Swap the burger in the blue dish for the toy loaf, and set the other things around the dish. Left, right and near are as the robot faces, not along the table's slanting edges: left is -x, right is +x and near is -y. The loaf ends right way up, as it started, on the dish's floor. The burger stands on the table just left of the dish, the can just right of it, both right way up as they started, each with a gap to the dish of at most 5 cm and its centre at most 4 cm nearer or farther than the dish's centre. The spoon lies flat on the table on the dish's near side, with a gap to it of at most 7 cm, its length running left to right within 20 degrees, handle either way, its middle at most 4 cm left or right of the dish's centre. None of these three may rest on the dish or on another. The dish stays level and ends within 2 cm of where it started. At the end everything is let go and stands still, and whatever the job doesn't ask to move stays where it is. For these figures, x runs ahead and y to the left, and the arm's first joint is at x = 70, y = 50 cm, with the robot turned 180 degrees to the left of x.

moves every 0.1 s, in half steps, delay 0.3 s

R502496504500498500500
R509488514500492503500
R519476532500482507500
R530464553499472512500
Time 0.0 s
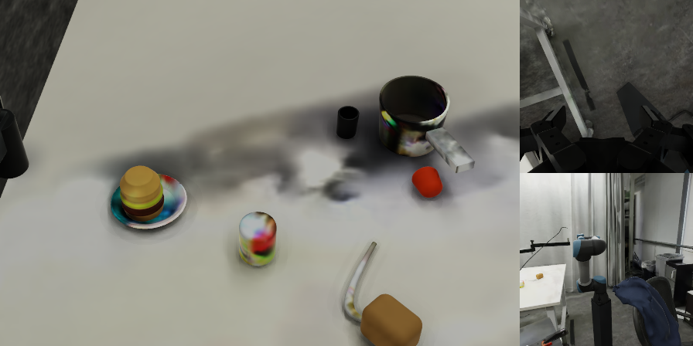C546 R541667262500600499461499408085

R537456573499462514500
R543450595498454516500
R545452617498446519500
R542456640494442521500
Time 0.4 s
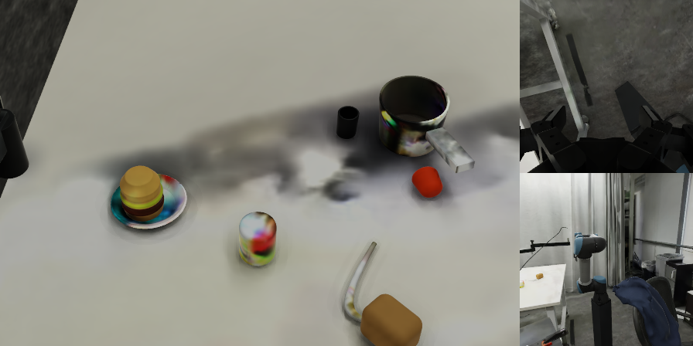C546 R545660270495600498475497403085

R535464659495438524500
R524472681493434522500
R506486695492432524500
R485500709490430523500
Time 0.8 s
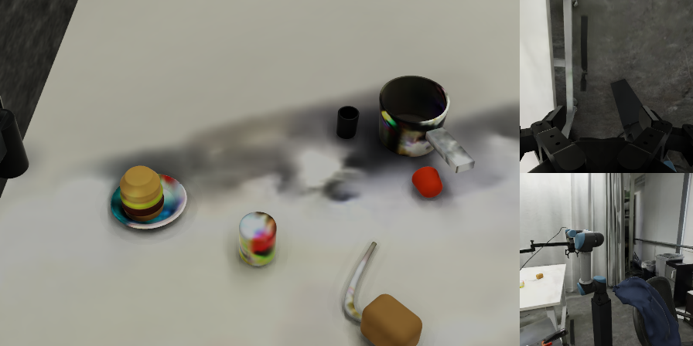C546 R553652294484598492510494401085

R461514714489432524500
R439526713489432522500
R417538703487436520500
R399546690486438519500
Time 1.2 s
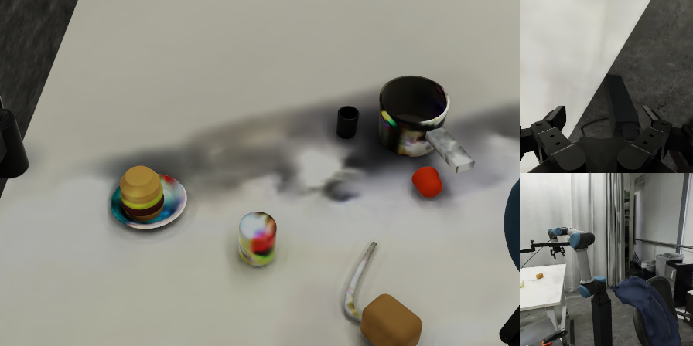C546 R553650326477595481547493412085

R388552668486444519500
R385554646488450516500
R388554618489456514500
R400548592490464510500
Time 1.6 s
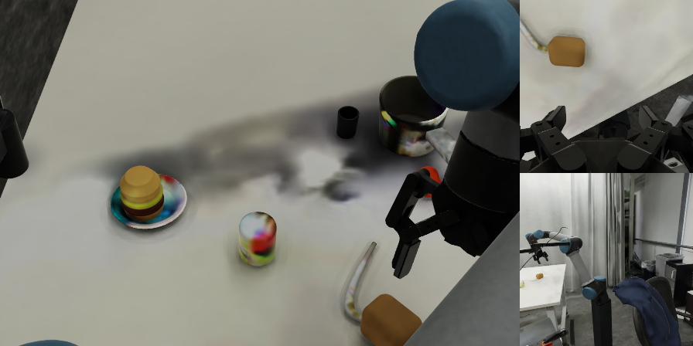C546 R536657366477590462581496441085

R422540564491472508500
R449526537494484505500
R478514516498492503500
R493508502
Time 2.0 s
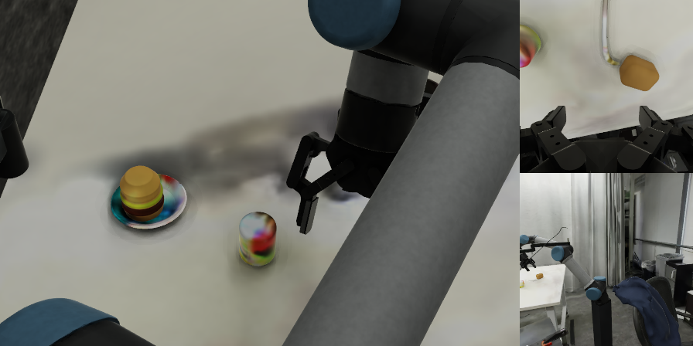C546 R518665384481586452592499462085

R497506500
hold
hold
hold
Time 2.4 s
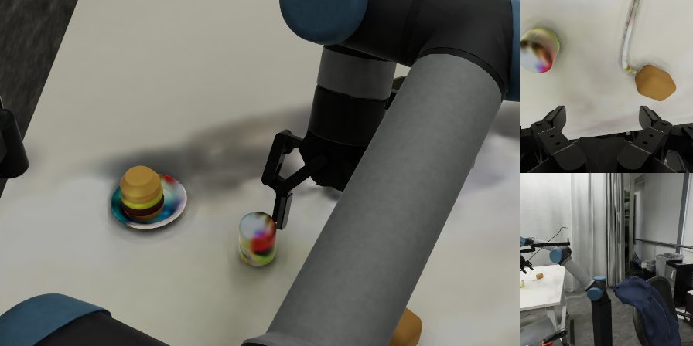C546 R515666386481585451594500465085

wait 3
R475508523502500497500
R406520584516500489500
R315530651530500483500
R243532684543500483500
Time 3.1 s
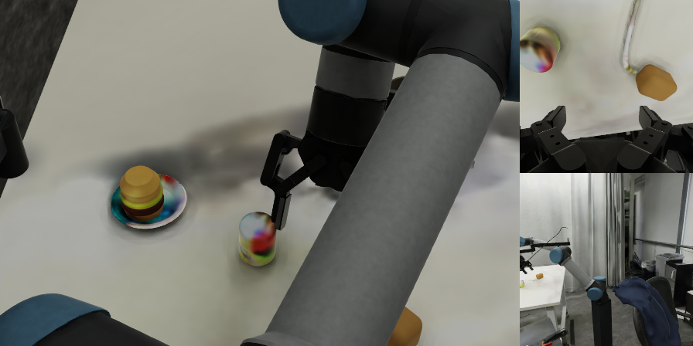C546 R514667387482585451594500465085

R317520620530500490500
R330514592526500495500
R377508560517500498500
R397504550514500498500
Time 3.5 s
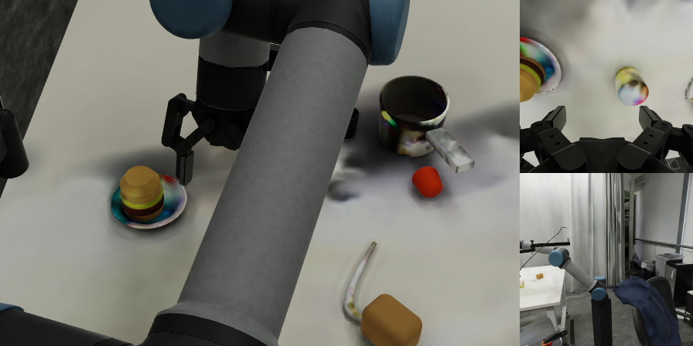C546 R477671414491595470594498465085

R472500514
hold
hold
hold
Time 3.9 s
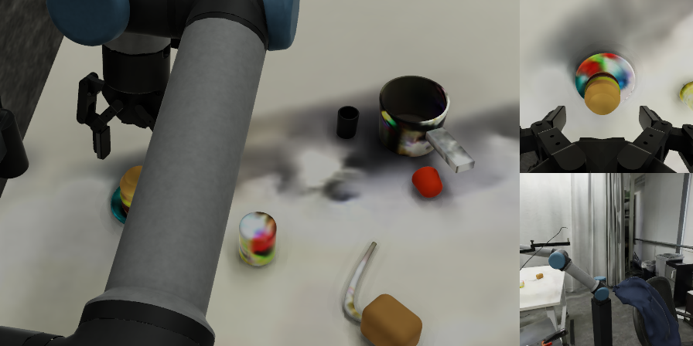C546 R462672421492597477594500465085

R502514501500500500495
R502526501500500500495
R501534498500500500495
R500528497
R500524497
R500520497
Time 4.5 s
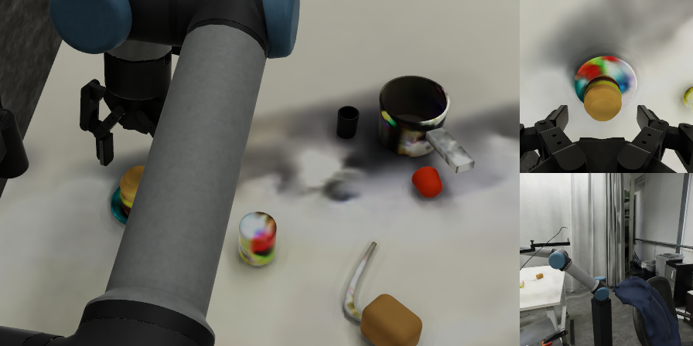C546 R462676422492597477594500465080

R500516497
R500510497
R500504497
R500502497
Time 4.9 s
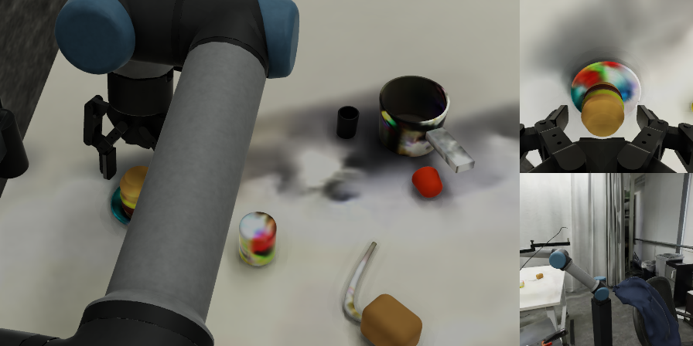C546 R462682421492597477594500465080

R500500497502500501460
R500498497502500501460
R500494497502500501460
R501492498501500498460
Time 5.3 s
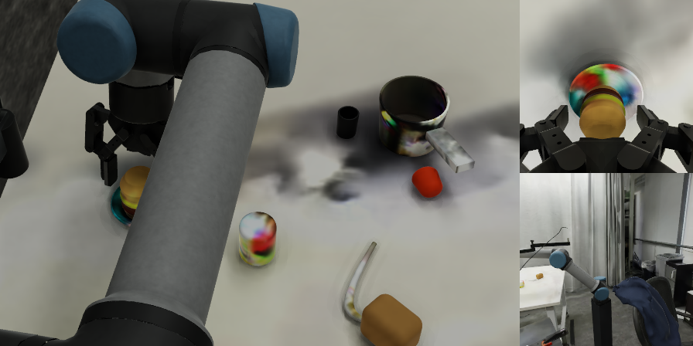C546 R462684421491597477594500465079

R501492498501500498460
R501492498501500498460
R501494498500500500460
R500496500500500500460
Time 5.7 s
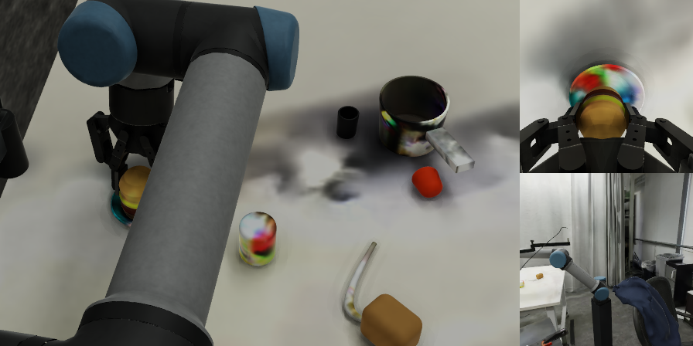C546 R462684421491597477594500465047

R500486500
R500478500
R500468500
R500468500
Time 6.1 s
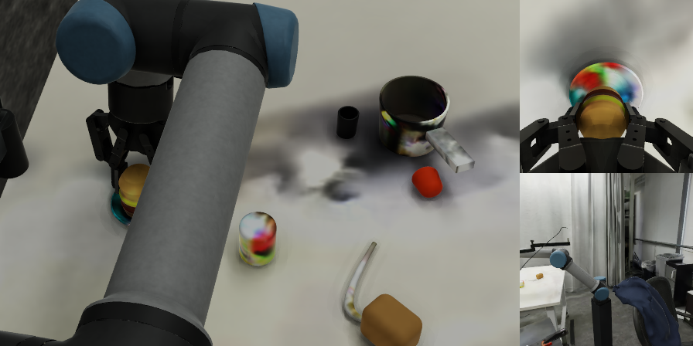C546 R462683421491597477594500465047

R502470501
R502484501
hold
R502508501
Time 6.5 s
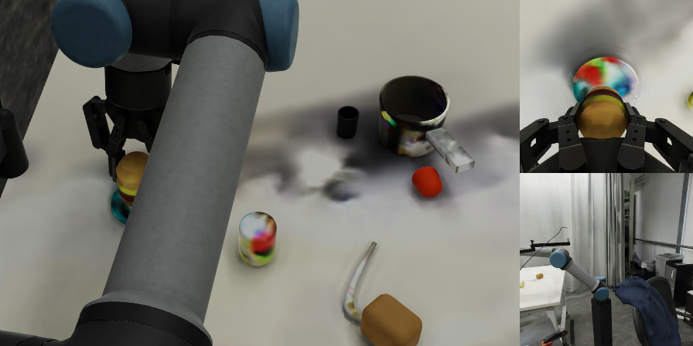C546 R462676421492597478594500465047

R502508501
R500506500
hold
hold
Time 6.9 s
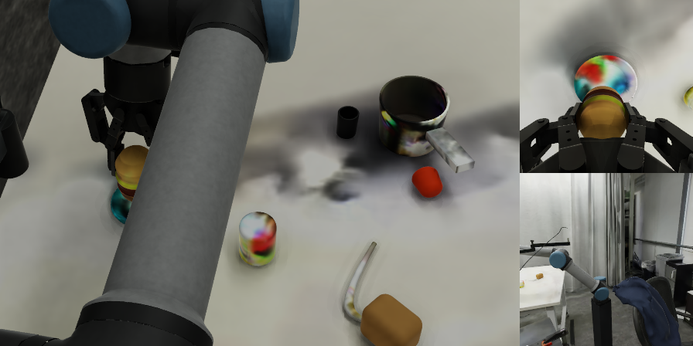C546 R462676421492597478594500465047

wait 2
R500500503500502500490
R499498512501508498490
R500496523501518498490
R499494534502528497490
R497492543504536498490
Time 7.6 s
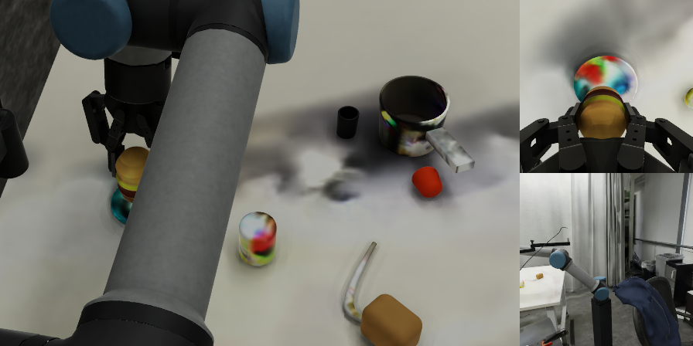C546 R462676422491597478593500464047

R495490549505542496490
R494492551504548498490
R495494554502554497490
R493496552504558498490
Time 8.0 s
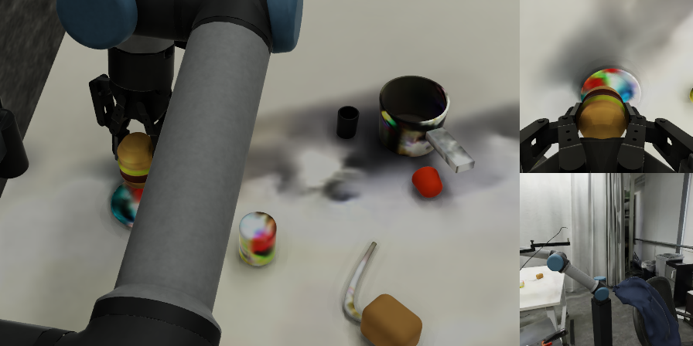C546 R462675429489598482584499445047

R493498550504560498490
R490500543503560500490
R489502537502562501490
R487504530502562504490
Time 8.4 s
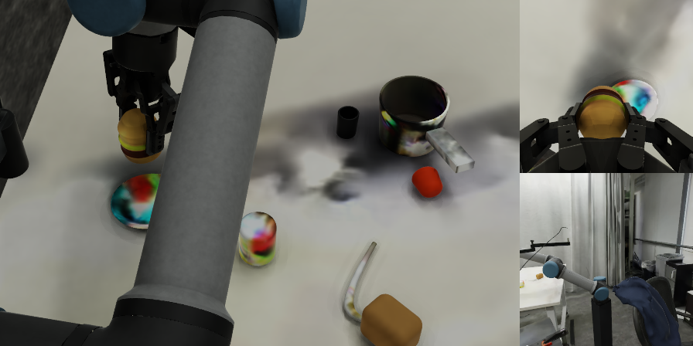C546 R461674437486598488563499423047

R488506523501560506490
R488504516501556506490
R489498512502552504490
R488500503500546503490
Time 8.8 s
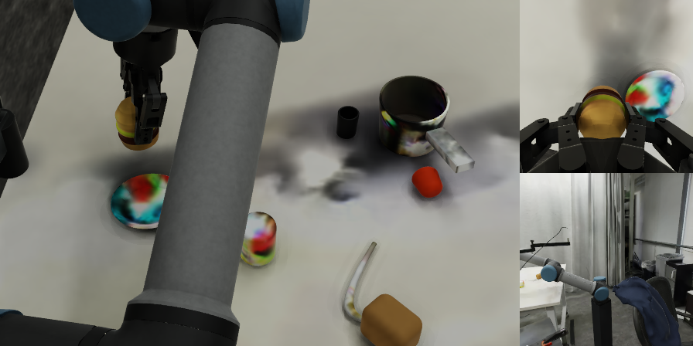C546 R459675444481598495530500405047

R488498499500540503490
R490496497499532504490
R490494497502524504490
R494492498502514504490
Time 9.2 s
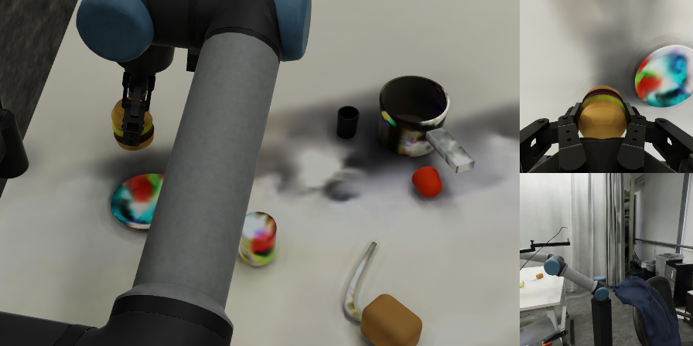C546 R457678446478598501498500400047

R497490498502506501490
R498488499
R498488499
R497492500
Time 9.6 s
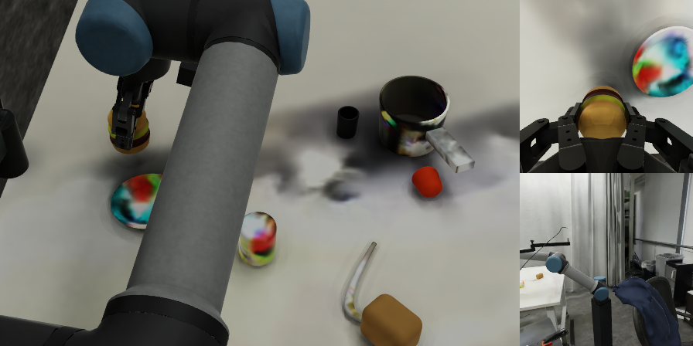C546 R456679445476597504484500401047

R497494500
R498494499
R498496499
R498496499
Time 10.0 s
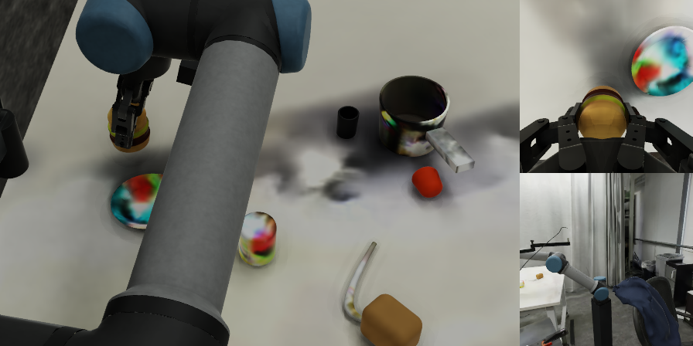C546 R456678445476597504484500401047

hold
hold
hold
R500510500
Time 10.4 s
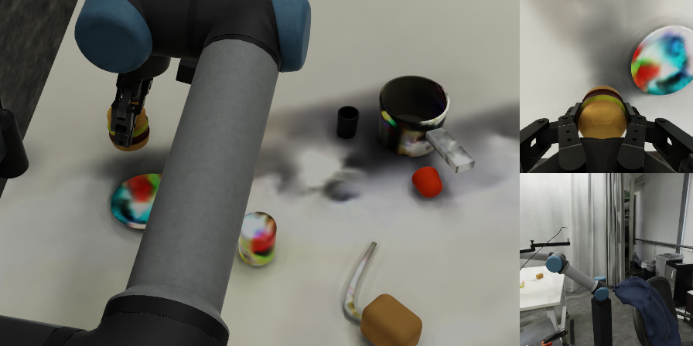C546 R456677445477597504484500401047

R498522499
R498532499
R498526499
R500518500
R500512500
R500508500500500500528
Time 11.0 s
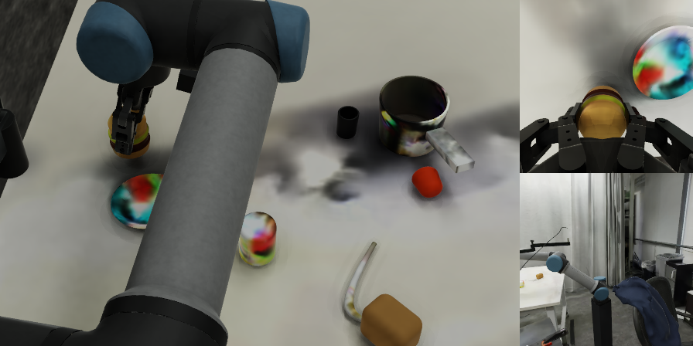C546 R456682445476597504484500401047

R500506500500500500528
R500500500500500500528
R500498500500500500521
R500494500500500500509
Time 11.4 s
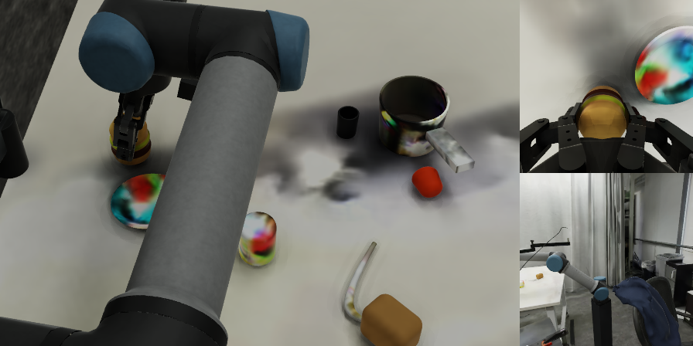C546 R456684445476597504484500401050

R500492500
R500482500
R500474500
R500470500
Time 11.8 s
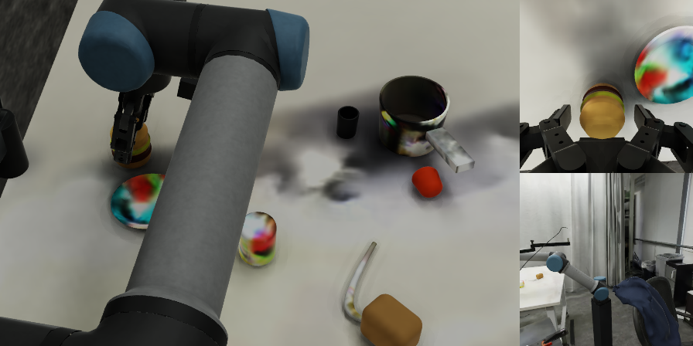C546 R456683445477597504484500401074

R500474500
R500476500
R502476501
R500488503
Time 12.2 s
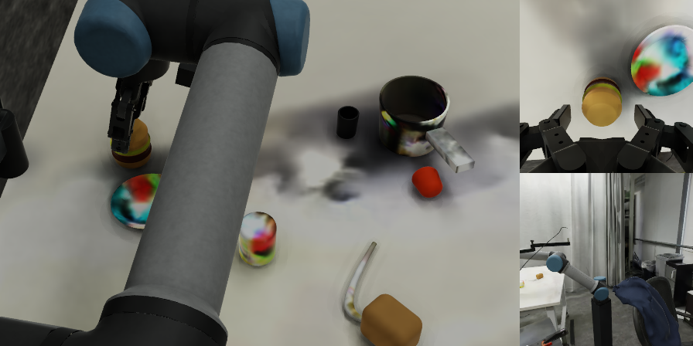C546 R456677445477597504484501401074

R500488503
R502486501
R502476501
R502478501
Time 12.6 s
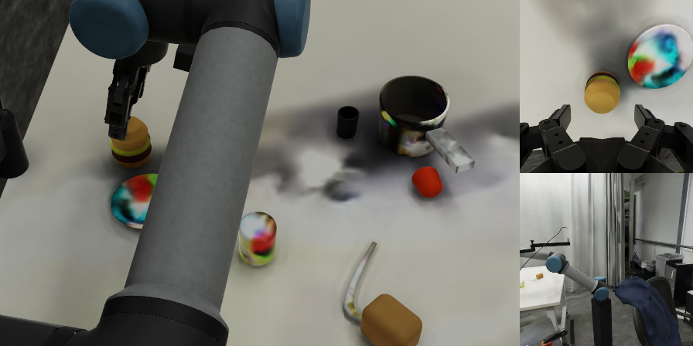C546 R456672445477597504484501401074

R500478503
R500478503
R500488503
hold
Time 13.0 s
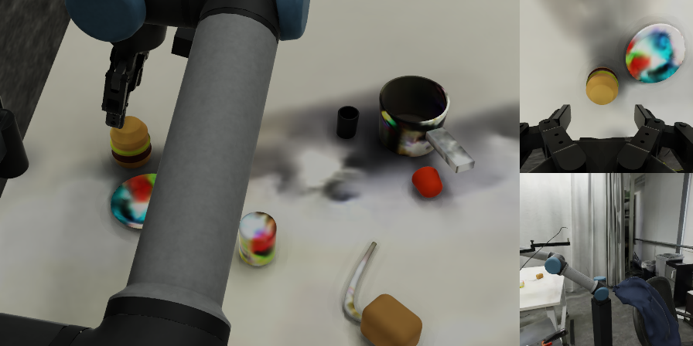C546 R456666445477597504484501401074

R502512501
R502510501
R502508501
R502504501
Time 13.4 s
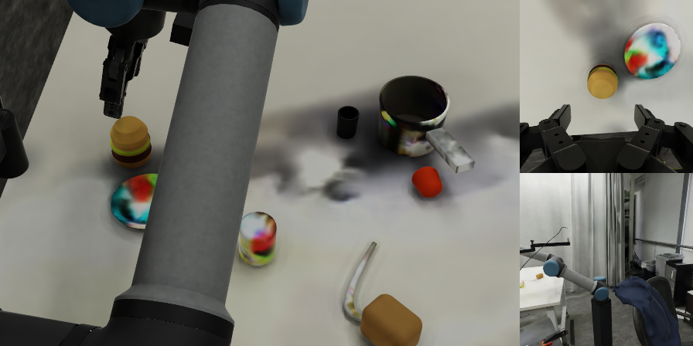C546 R456664445477597504484501401074

hold
hold
hold
hold
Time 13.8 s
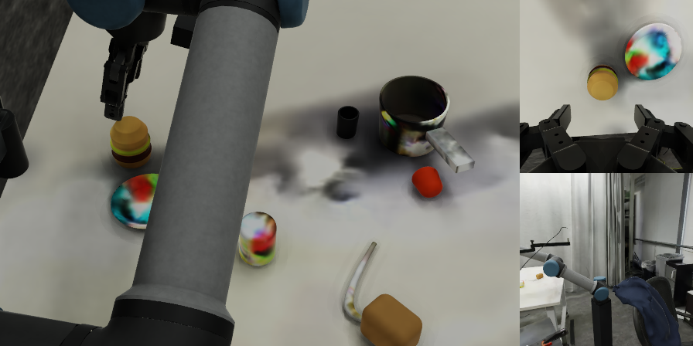C546 R456664445477597504484500401074

R508500499
R525498497500504503500
R552496491501508506500
R579492482501512508500
R603488473503516510500
R622486462503518512500
R636484450505520514500
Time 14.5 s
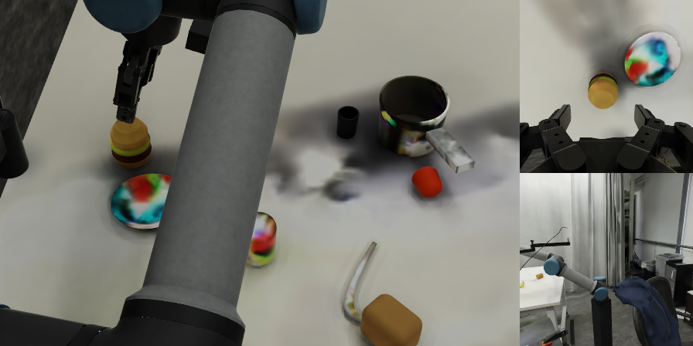C546 R463665444474596505481499402074

R645486434504522515500
R647490418505526516500
R644492406507528518500
R636496393510528517500
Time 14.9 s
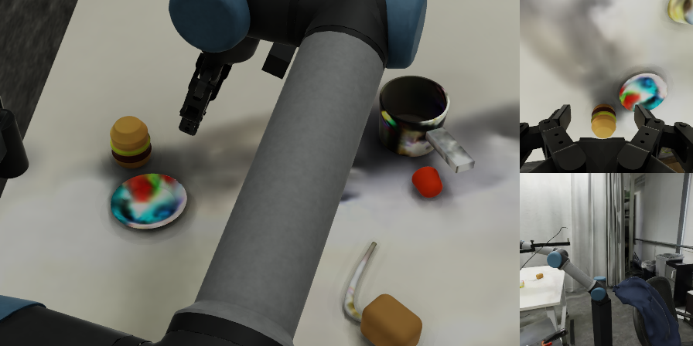C546 R483665437467594509471499404074

R627502383511528516500
R614506373511528516500
R599510369511528516500
R582512369512528514500
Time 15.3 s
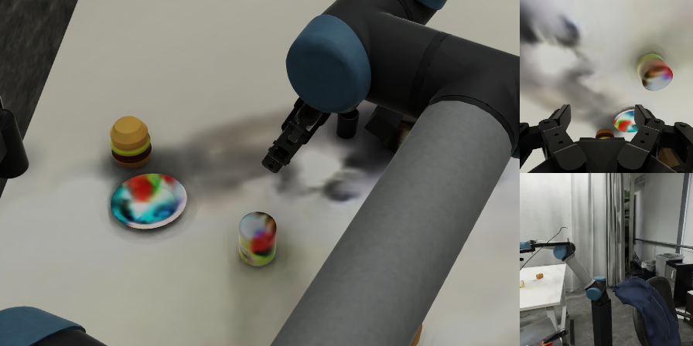C546 R512666418459589520453498412074

R565516374513526512500
R549518382513524510500
R537518395511522508500
R524516408510520507500
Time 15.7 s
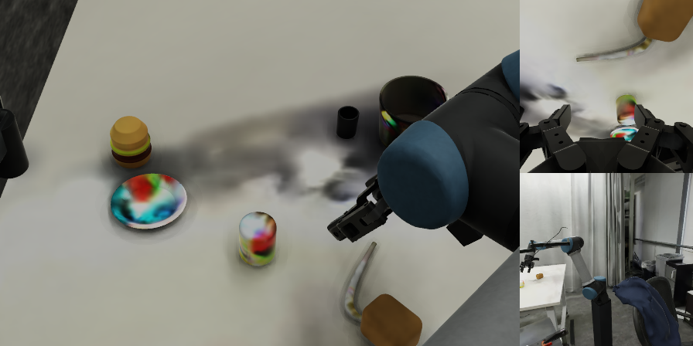C546 R528670394455583533438498421074

R516512426508516506500
R509510444508512503500
R505504466506508502500
R502498484
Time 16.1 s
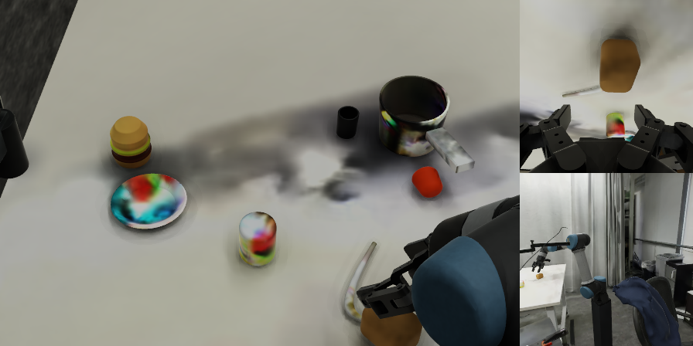C546 R533674377455578543429498430074

R499494494
R498494499
R498494499
R498494499
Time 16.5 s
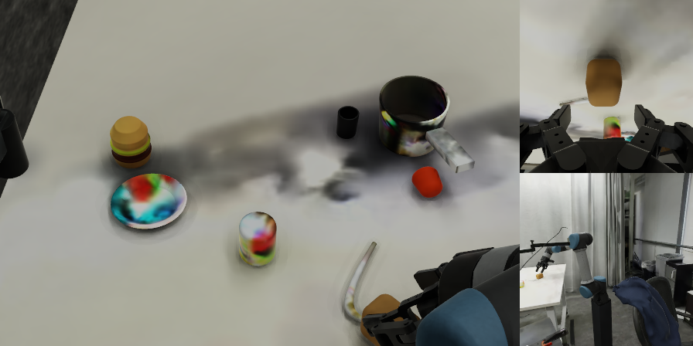C546 R534675373456576547427499432074

R498494499
R500496500
hold
hold
hold
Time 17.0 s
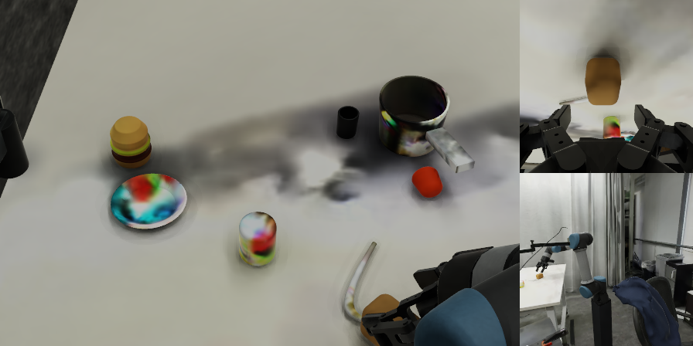C546 R534675373456577547427499432074

R500512500
R500524500
R500534500
R500536500
R500538500
R500534500
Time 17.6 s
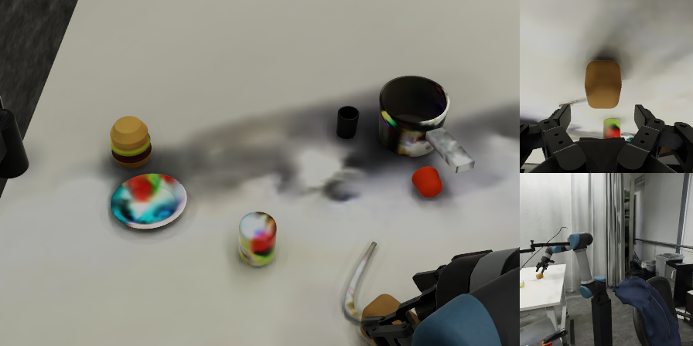C546 R534677373456577547427500432074

R500528500
R500522500
R500516500499500502460
R500512500499500502460
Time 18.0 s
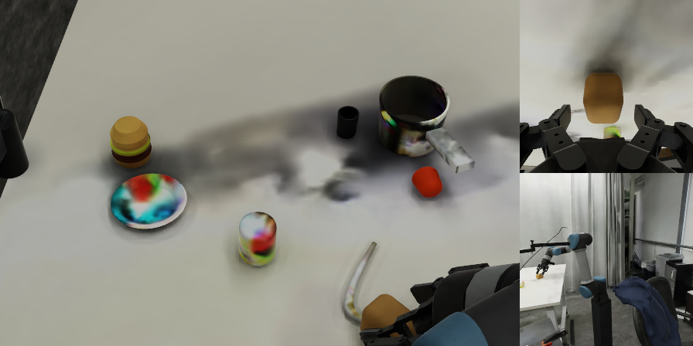C546 R534682373457577547427500432074

R500510500499500502460
R500508500499500502460
R500508500499500502460
R500508497499500502460
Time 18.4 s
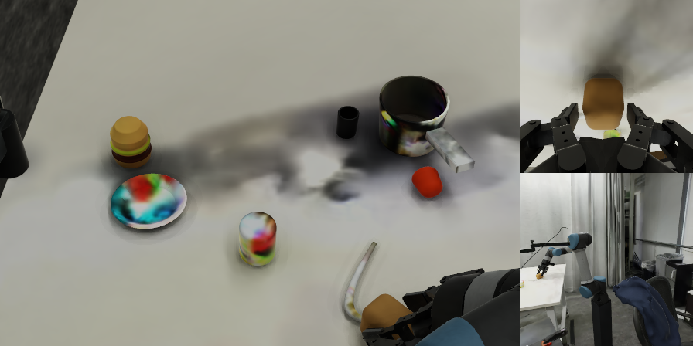C546 R534683373456577547427500432043

R501508498499500502460
R501508498497500500460
R500496500
R498484499
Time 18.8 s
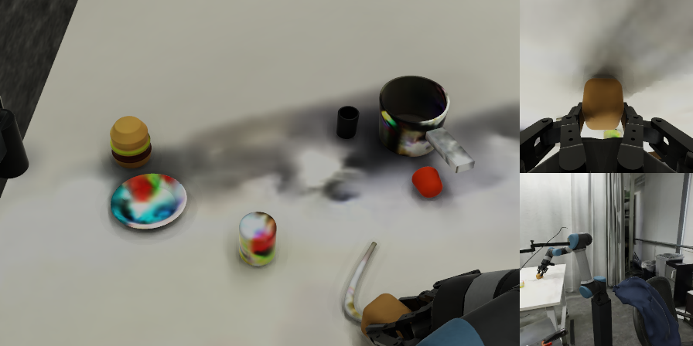C546 R534683373456576547427500432041

R498472499
R498468499
R500466500
R500466500
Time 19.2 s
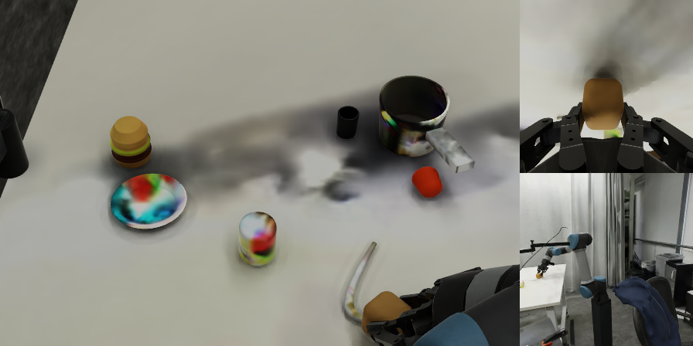C546 R534681373456577547427499432041

R500464500
R500468500
R500480500
R500490500
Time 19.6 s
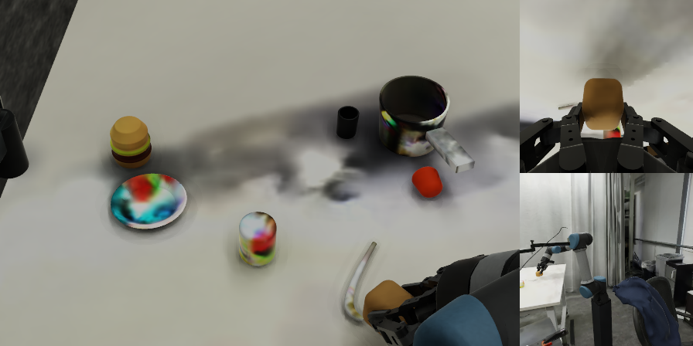C546 R534676373456577546427499432041

R500496500
R500496500
R500496500
R500496500
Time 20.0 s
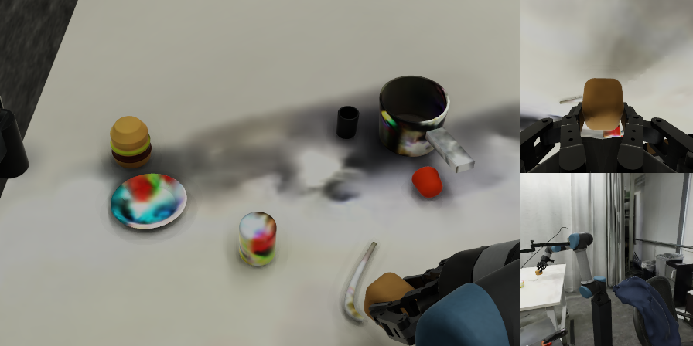C546 R534673373456577546427499432041

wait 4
R498498506500498500490
R492494521500490500490
R481490541501480498490
R469490564500470497490
R456490582498462499490
R441490598497456498490
R424490608498450499490
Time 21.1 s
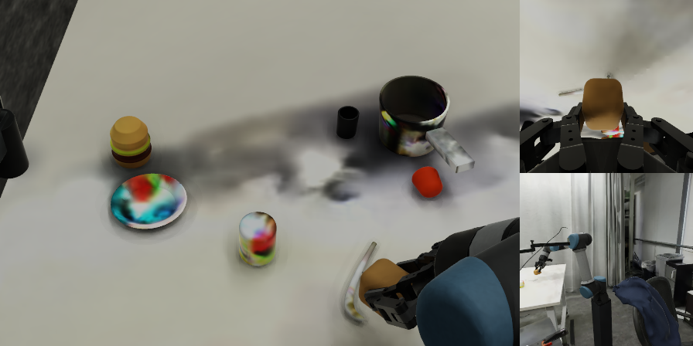C546 R531671379453577542434500425041

R404494610498444499490
R388500608497440500490
R372506603497440500490
R359512594499440502490
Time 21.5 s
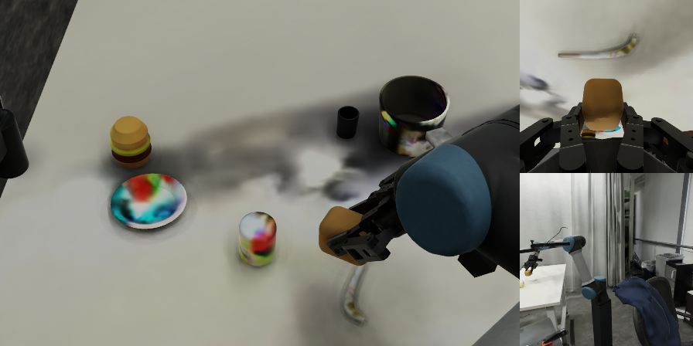C546 R518668397443578526459500409041

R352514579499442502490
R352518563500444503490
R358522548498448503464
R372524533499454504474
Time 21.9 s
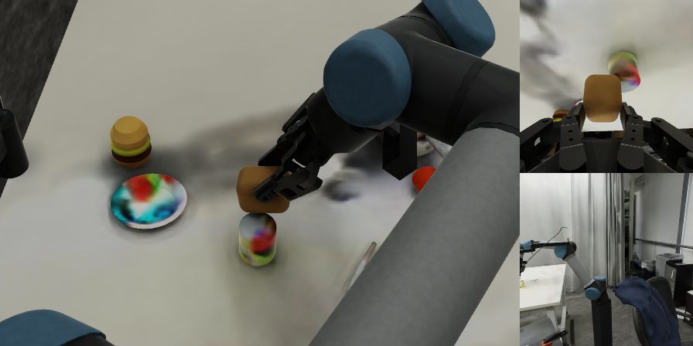C546 R497667413438579505491500400038

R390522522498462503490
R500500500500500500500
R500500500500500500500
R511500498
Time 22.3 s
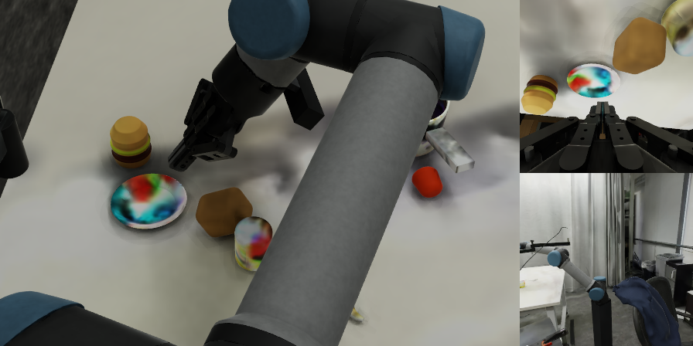C546 R470670421439577484526500403002

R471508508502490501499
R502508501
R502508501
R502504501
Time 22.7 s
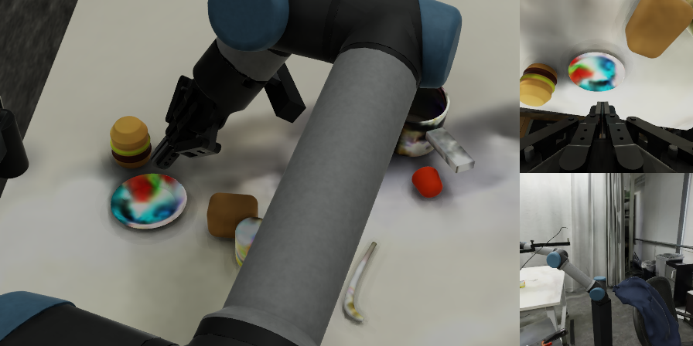C546 R469669421439578484526500403002

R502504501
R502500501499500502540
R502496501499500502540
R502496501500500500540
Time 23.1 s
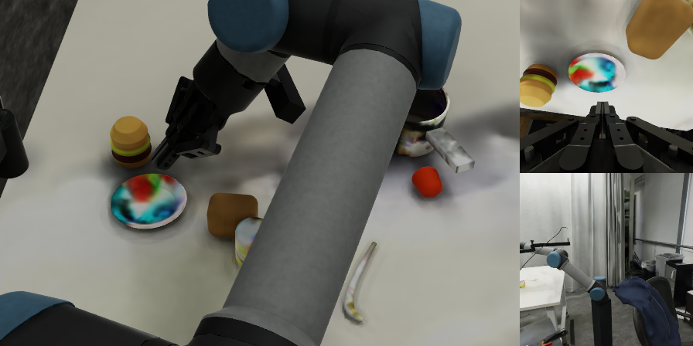C546 R469669421439578484526501403002

R502500501500500500540
R501502498498500499540
R501500498498500499540
R500502500500502500532
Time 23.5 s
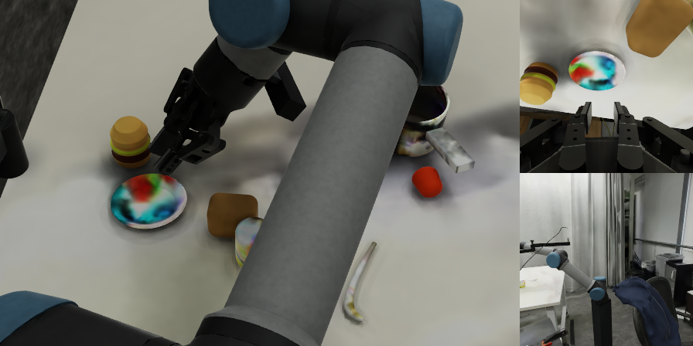C546 R470668421439578484526501403040

R499502502500500500519
R500500500500500500507
hold
hold
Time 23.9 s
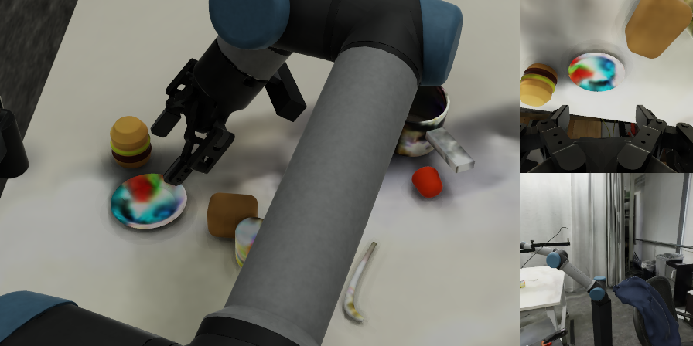C546 R469669421439577484525500403084

hold
hold
hold
R501500498501498498500
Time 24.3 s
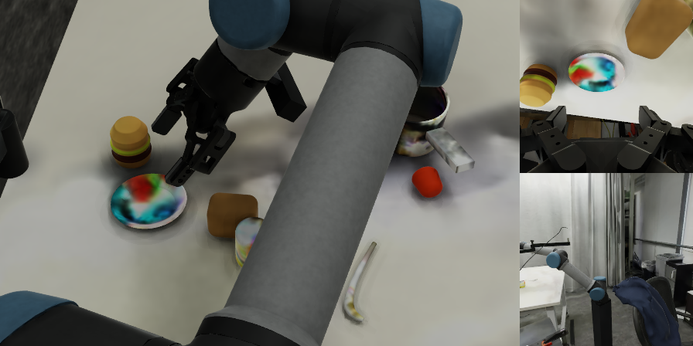C546 R470669421439578484526500403084

R505504494505488496500
R511512488510474493500
R519518482517460488500
R526524479519448484500
R532526477523440482500
R538524479522432481500
R543524480519428482500
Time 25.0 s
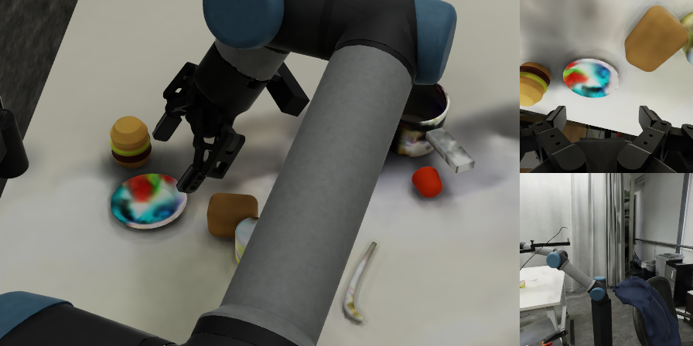C546 R473671418448583479546506411084

R546518482516424482500
R545516484512426484500
R544512488509430484500
R539506492505438486500
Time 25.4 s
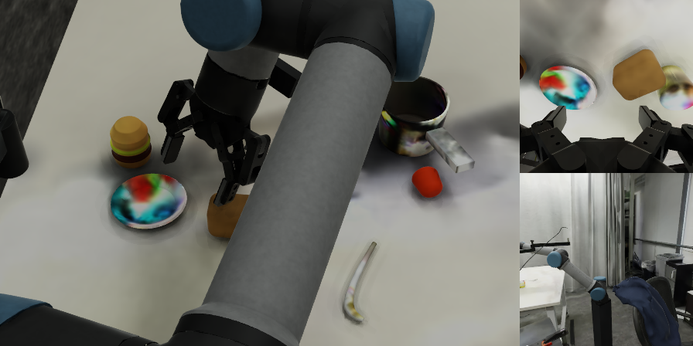C546 R480675415466590473576509436084

R535502494503446490500
R526498495502460491500
R515498496501474496500
R504498498501488498500
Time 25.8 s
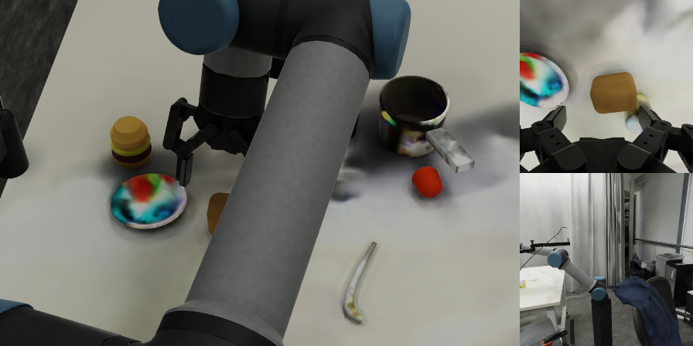C546 R488677413488594468596503473084

hold
hold
hold
hold
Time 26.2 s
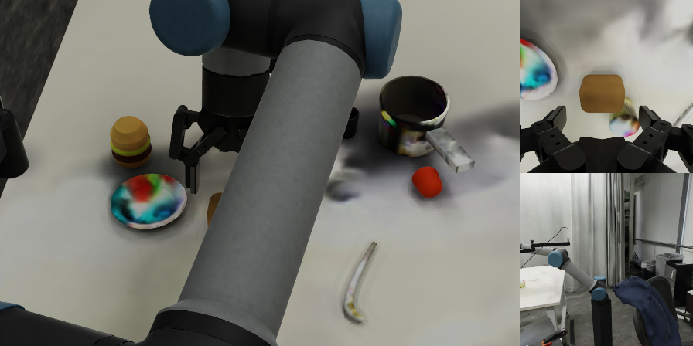C546 R491676412495594467599501488084

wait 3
R500512500
R500524500
R500532500
R500532500
R500528500
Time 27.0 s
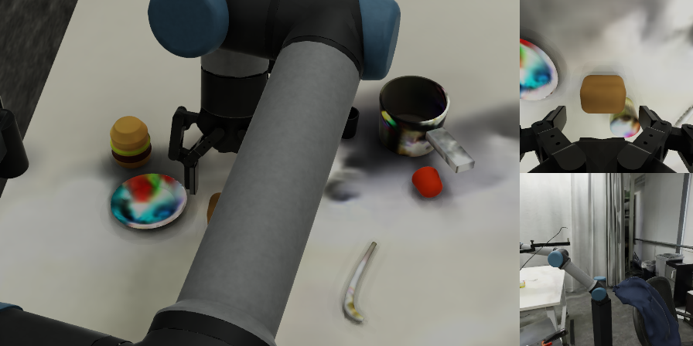C546 R491678412495594467599501488084

R500522500
R500514500
R500508500500500500460
R500506500500500500460
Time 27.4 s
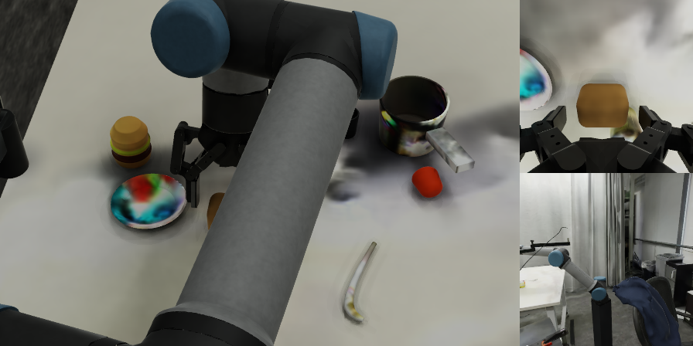C546 R491683412495594467599501488084

R500502500500500500460
R500502500500500500460
R500500500500500500460
R500500500500500500460
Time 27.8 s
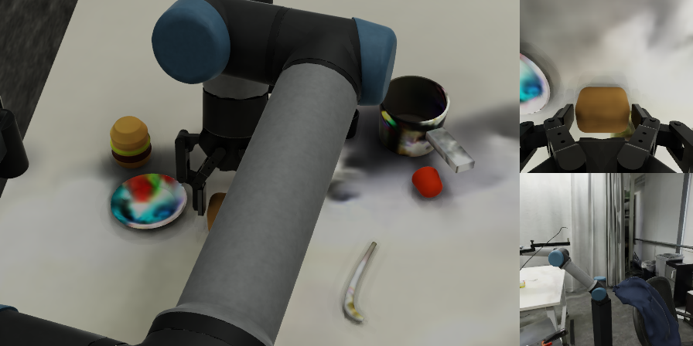C546 R491684412495594467599501488056

R500500500500500500460
hold
R500488500
R500476500
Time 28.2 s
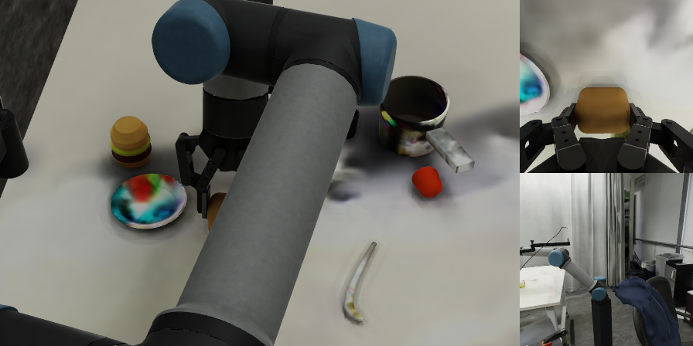C546 R491684412495594467599501488056

R500468500
R500470500
R500472500
R502480501
R500482503
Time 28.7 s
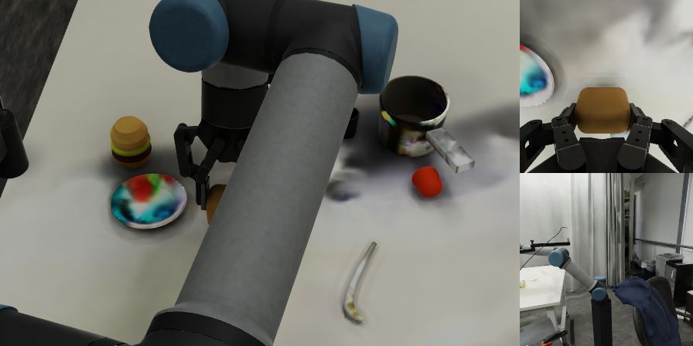C546 R491679412495595468599501488056

R500480503
R500476503
R502476501
R502476501
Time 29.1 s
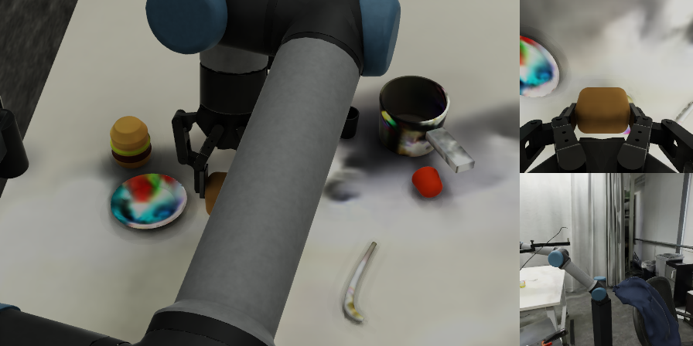C546 R490673412495595468599501488056

R502482501
R502494504
R502506504
R503510502
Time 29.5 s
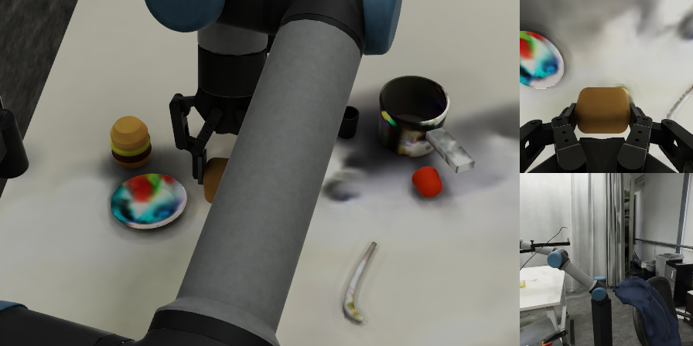C546 R490668412495595468599501488056

R502510501
R502508501
R502506501
R502504501
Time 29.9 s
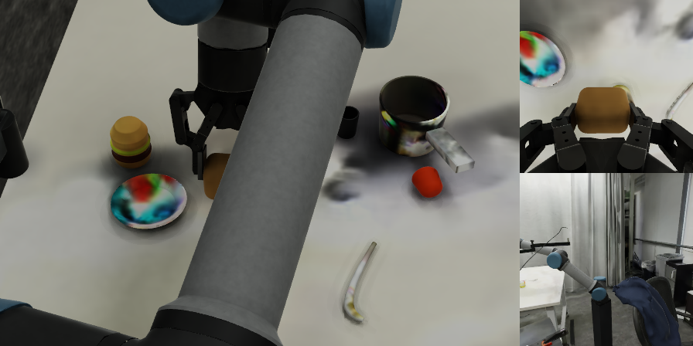C546 R490668412495595468599501488056

hold
hold
hold
hold
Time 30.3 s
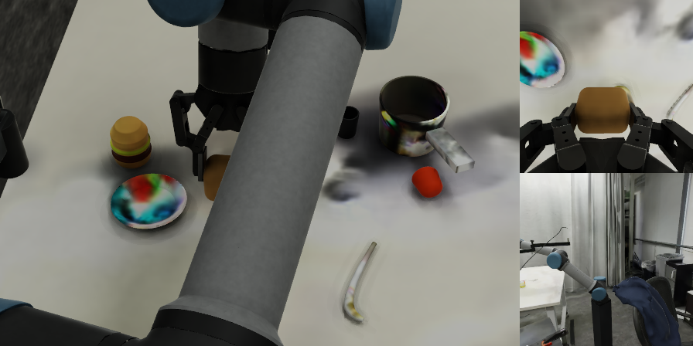C546 R490668412495594468599501488056

R493506502500506500490
R474514511501516498490
R448526523501532498490
R421532531503544500490
R405538536502554501490
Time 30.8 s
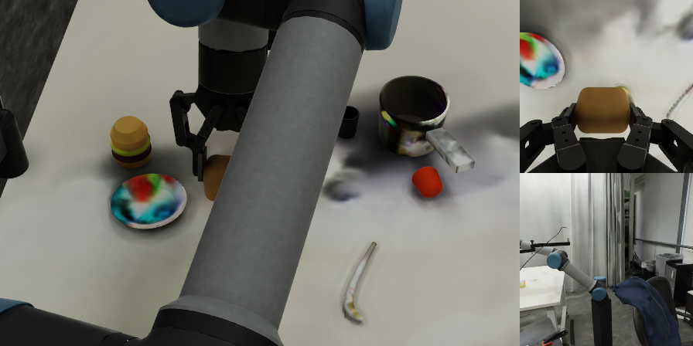C546 R489669413494594468599501485056

R399538534502556501490
R404532530500552500490
R419526521499542502490
R445512513499528502490
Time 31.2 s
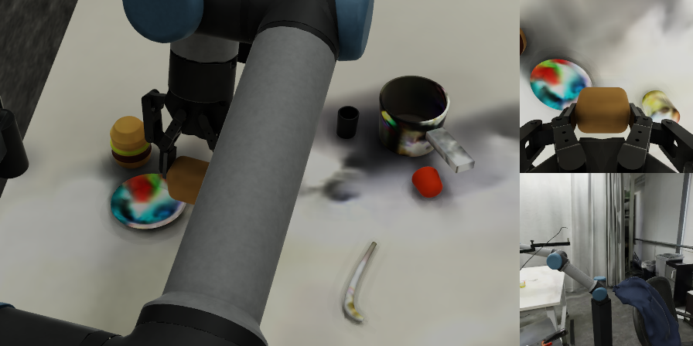C546 R477675418486595471591501459056

R472502507500512503490
R490494503
R496494499
R496496499
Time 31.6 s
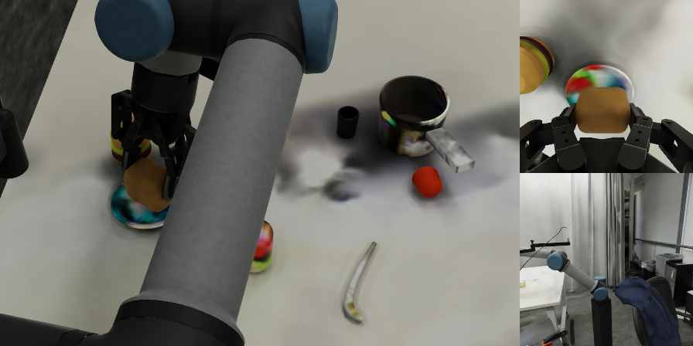C546 R464680422479594475578501438056

R496496499
R497494500
R497494500
R498494499
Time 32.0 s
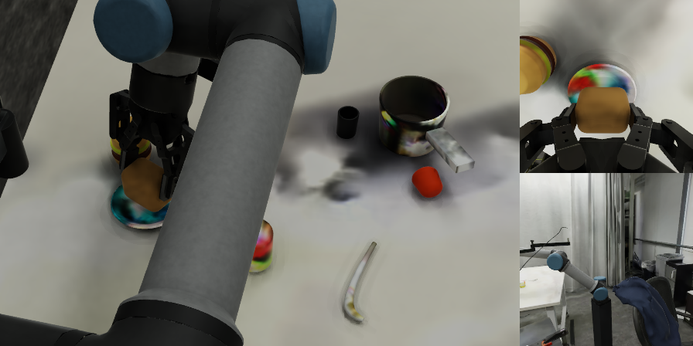C546 R464680422479594475579501438056

R498496499
hold
hold
hold
R500510500
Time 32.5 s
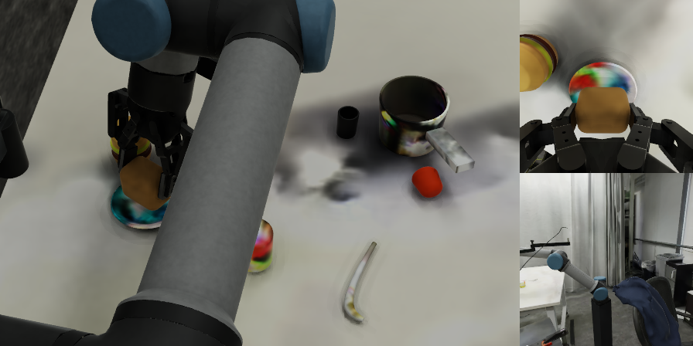C546 R464680422479594475579502438056

R500520500
R500518500
R500512500
R500508500
R500508500500500500523
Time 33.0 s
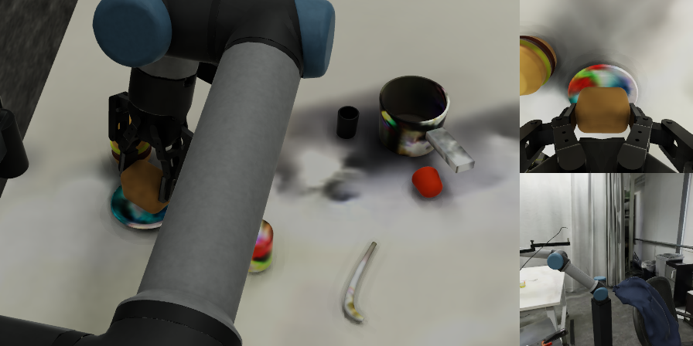C546 R464682422479594475579502438056

R500506500500500500523
R500502500500500500523
R498500499500500500517
R498496499500500500505
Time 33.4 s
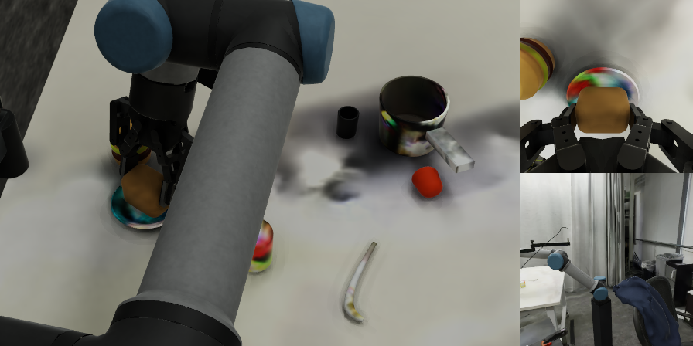C546 R464683422479594475579502438062

R500492500
R500482500
R500474500
R500472500
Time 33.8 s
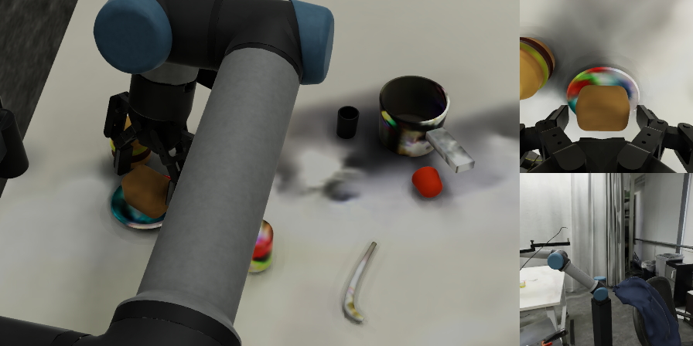C546 R463683422479594475579502438079

R502474501
R502474501
R502478501
R502492501
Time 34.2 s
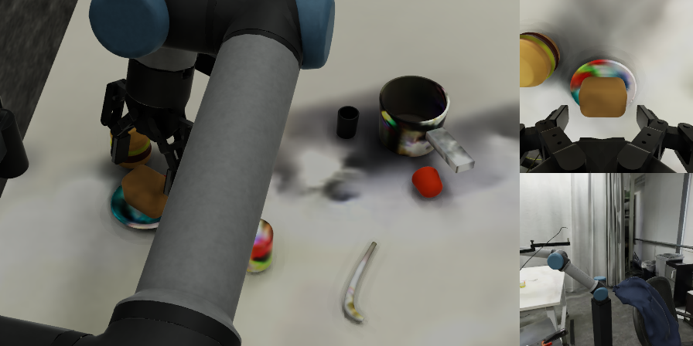C546 R463676422479595476579502438079

R502504501
R502512501
R502510501
R502510501
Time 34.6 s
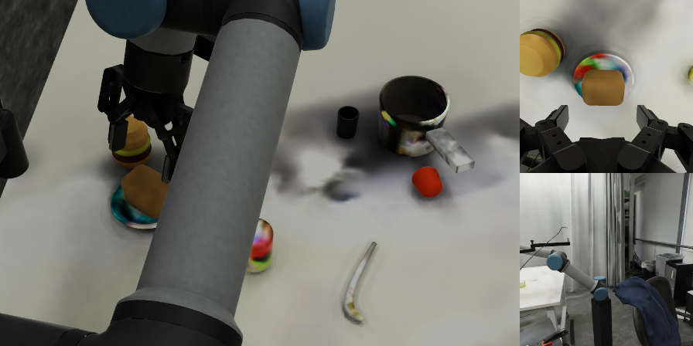C546 R463672422479595476579502438079

R502506501
R502504501
hold
hold
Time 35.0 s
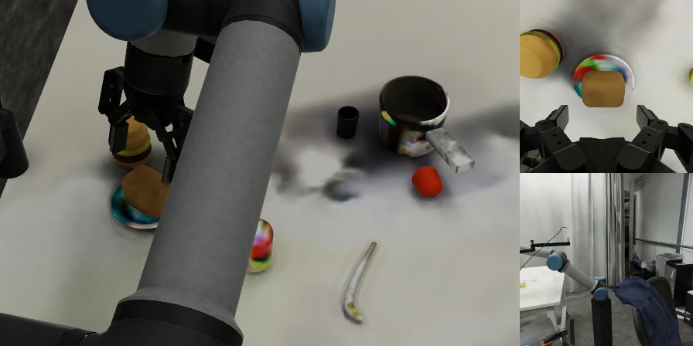C546 R463673422479595475579502438079

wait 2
R547504478492504504500
R643508420475512513500
R718506364462520527500
R697498363467518527500
R602492422484510515500
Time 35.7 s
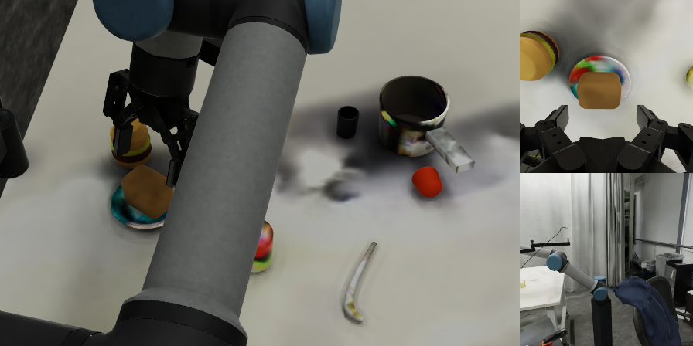C546 R472675418475592470577500436079

R527492478
R500492500
R498494499
R498496499
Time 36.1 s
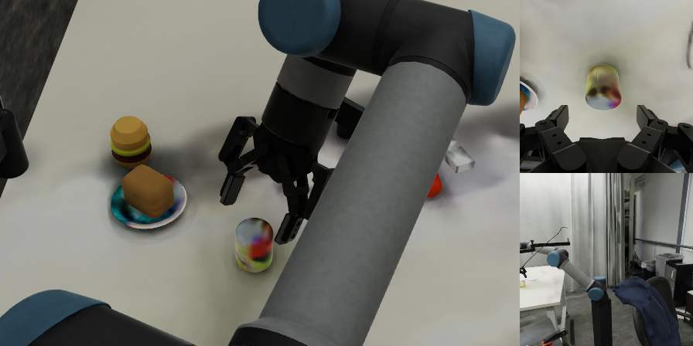C546 R497675401462583460572499431079

R498496499
R500494500
hold
hold
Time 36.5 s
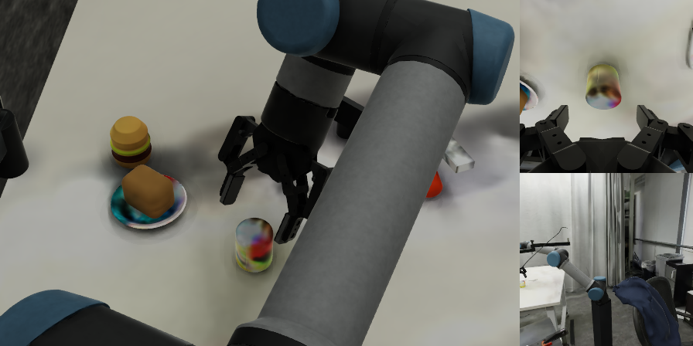C546 R497675401462584460572499431079

hold
hold
R500510500500500500494
R500520500500500500494
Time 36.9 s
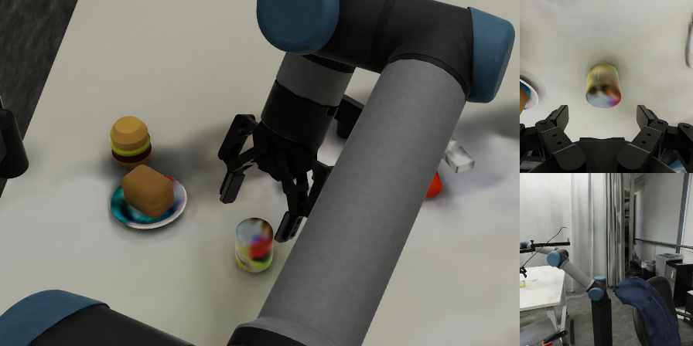C546 R497674401463584460572499431079

R501528498500500500494
R501526498
R501522498
R501520498
R501518498
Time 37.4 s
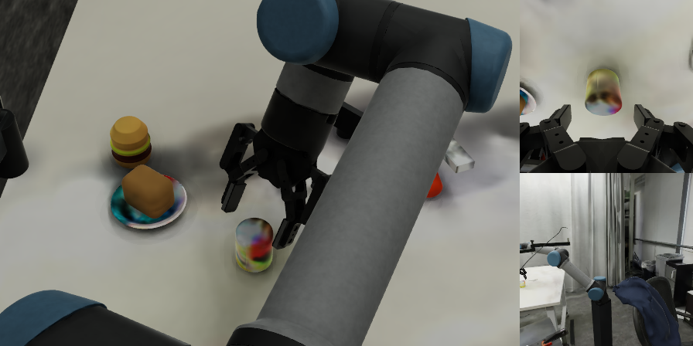C546 R497679401463584460572499431073

R501514498
R503512500
R503510500
R503508500500500500460
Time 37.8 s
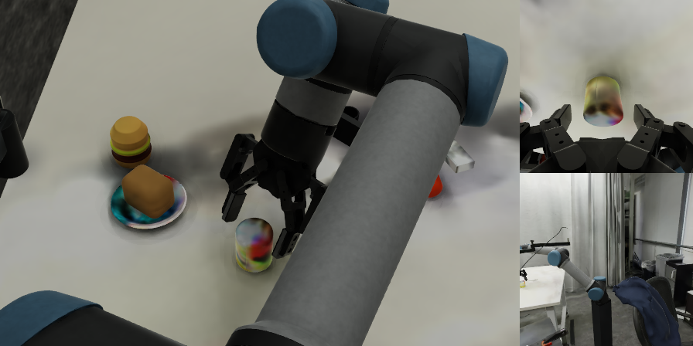C546 R497682401463584460572499431073

R501506498500500500460
R501502498500500500460
R501502498500500500460
R503500500500500500460
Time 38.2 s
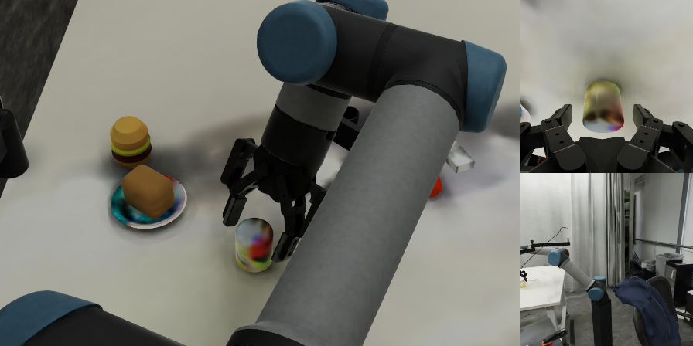C546 R497683401463584460572499431057

R502500501500500500460
R502500501500500500460
hold
R500492500
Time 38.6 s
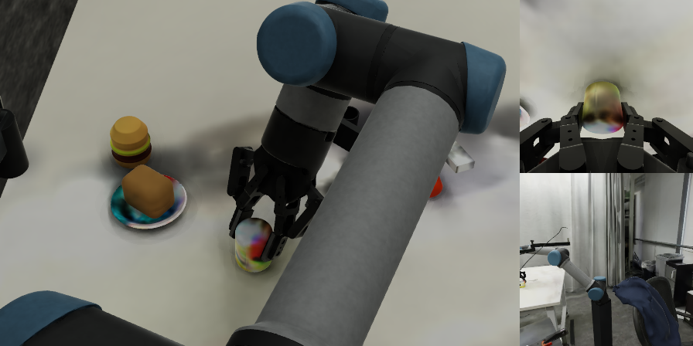C546 R497683400463584460572499431042

R500480500
R500470500
R502478501
R502490501
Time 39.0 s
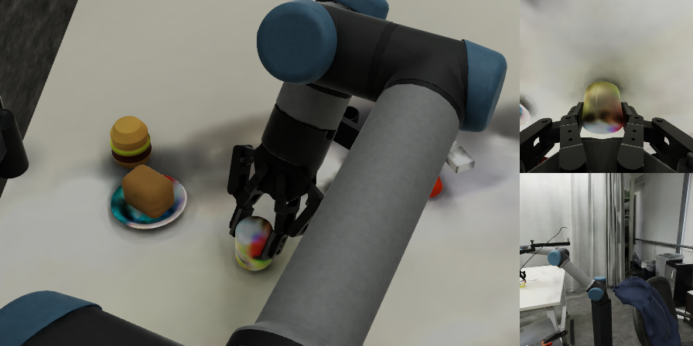C546 R497681400463584460572499431042

hold
R500504500
R500506500
R500504500
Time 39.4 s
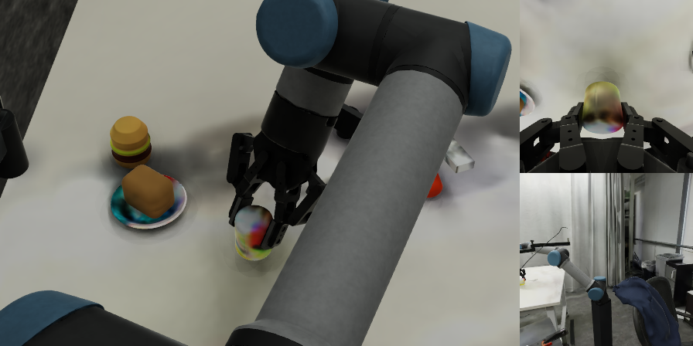C546 R497678400463584460572499431042

hold
hold
hold
R448502503500478500490
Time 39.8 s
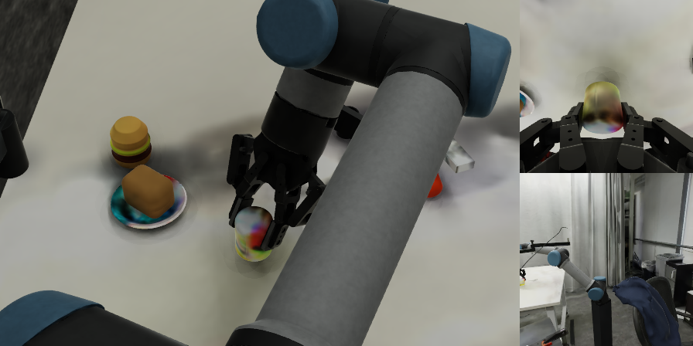C546 R497678400463584460572499431042

R350504499500436500490
R308506495499418502490
R370502492499446502490
R460496497500484500490
R498496499
R497496500
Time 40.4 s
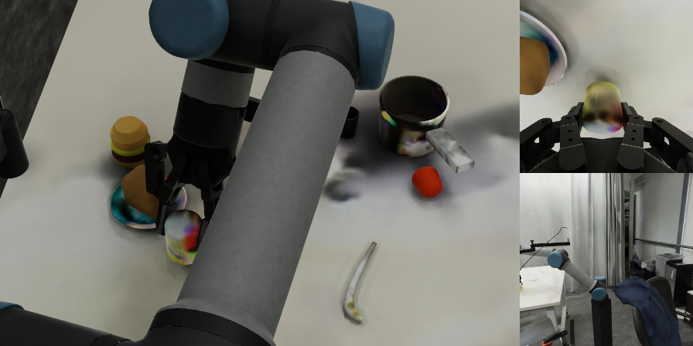C546 R472680400480583448592499462042

R496496499
R496494499
R498496499
hold
hold
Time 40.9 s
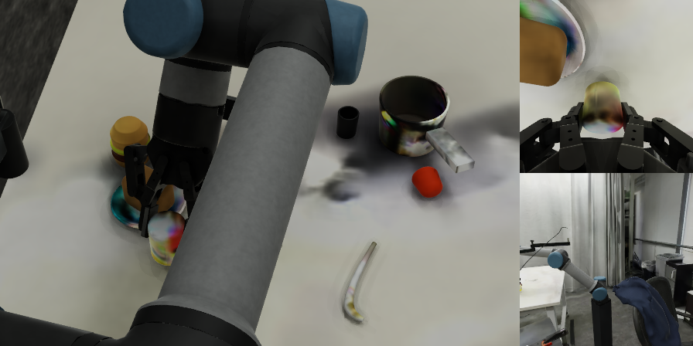C546 R472680400480583449592499462042

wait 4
R500510500
R500520500
R498522499
R498516499
R500510500500500500526
R500506500500500500526
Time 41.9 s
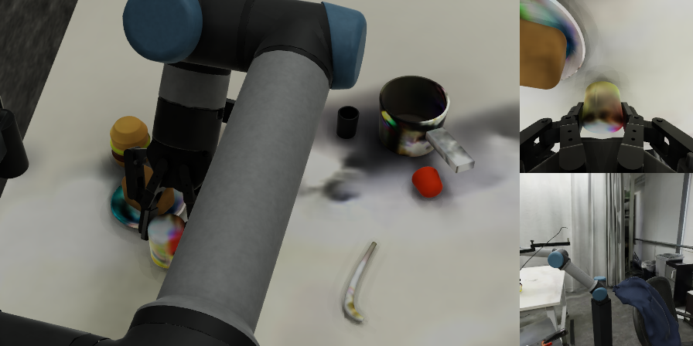C546 R472682400480583449592499462042

R500502500500500500526
R500500500500500500520
R500496500500500500507
R500492500
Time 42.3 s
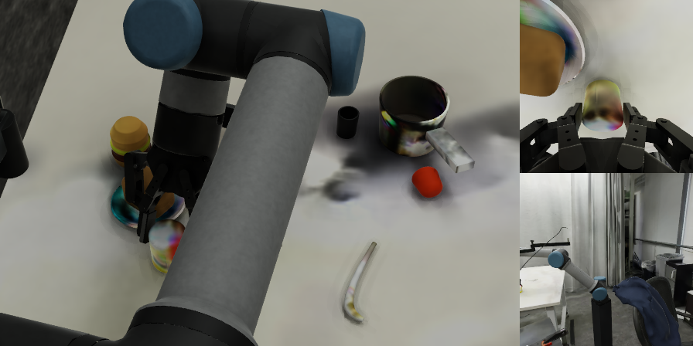C546 R472683400480584449592499462061

R500482500
R500474500
R500468500
R500472500
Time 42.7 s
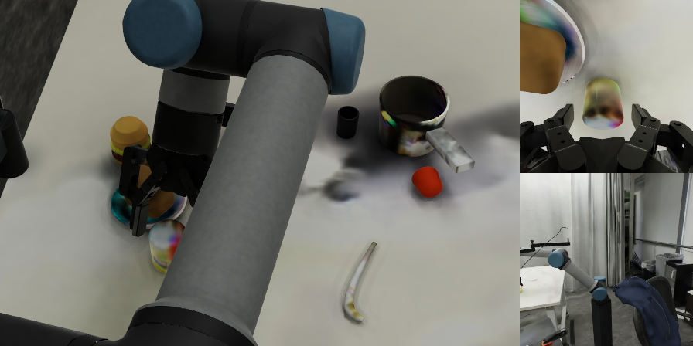C546 R472682400480584449592499462068

R500472503
R500474503
R500480503
R502494501
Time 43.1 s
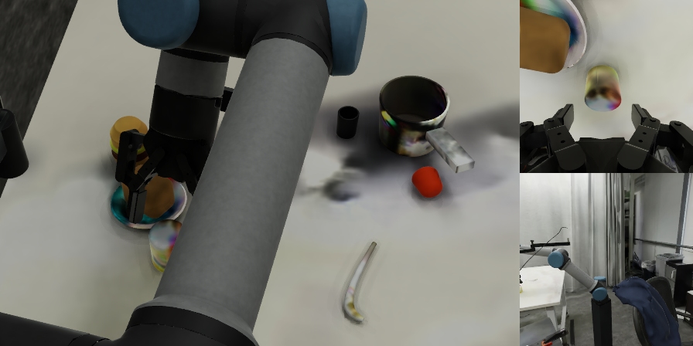C546 R472675400480584449592499462068

R500504503
R500510503
R500510503
R502510501
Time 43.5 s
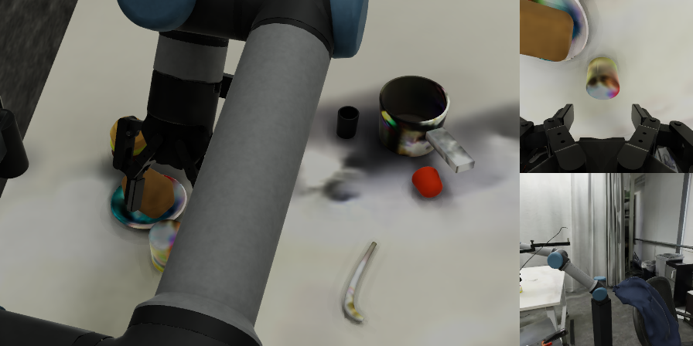C546 R472671400480584449592499462068

R502508501
R500506500
hold
hold
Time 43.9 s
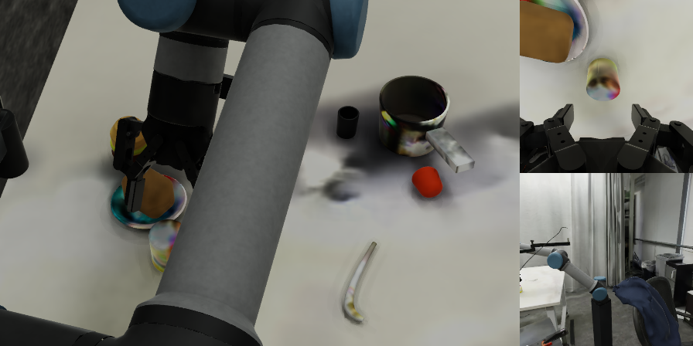C546 R472672400480584449592499462068

hold
hold
R570508497506500502500
R721522479517504500500
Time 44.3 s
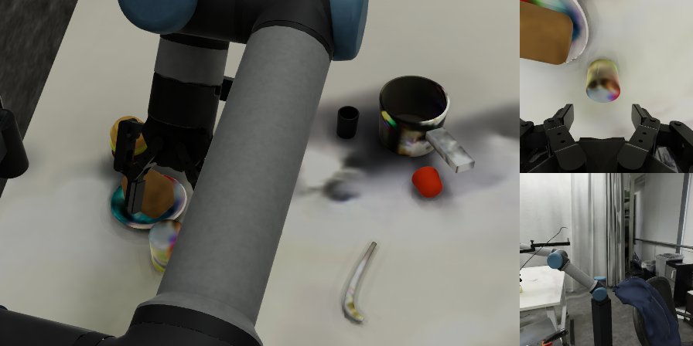C546 R472672400480584449592499462068

R707518478516504499500
R768520444521506496500
R713514438516504495500
R681512444514504495500
R552496481
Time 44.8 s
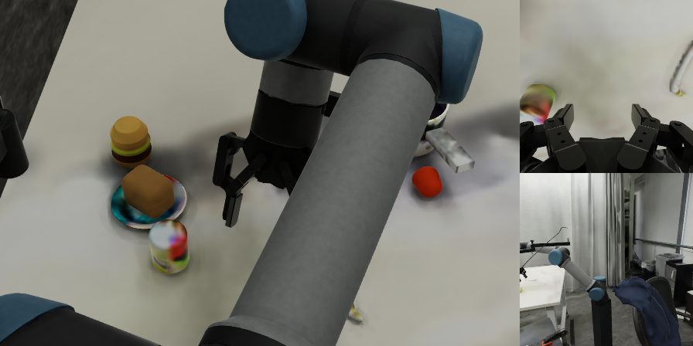C546 R501676397479587456592502460068

R502492497
R501492498
R501492498
R501494498
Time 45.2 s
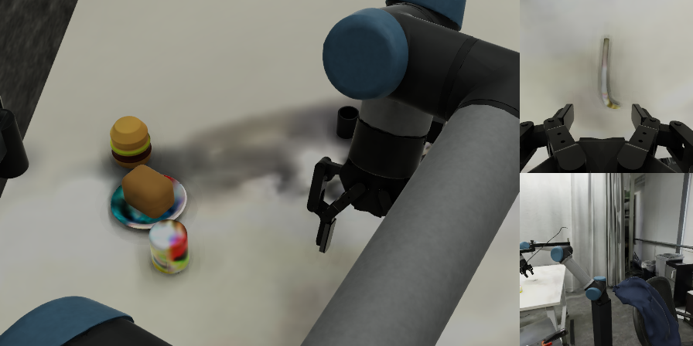C546 R526679390480590462591503459068

hold
hold
hold
hold
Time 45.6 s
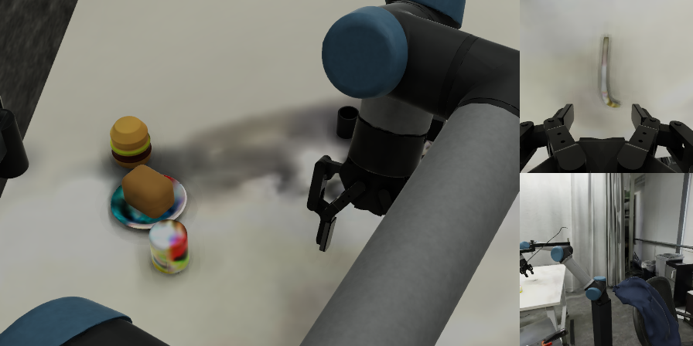C546 R526678390480590462591503459068

R498510496500498500466
R498520493500494500466
R498528493500496500467
R498526496500498500483
R497526498
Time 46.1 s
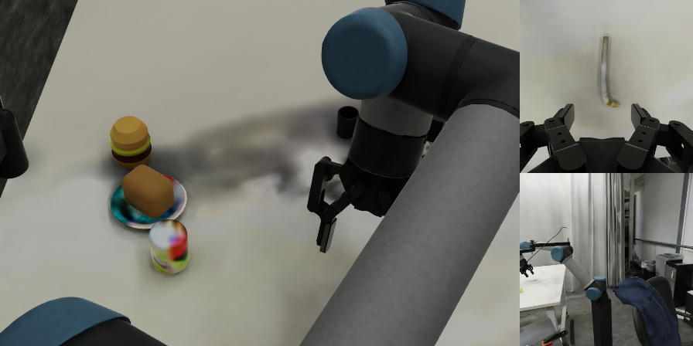C546 R526679389480590462591503460051

R498524499
R497522500
R499514502
R497512500
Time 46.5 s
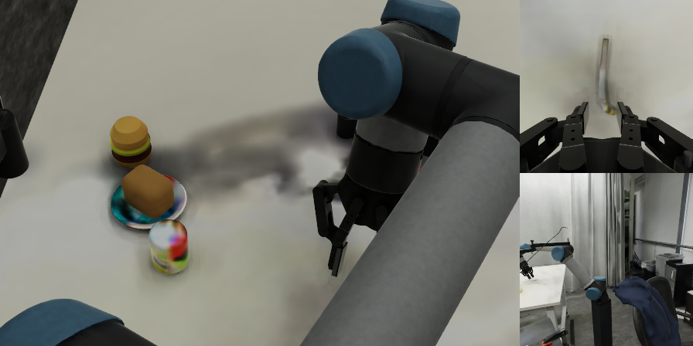C546 R526684388481590462592503460034

R497512500
R497512500500500500466
R497508500500500500466
R497502500500500500467
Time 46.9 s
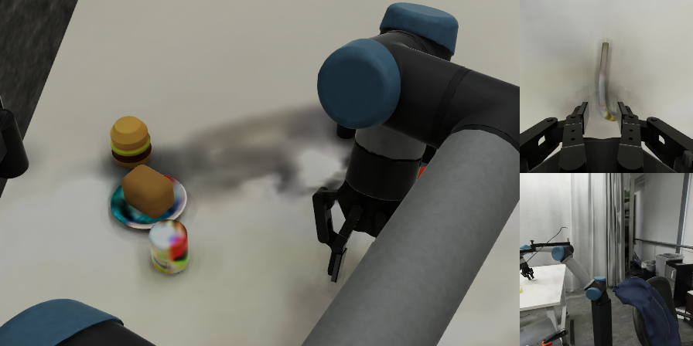C546 R526686388481590462592503460034

R497502500500500500482
R499500502500500500491
R499500502500500500491
R497500500500500500491
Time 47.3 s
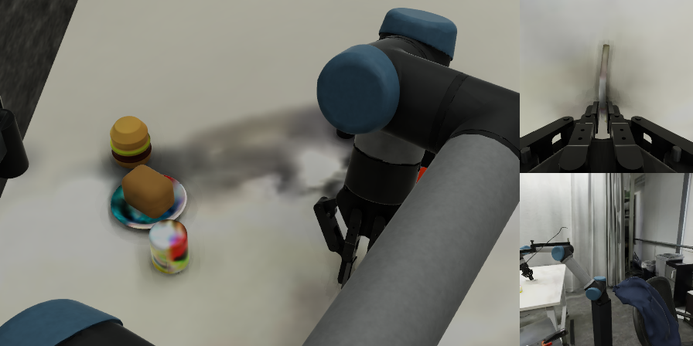C546 R526687388481590462592503460009

hold
R500490500
R500476500
R500468500
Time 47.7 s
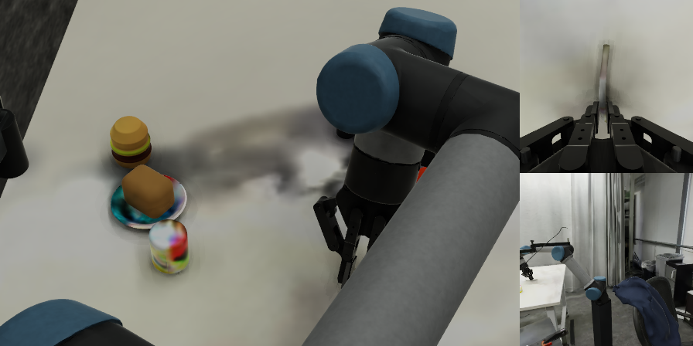C546 R525687388481590462592503460009

R500468500
R502476501
R502488501
R500500500
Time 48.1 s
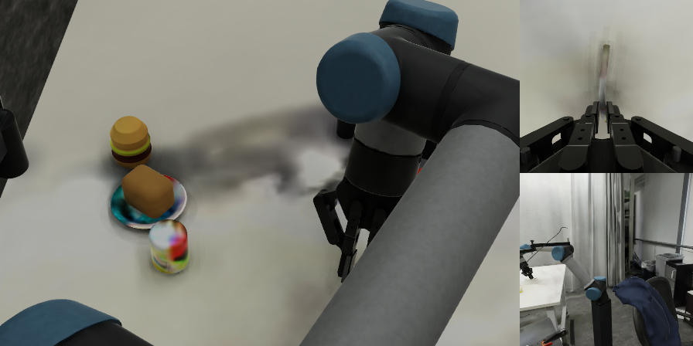C546 R525682388481590462592503460009

hold
hold
hold
hold
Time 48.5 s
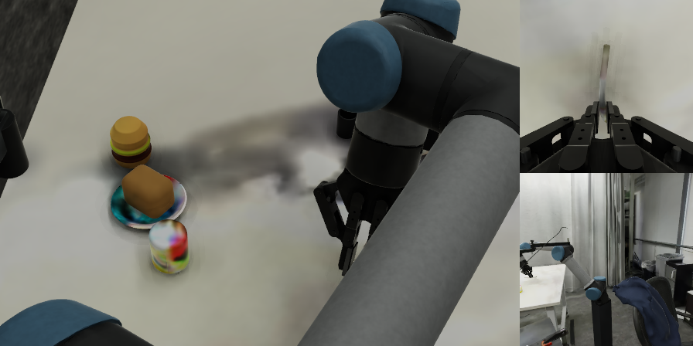C546 R525681388481591462592503460009

R484498511500496503491
R444488538502486507491
R380474572504474511491
R319462594505464514491
R269456596504456518491
R241456580504452521491
R234460557504452521491
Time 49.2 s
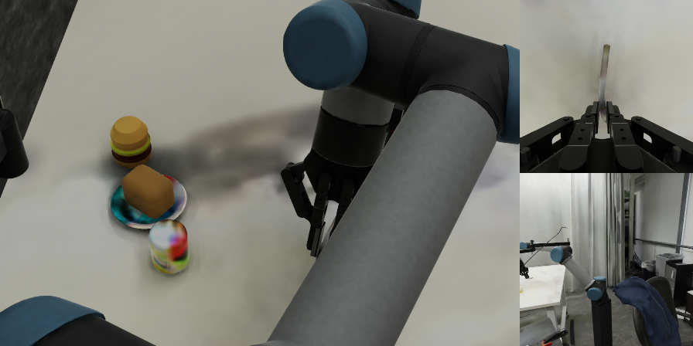C546 R508676398481590461596508473009

R251466530504458518491
R297476510501466516491
R367486500500478510491
R440496500499490504491
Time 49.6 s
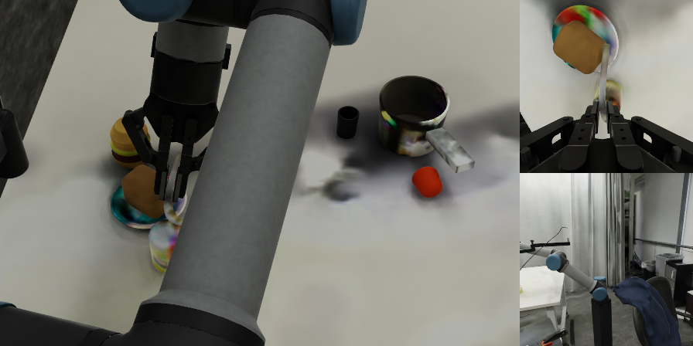C546 R462668410482589459598521502009

R484502501
R497504500
R498504499
hold
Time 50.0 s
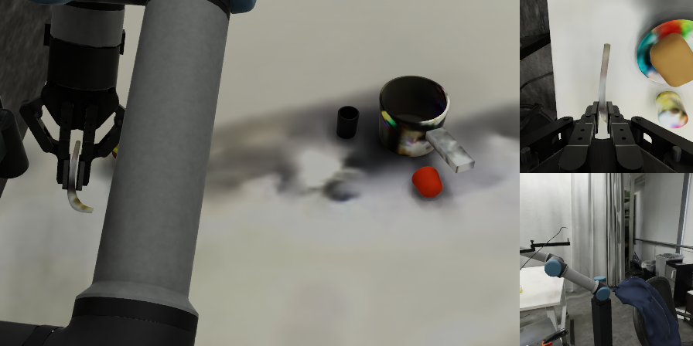C546 R445666410482589457596525511009

hold
hold
hold
R500510500
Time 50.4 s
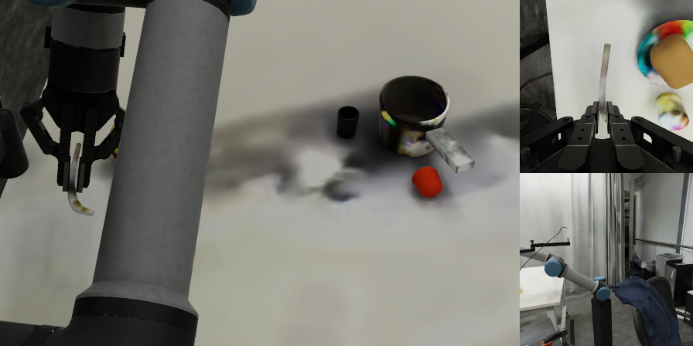C546 R445667410482588457596525511009

R500522500
R500532500
R500530500
R500530500
R498528499
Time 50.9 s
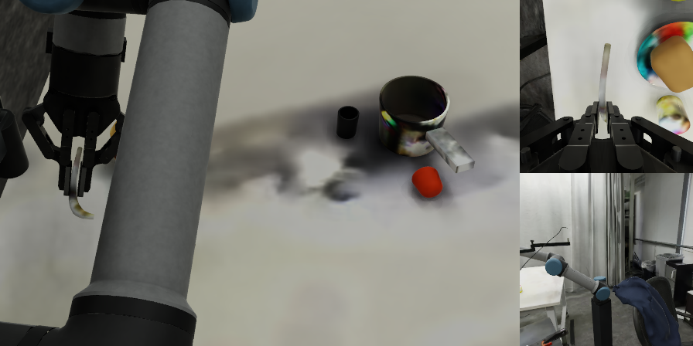C546 R445670410482588457596525511009

R498530499
R498530499
R501532498
R501532498
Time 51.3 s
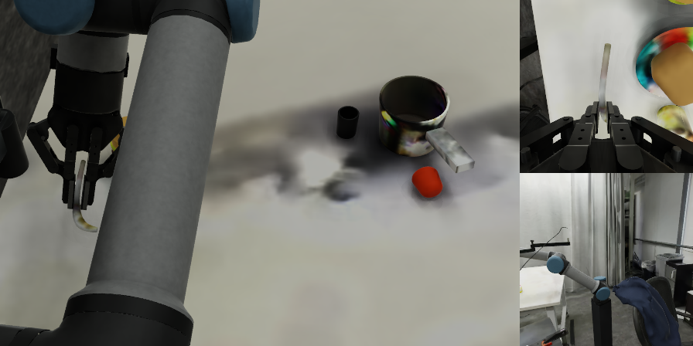C546 R445676410482588457596525511009

R501532498
R500530500
R500522500
R500514500
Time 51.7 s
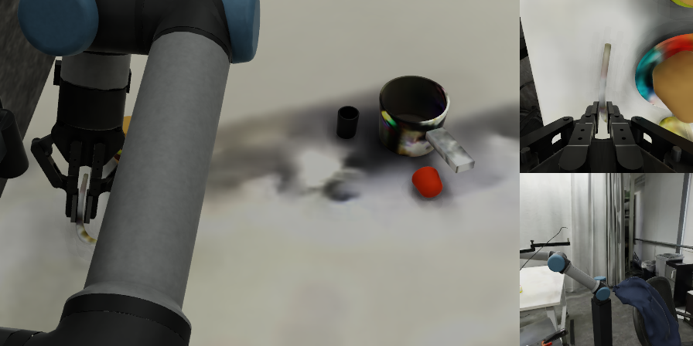C546 R445682410482588457596525511009

R501506498500500500515
R500504497500500500515
R501500498500500500515
R501496498500500500506
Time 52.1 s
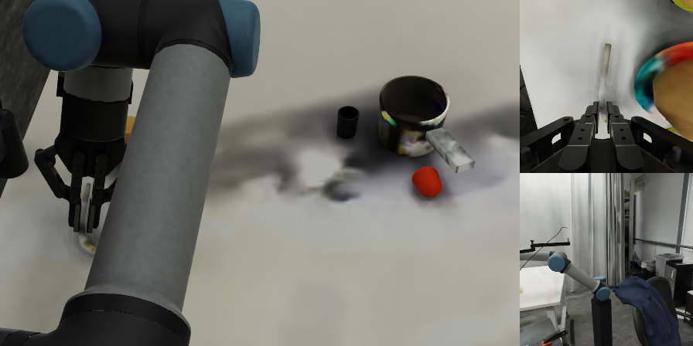C546 R445685410482588457596525511009

R500492500
R500492500
R500482500
R500476500
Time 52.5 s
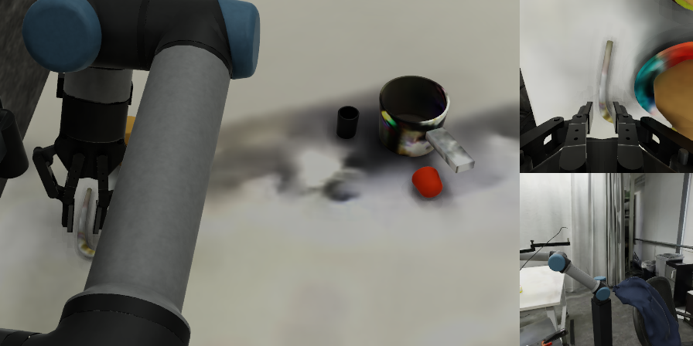C546 R445685410482588457596525511024

R502470501
R502472501
R502474501
R502486501
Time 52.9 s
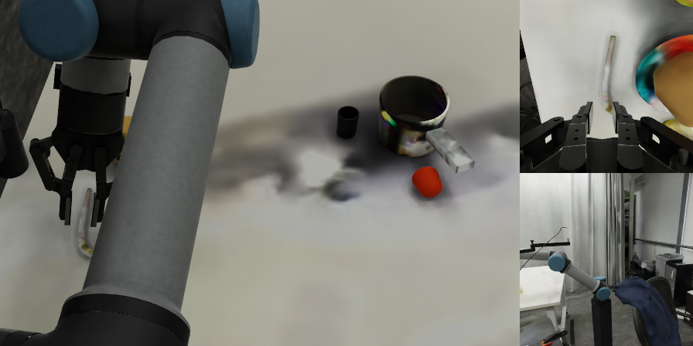C546 R445680410482589457596525511024

R502486501500500500540
R502482501500500500540
R502474501499500502540
R502472501499500502540
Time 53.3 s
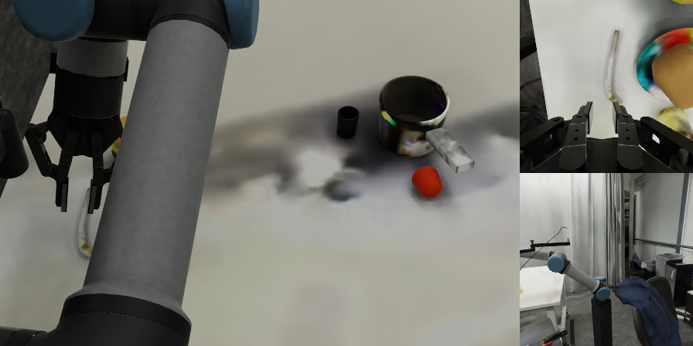C546 R445676410482589457596525511025

R502474501497500500535
R502476501498500499522
R503490502498500499510
hold
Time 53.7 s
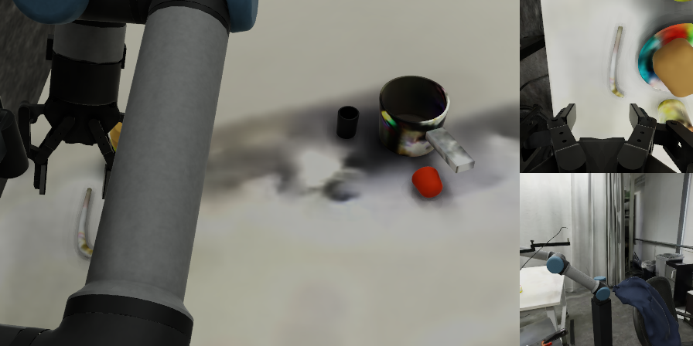C546 R445669410482589457596525511076

R502508501
R502508501
R502506501
hold
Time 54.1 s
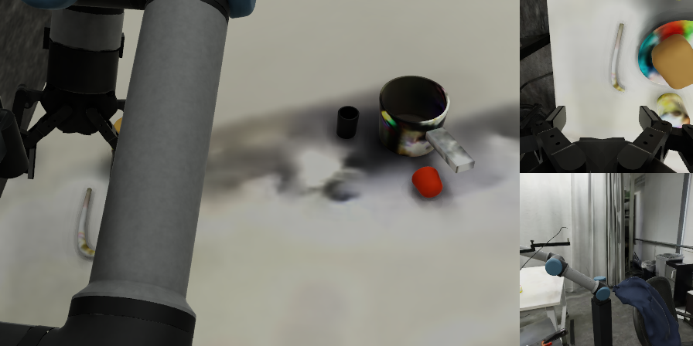C546 R445667410482588457596525511085

hold
hold
hold
hold
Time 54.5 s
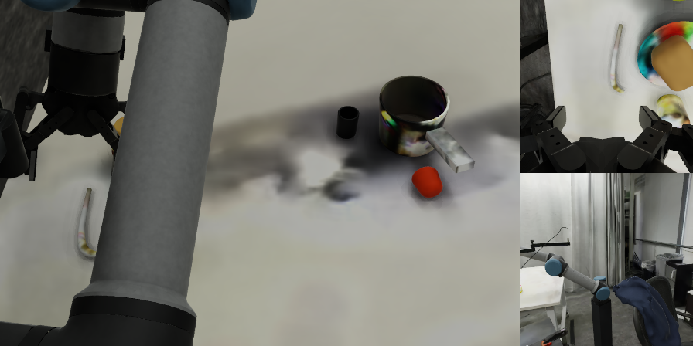C546 R445668410482588457596525511085

hold
hold
hold
hold
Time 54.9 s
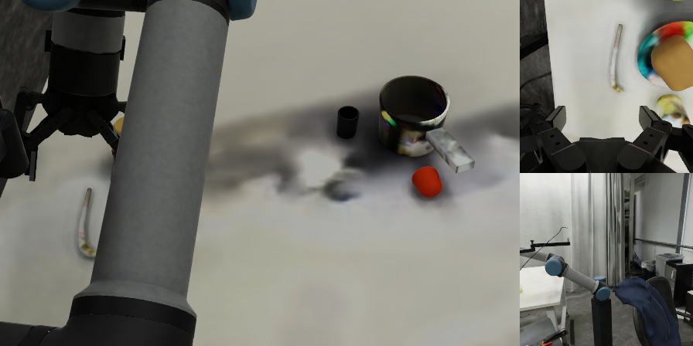C546 R445668410482588457596525511085

hold
hold
hold
hold
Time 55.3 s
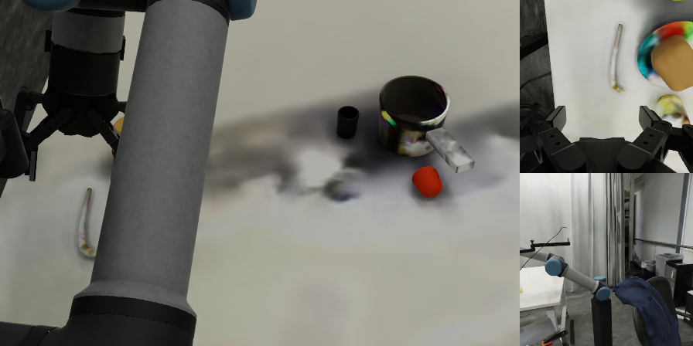C546 R445668410482588457596525511085

hold
hold
hold
hold
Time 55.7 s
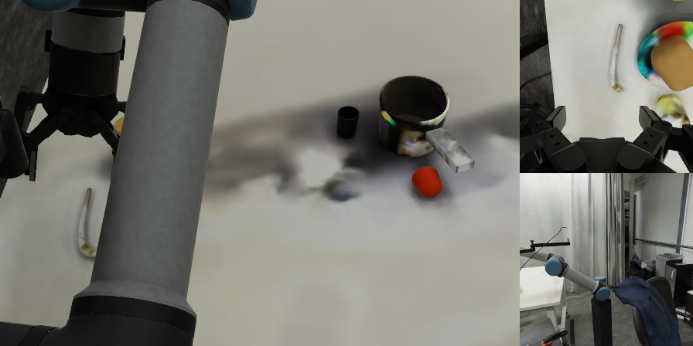C546 R445668410482588457596525511085

done
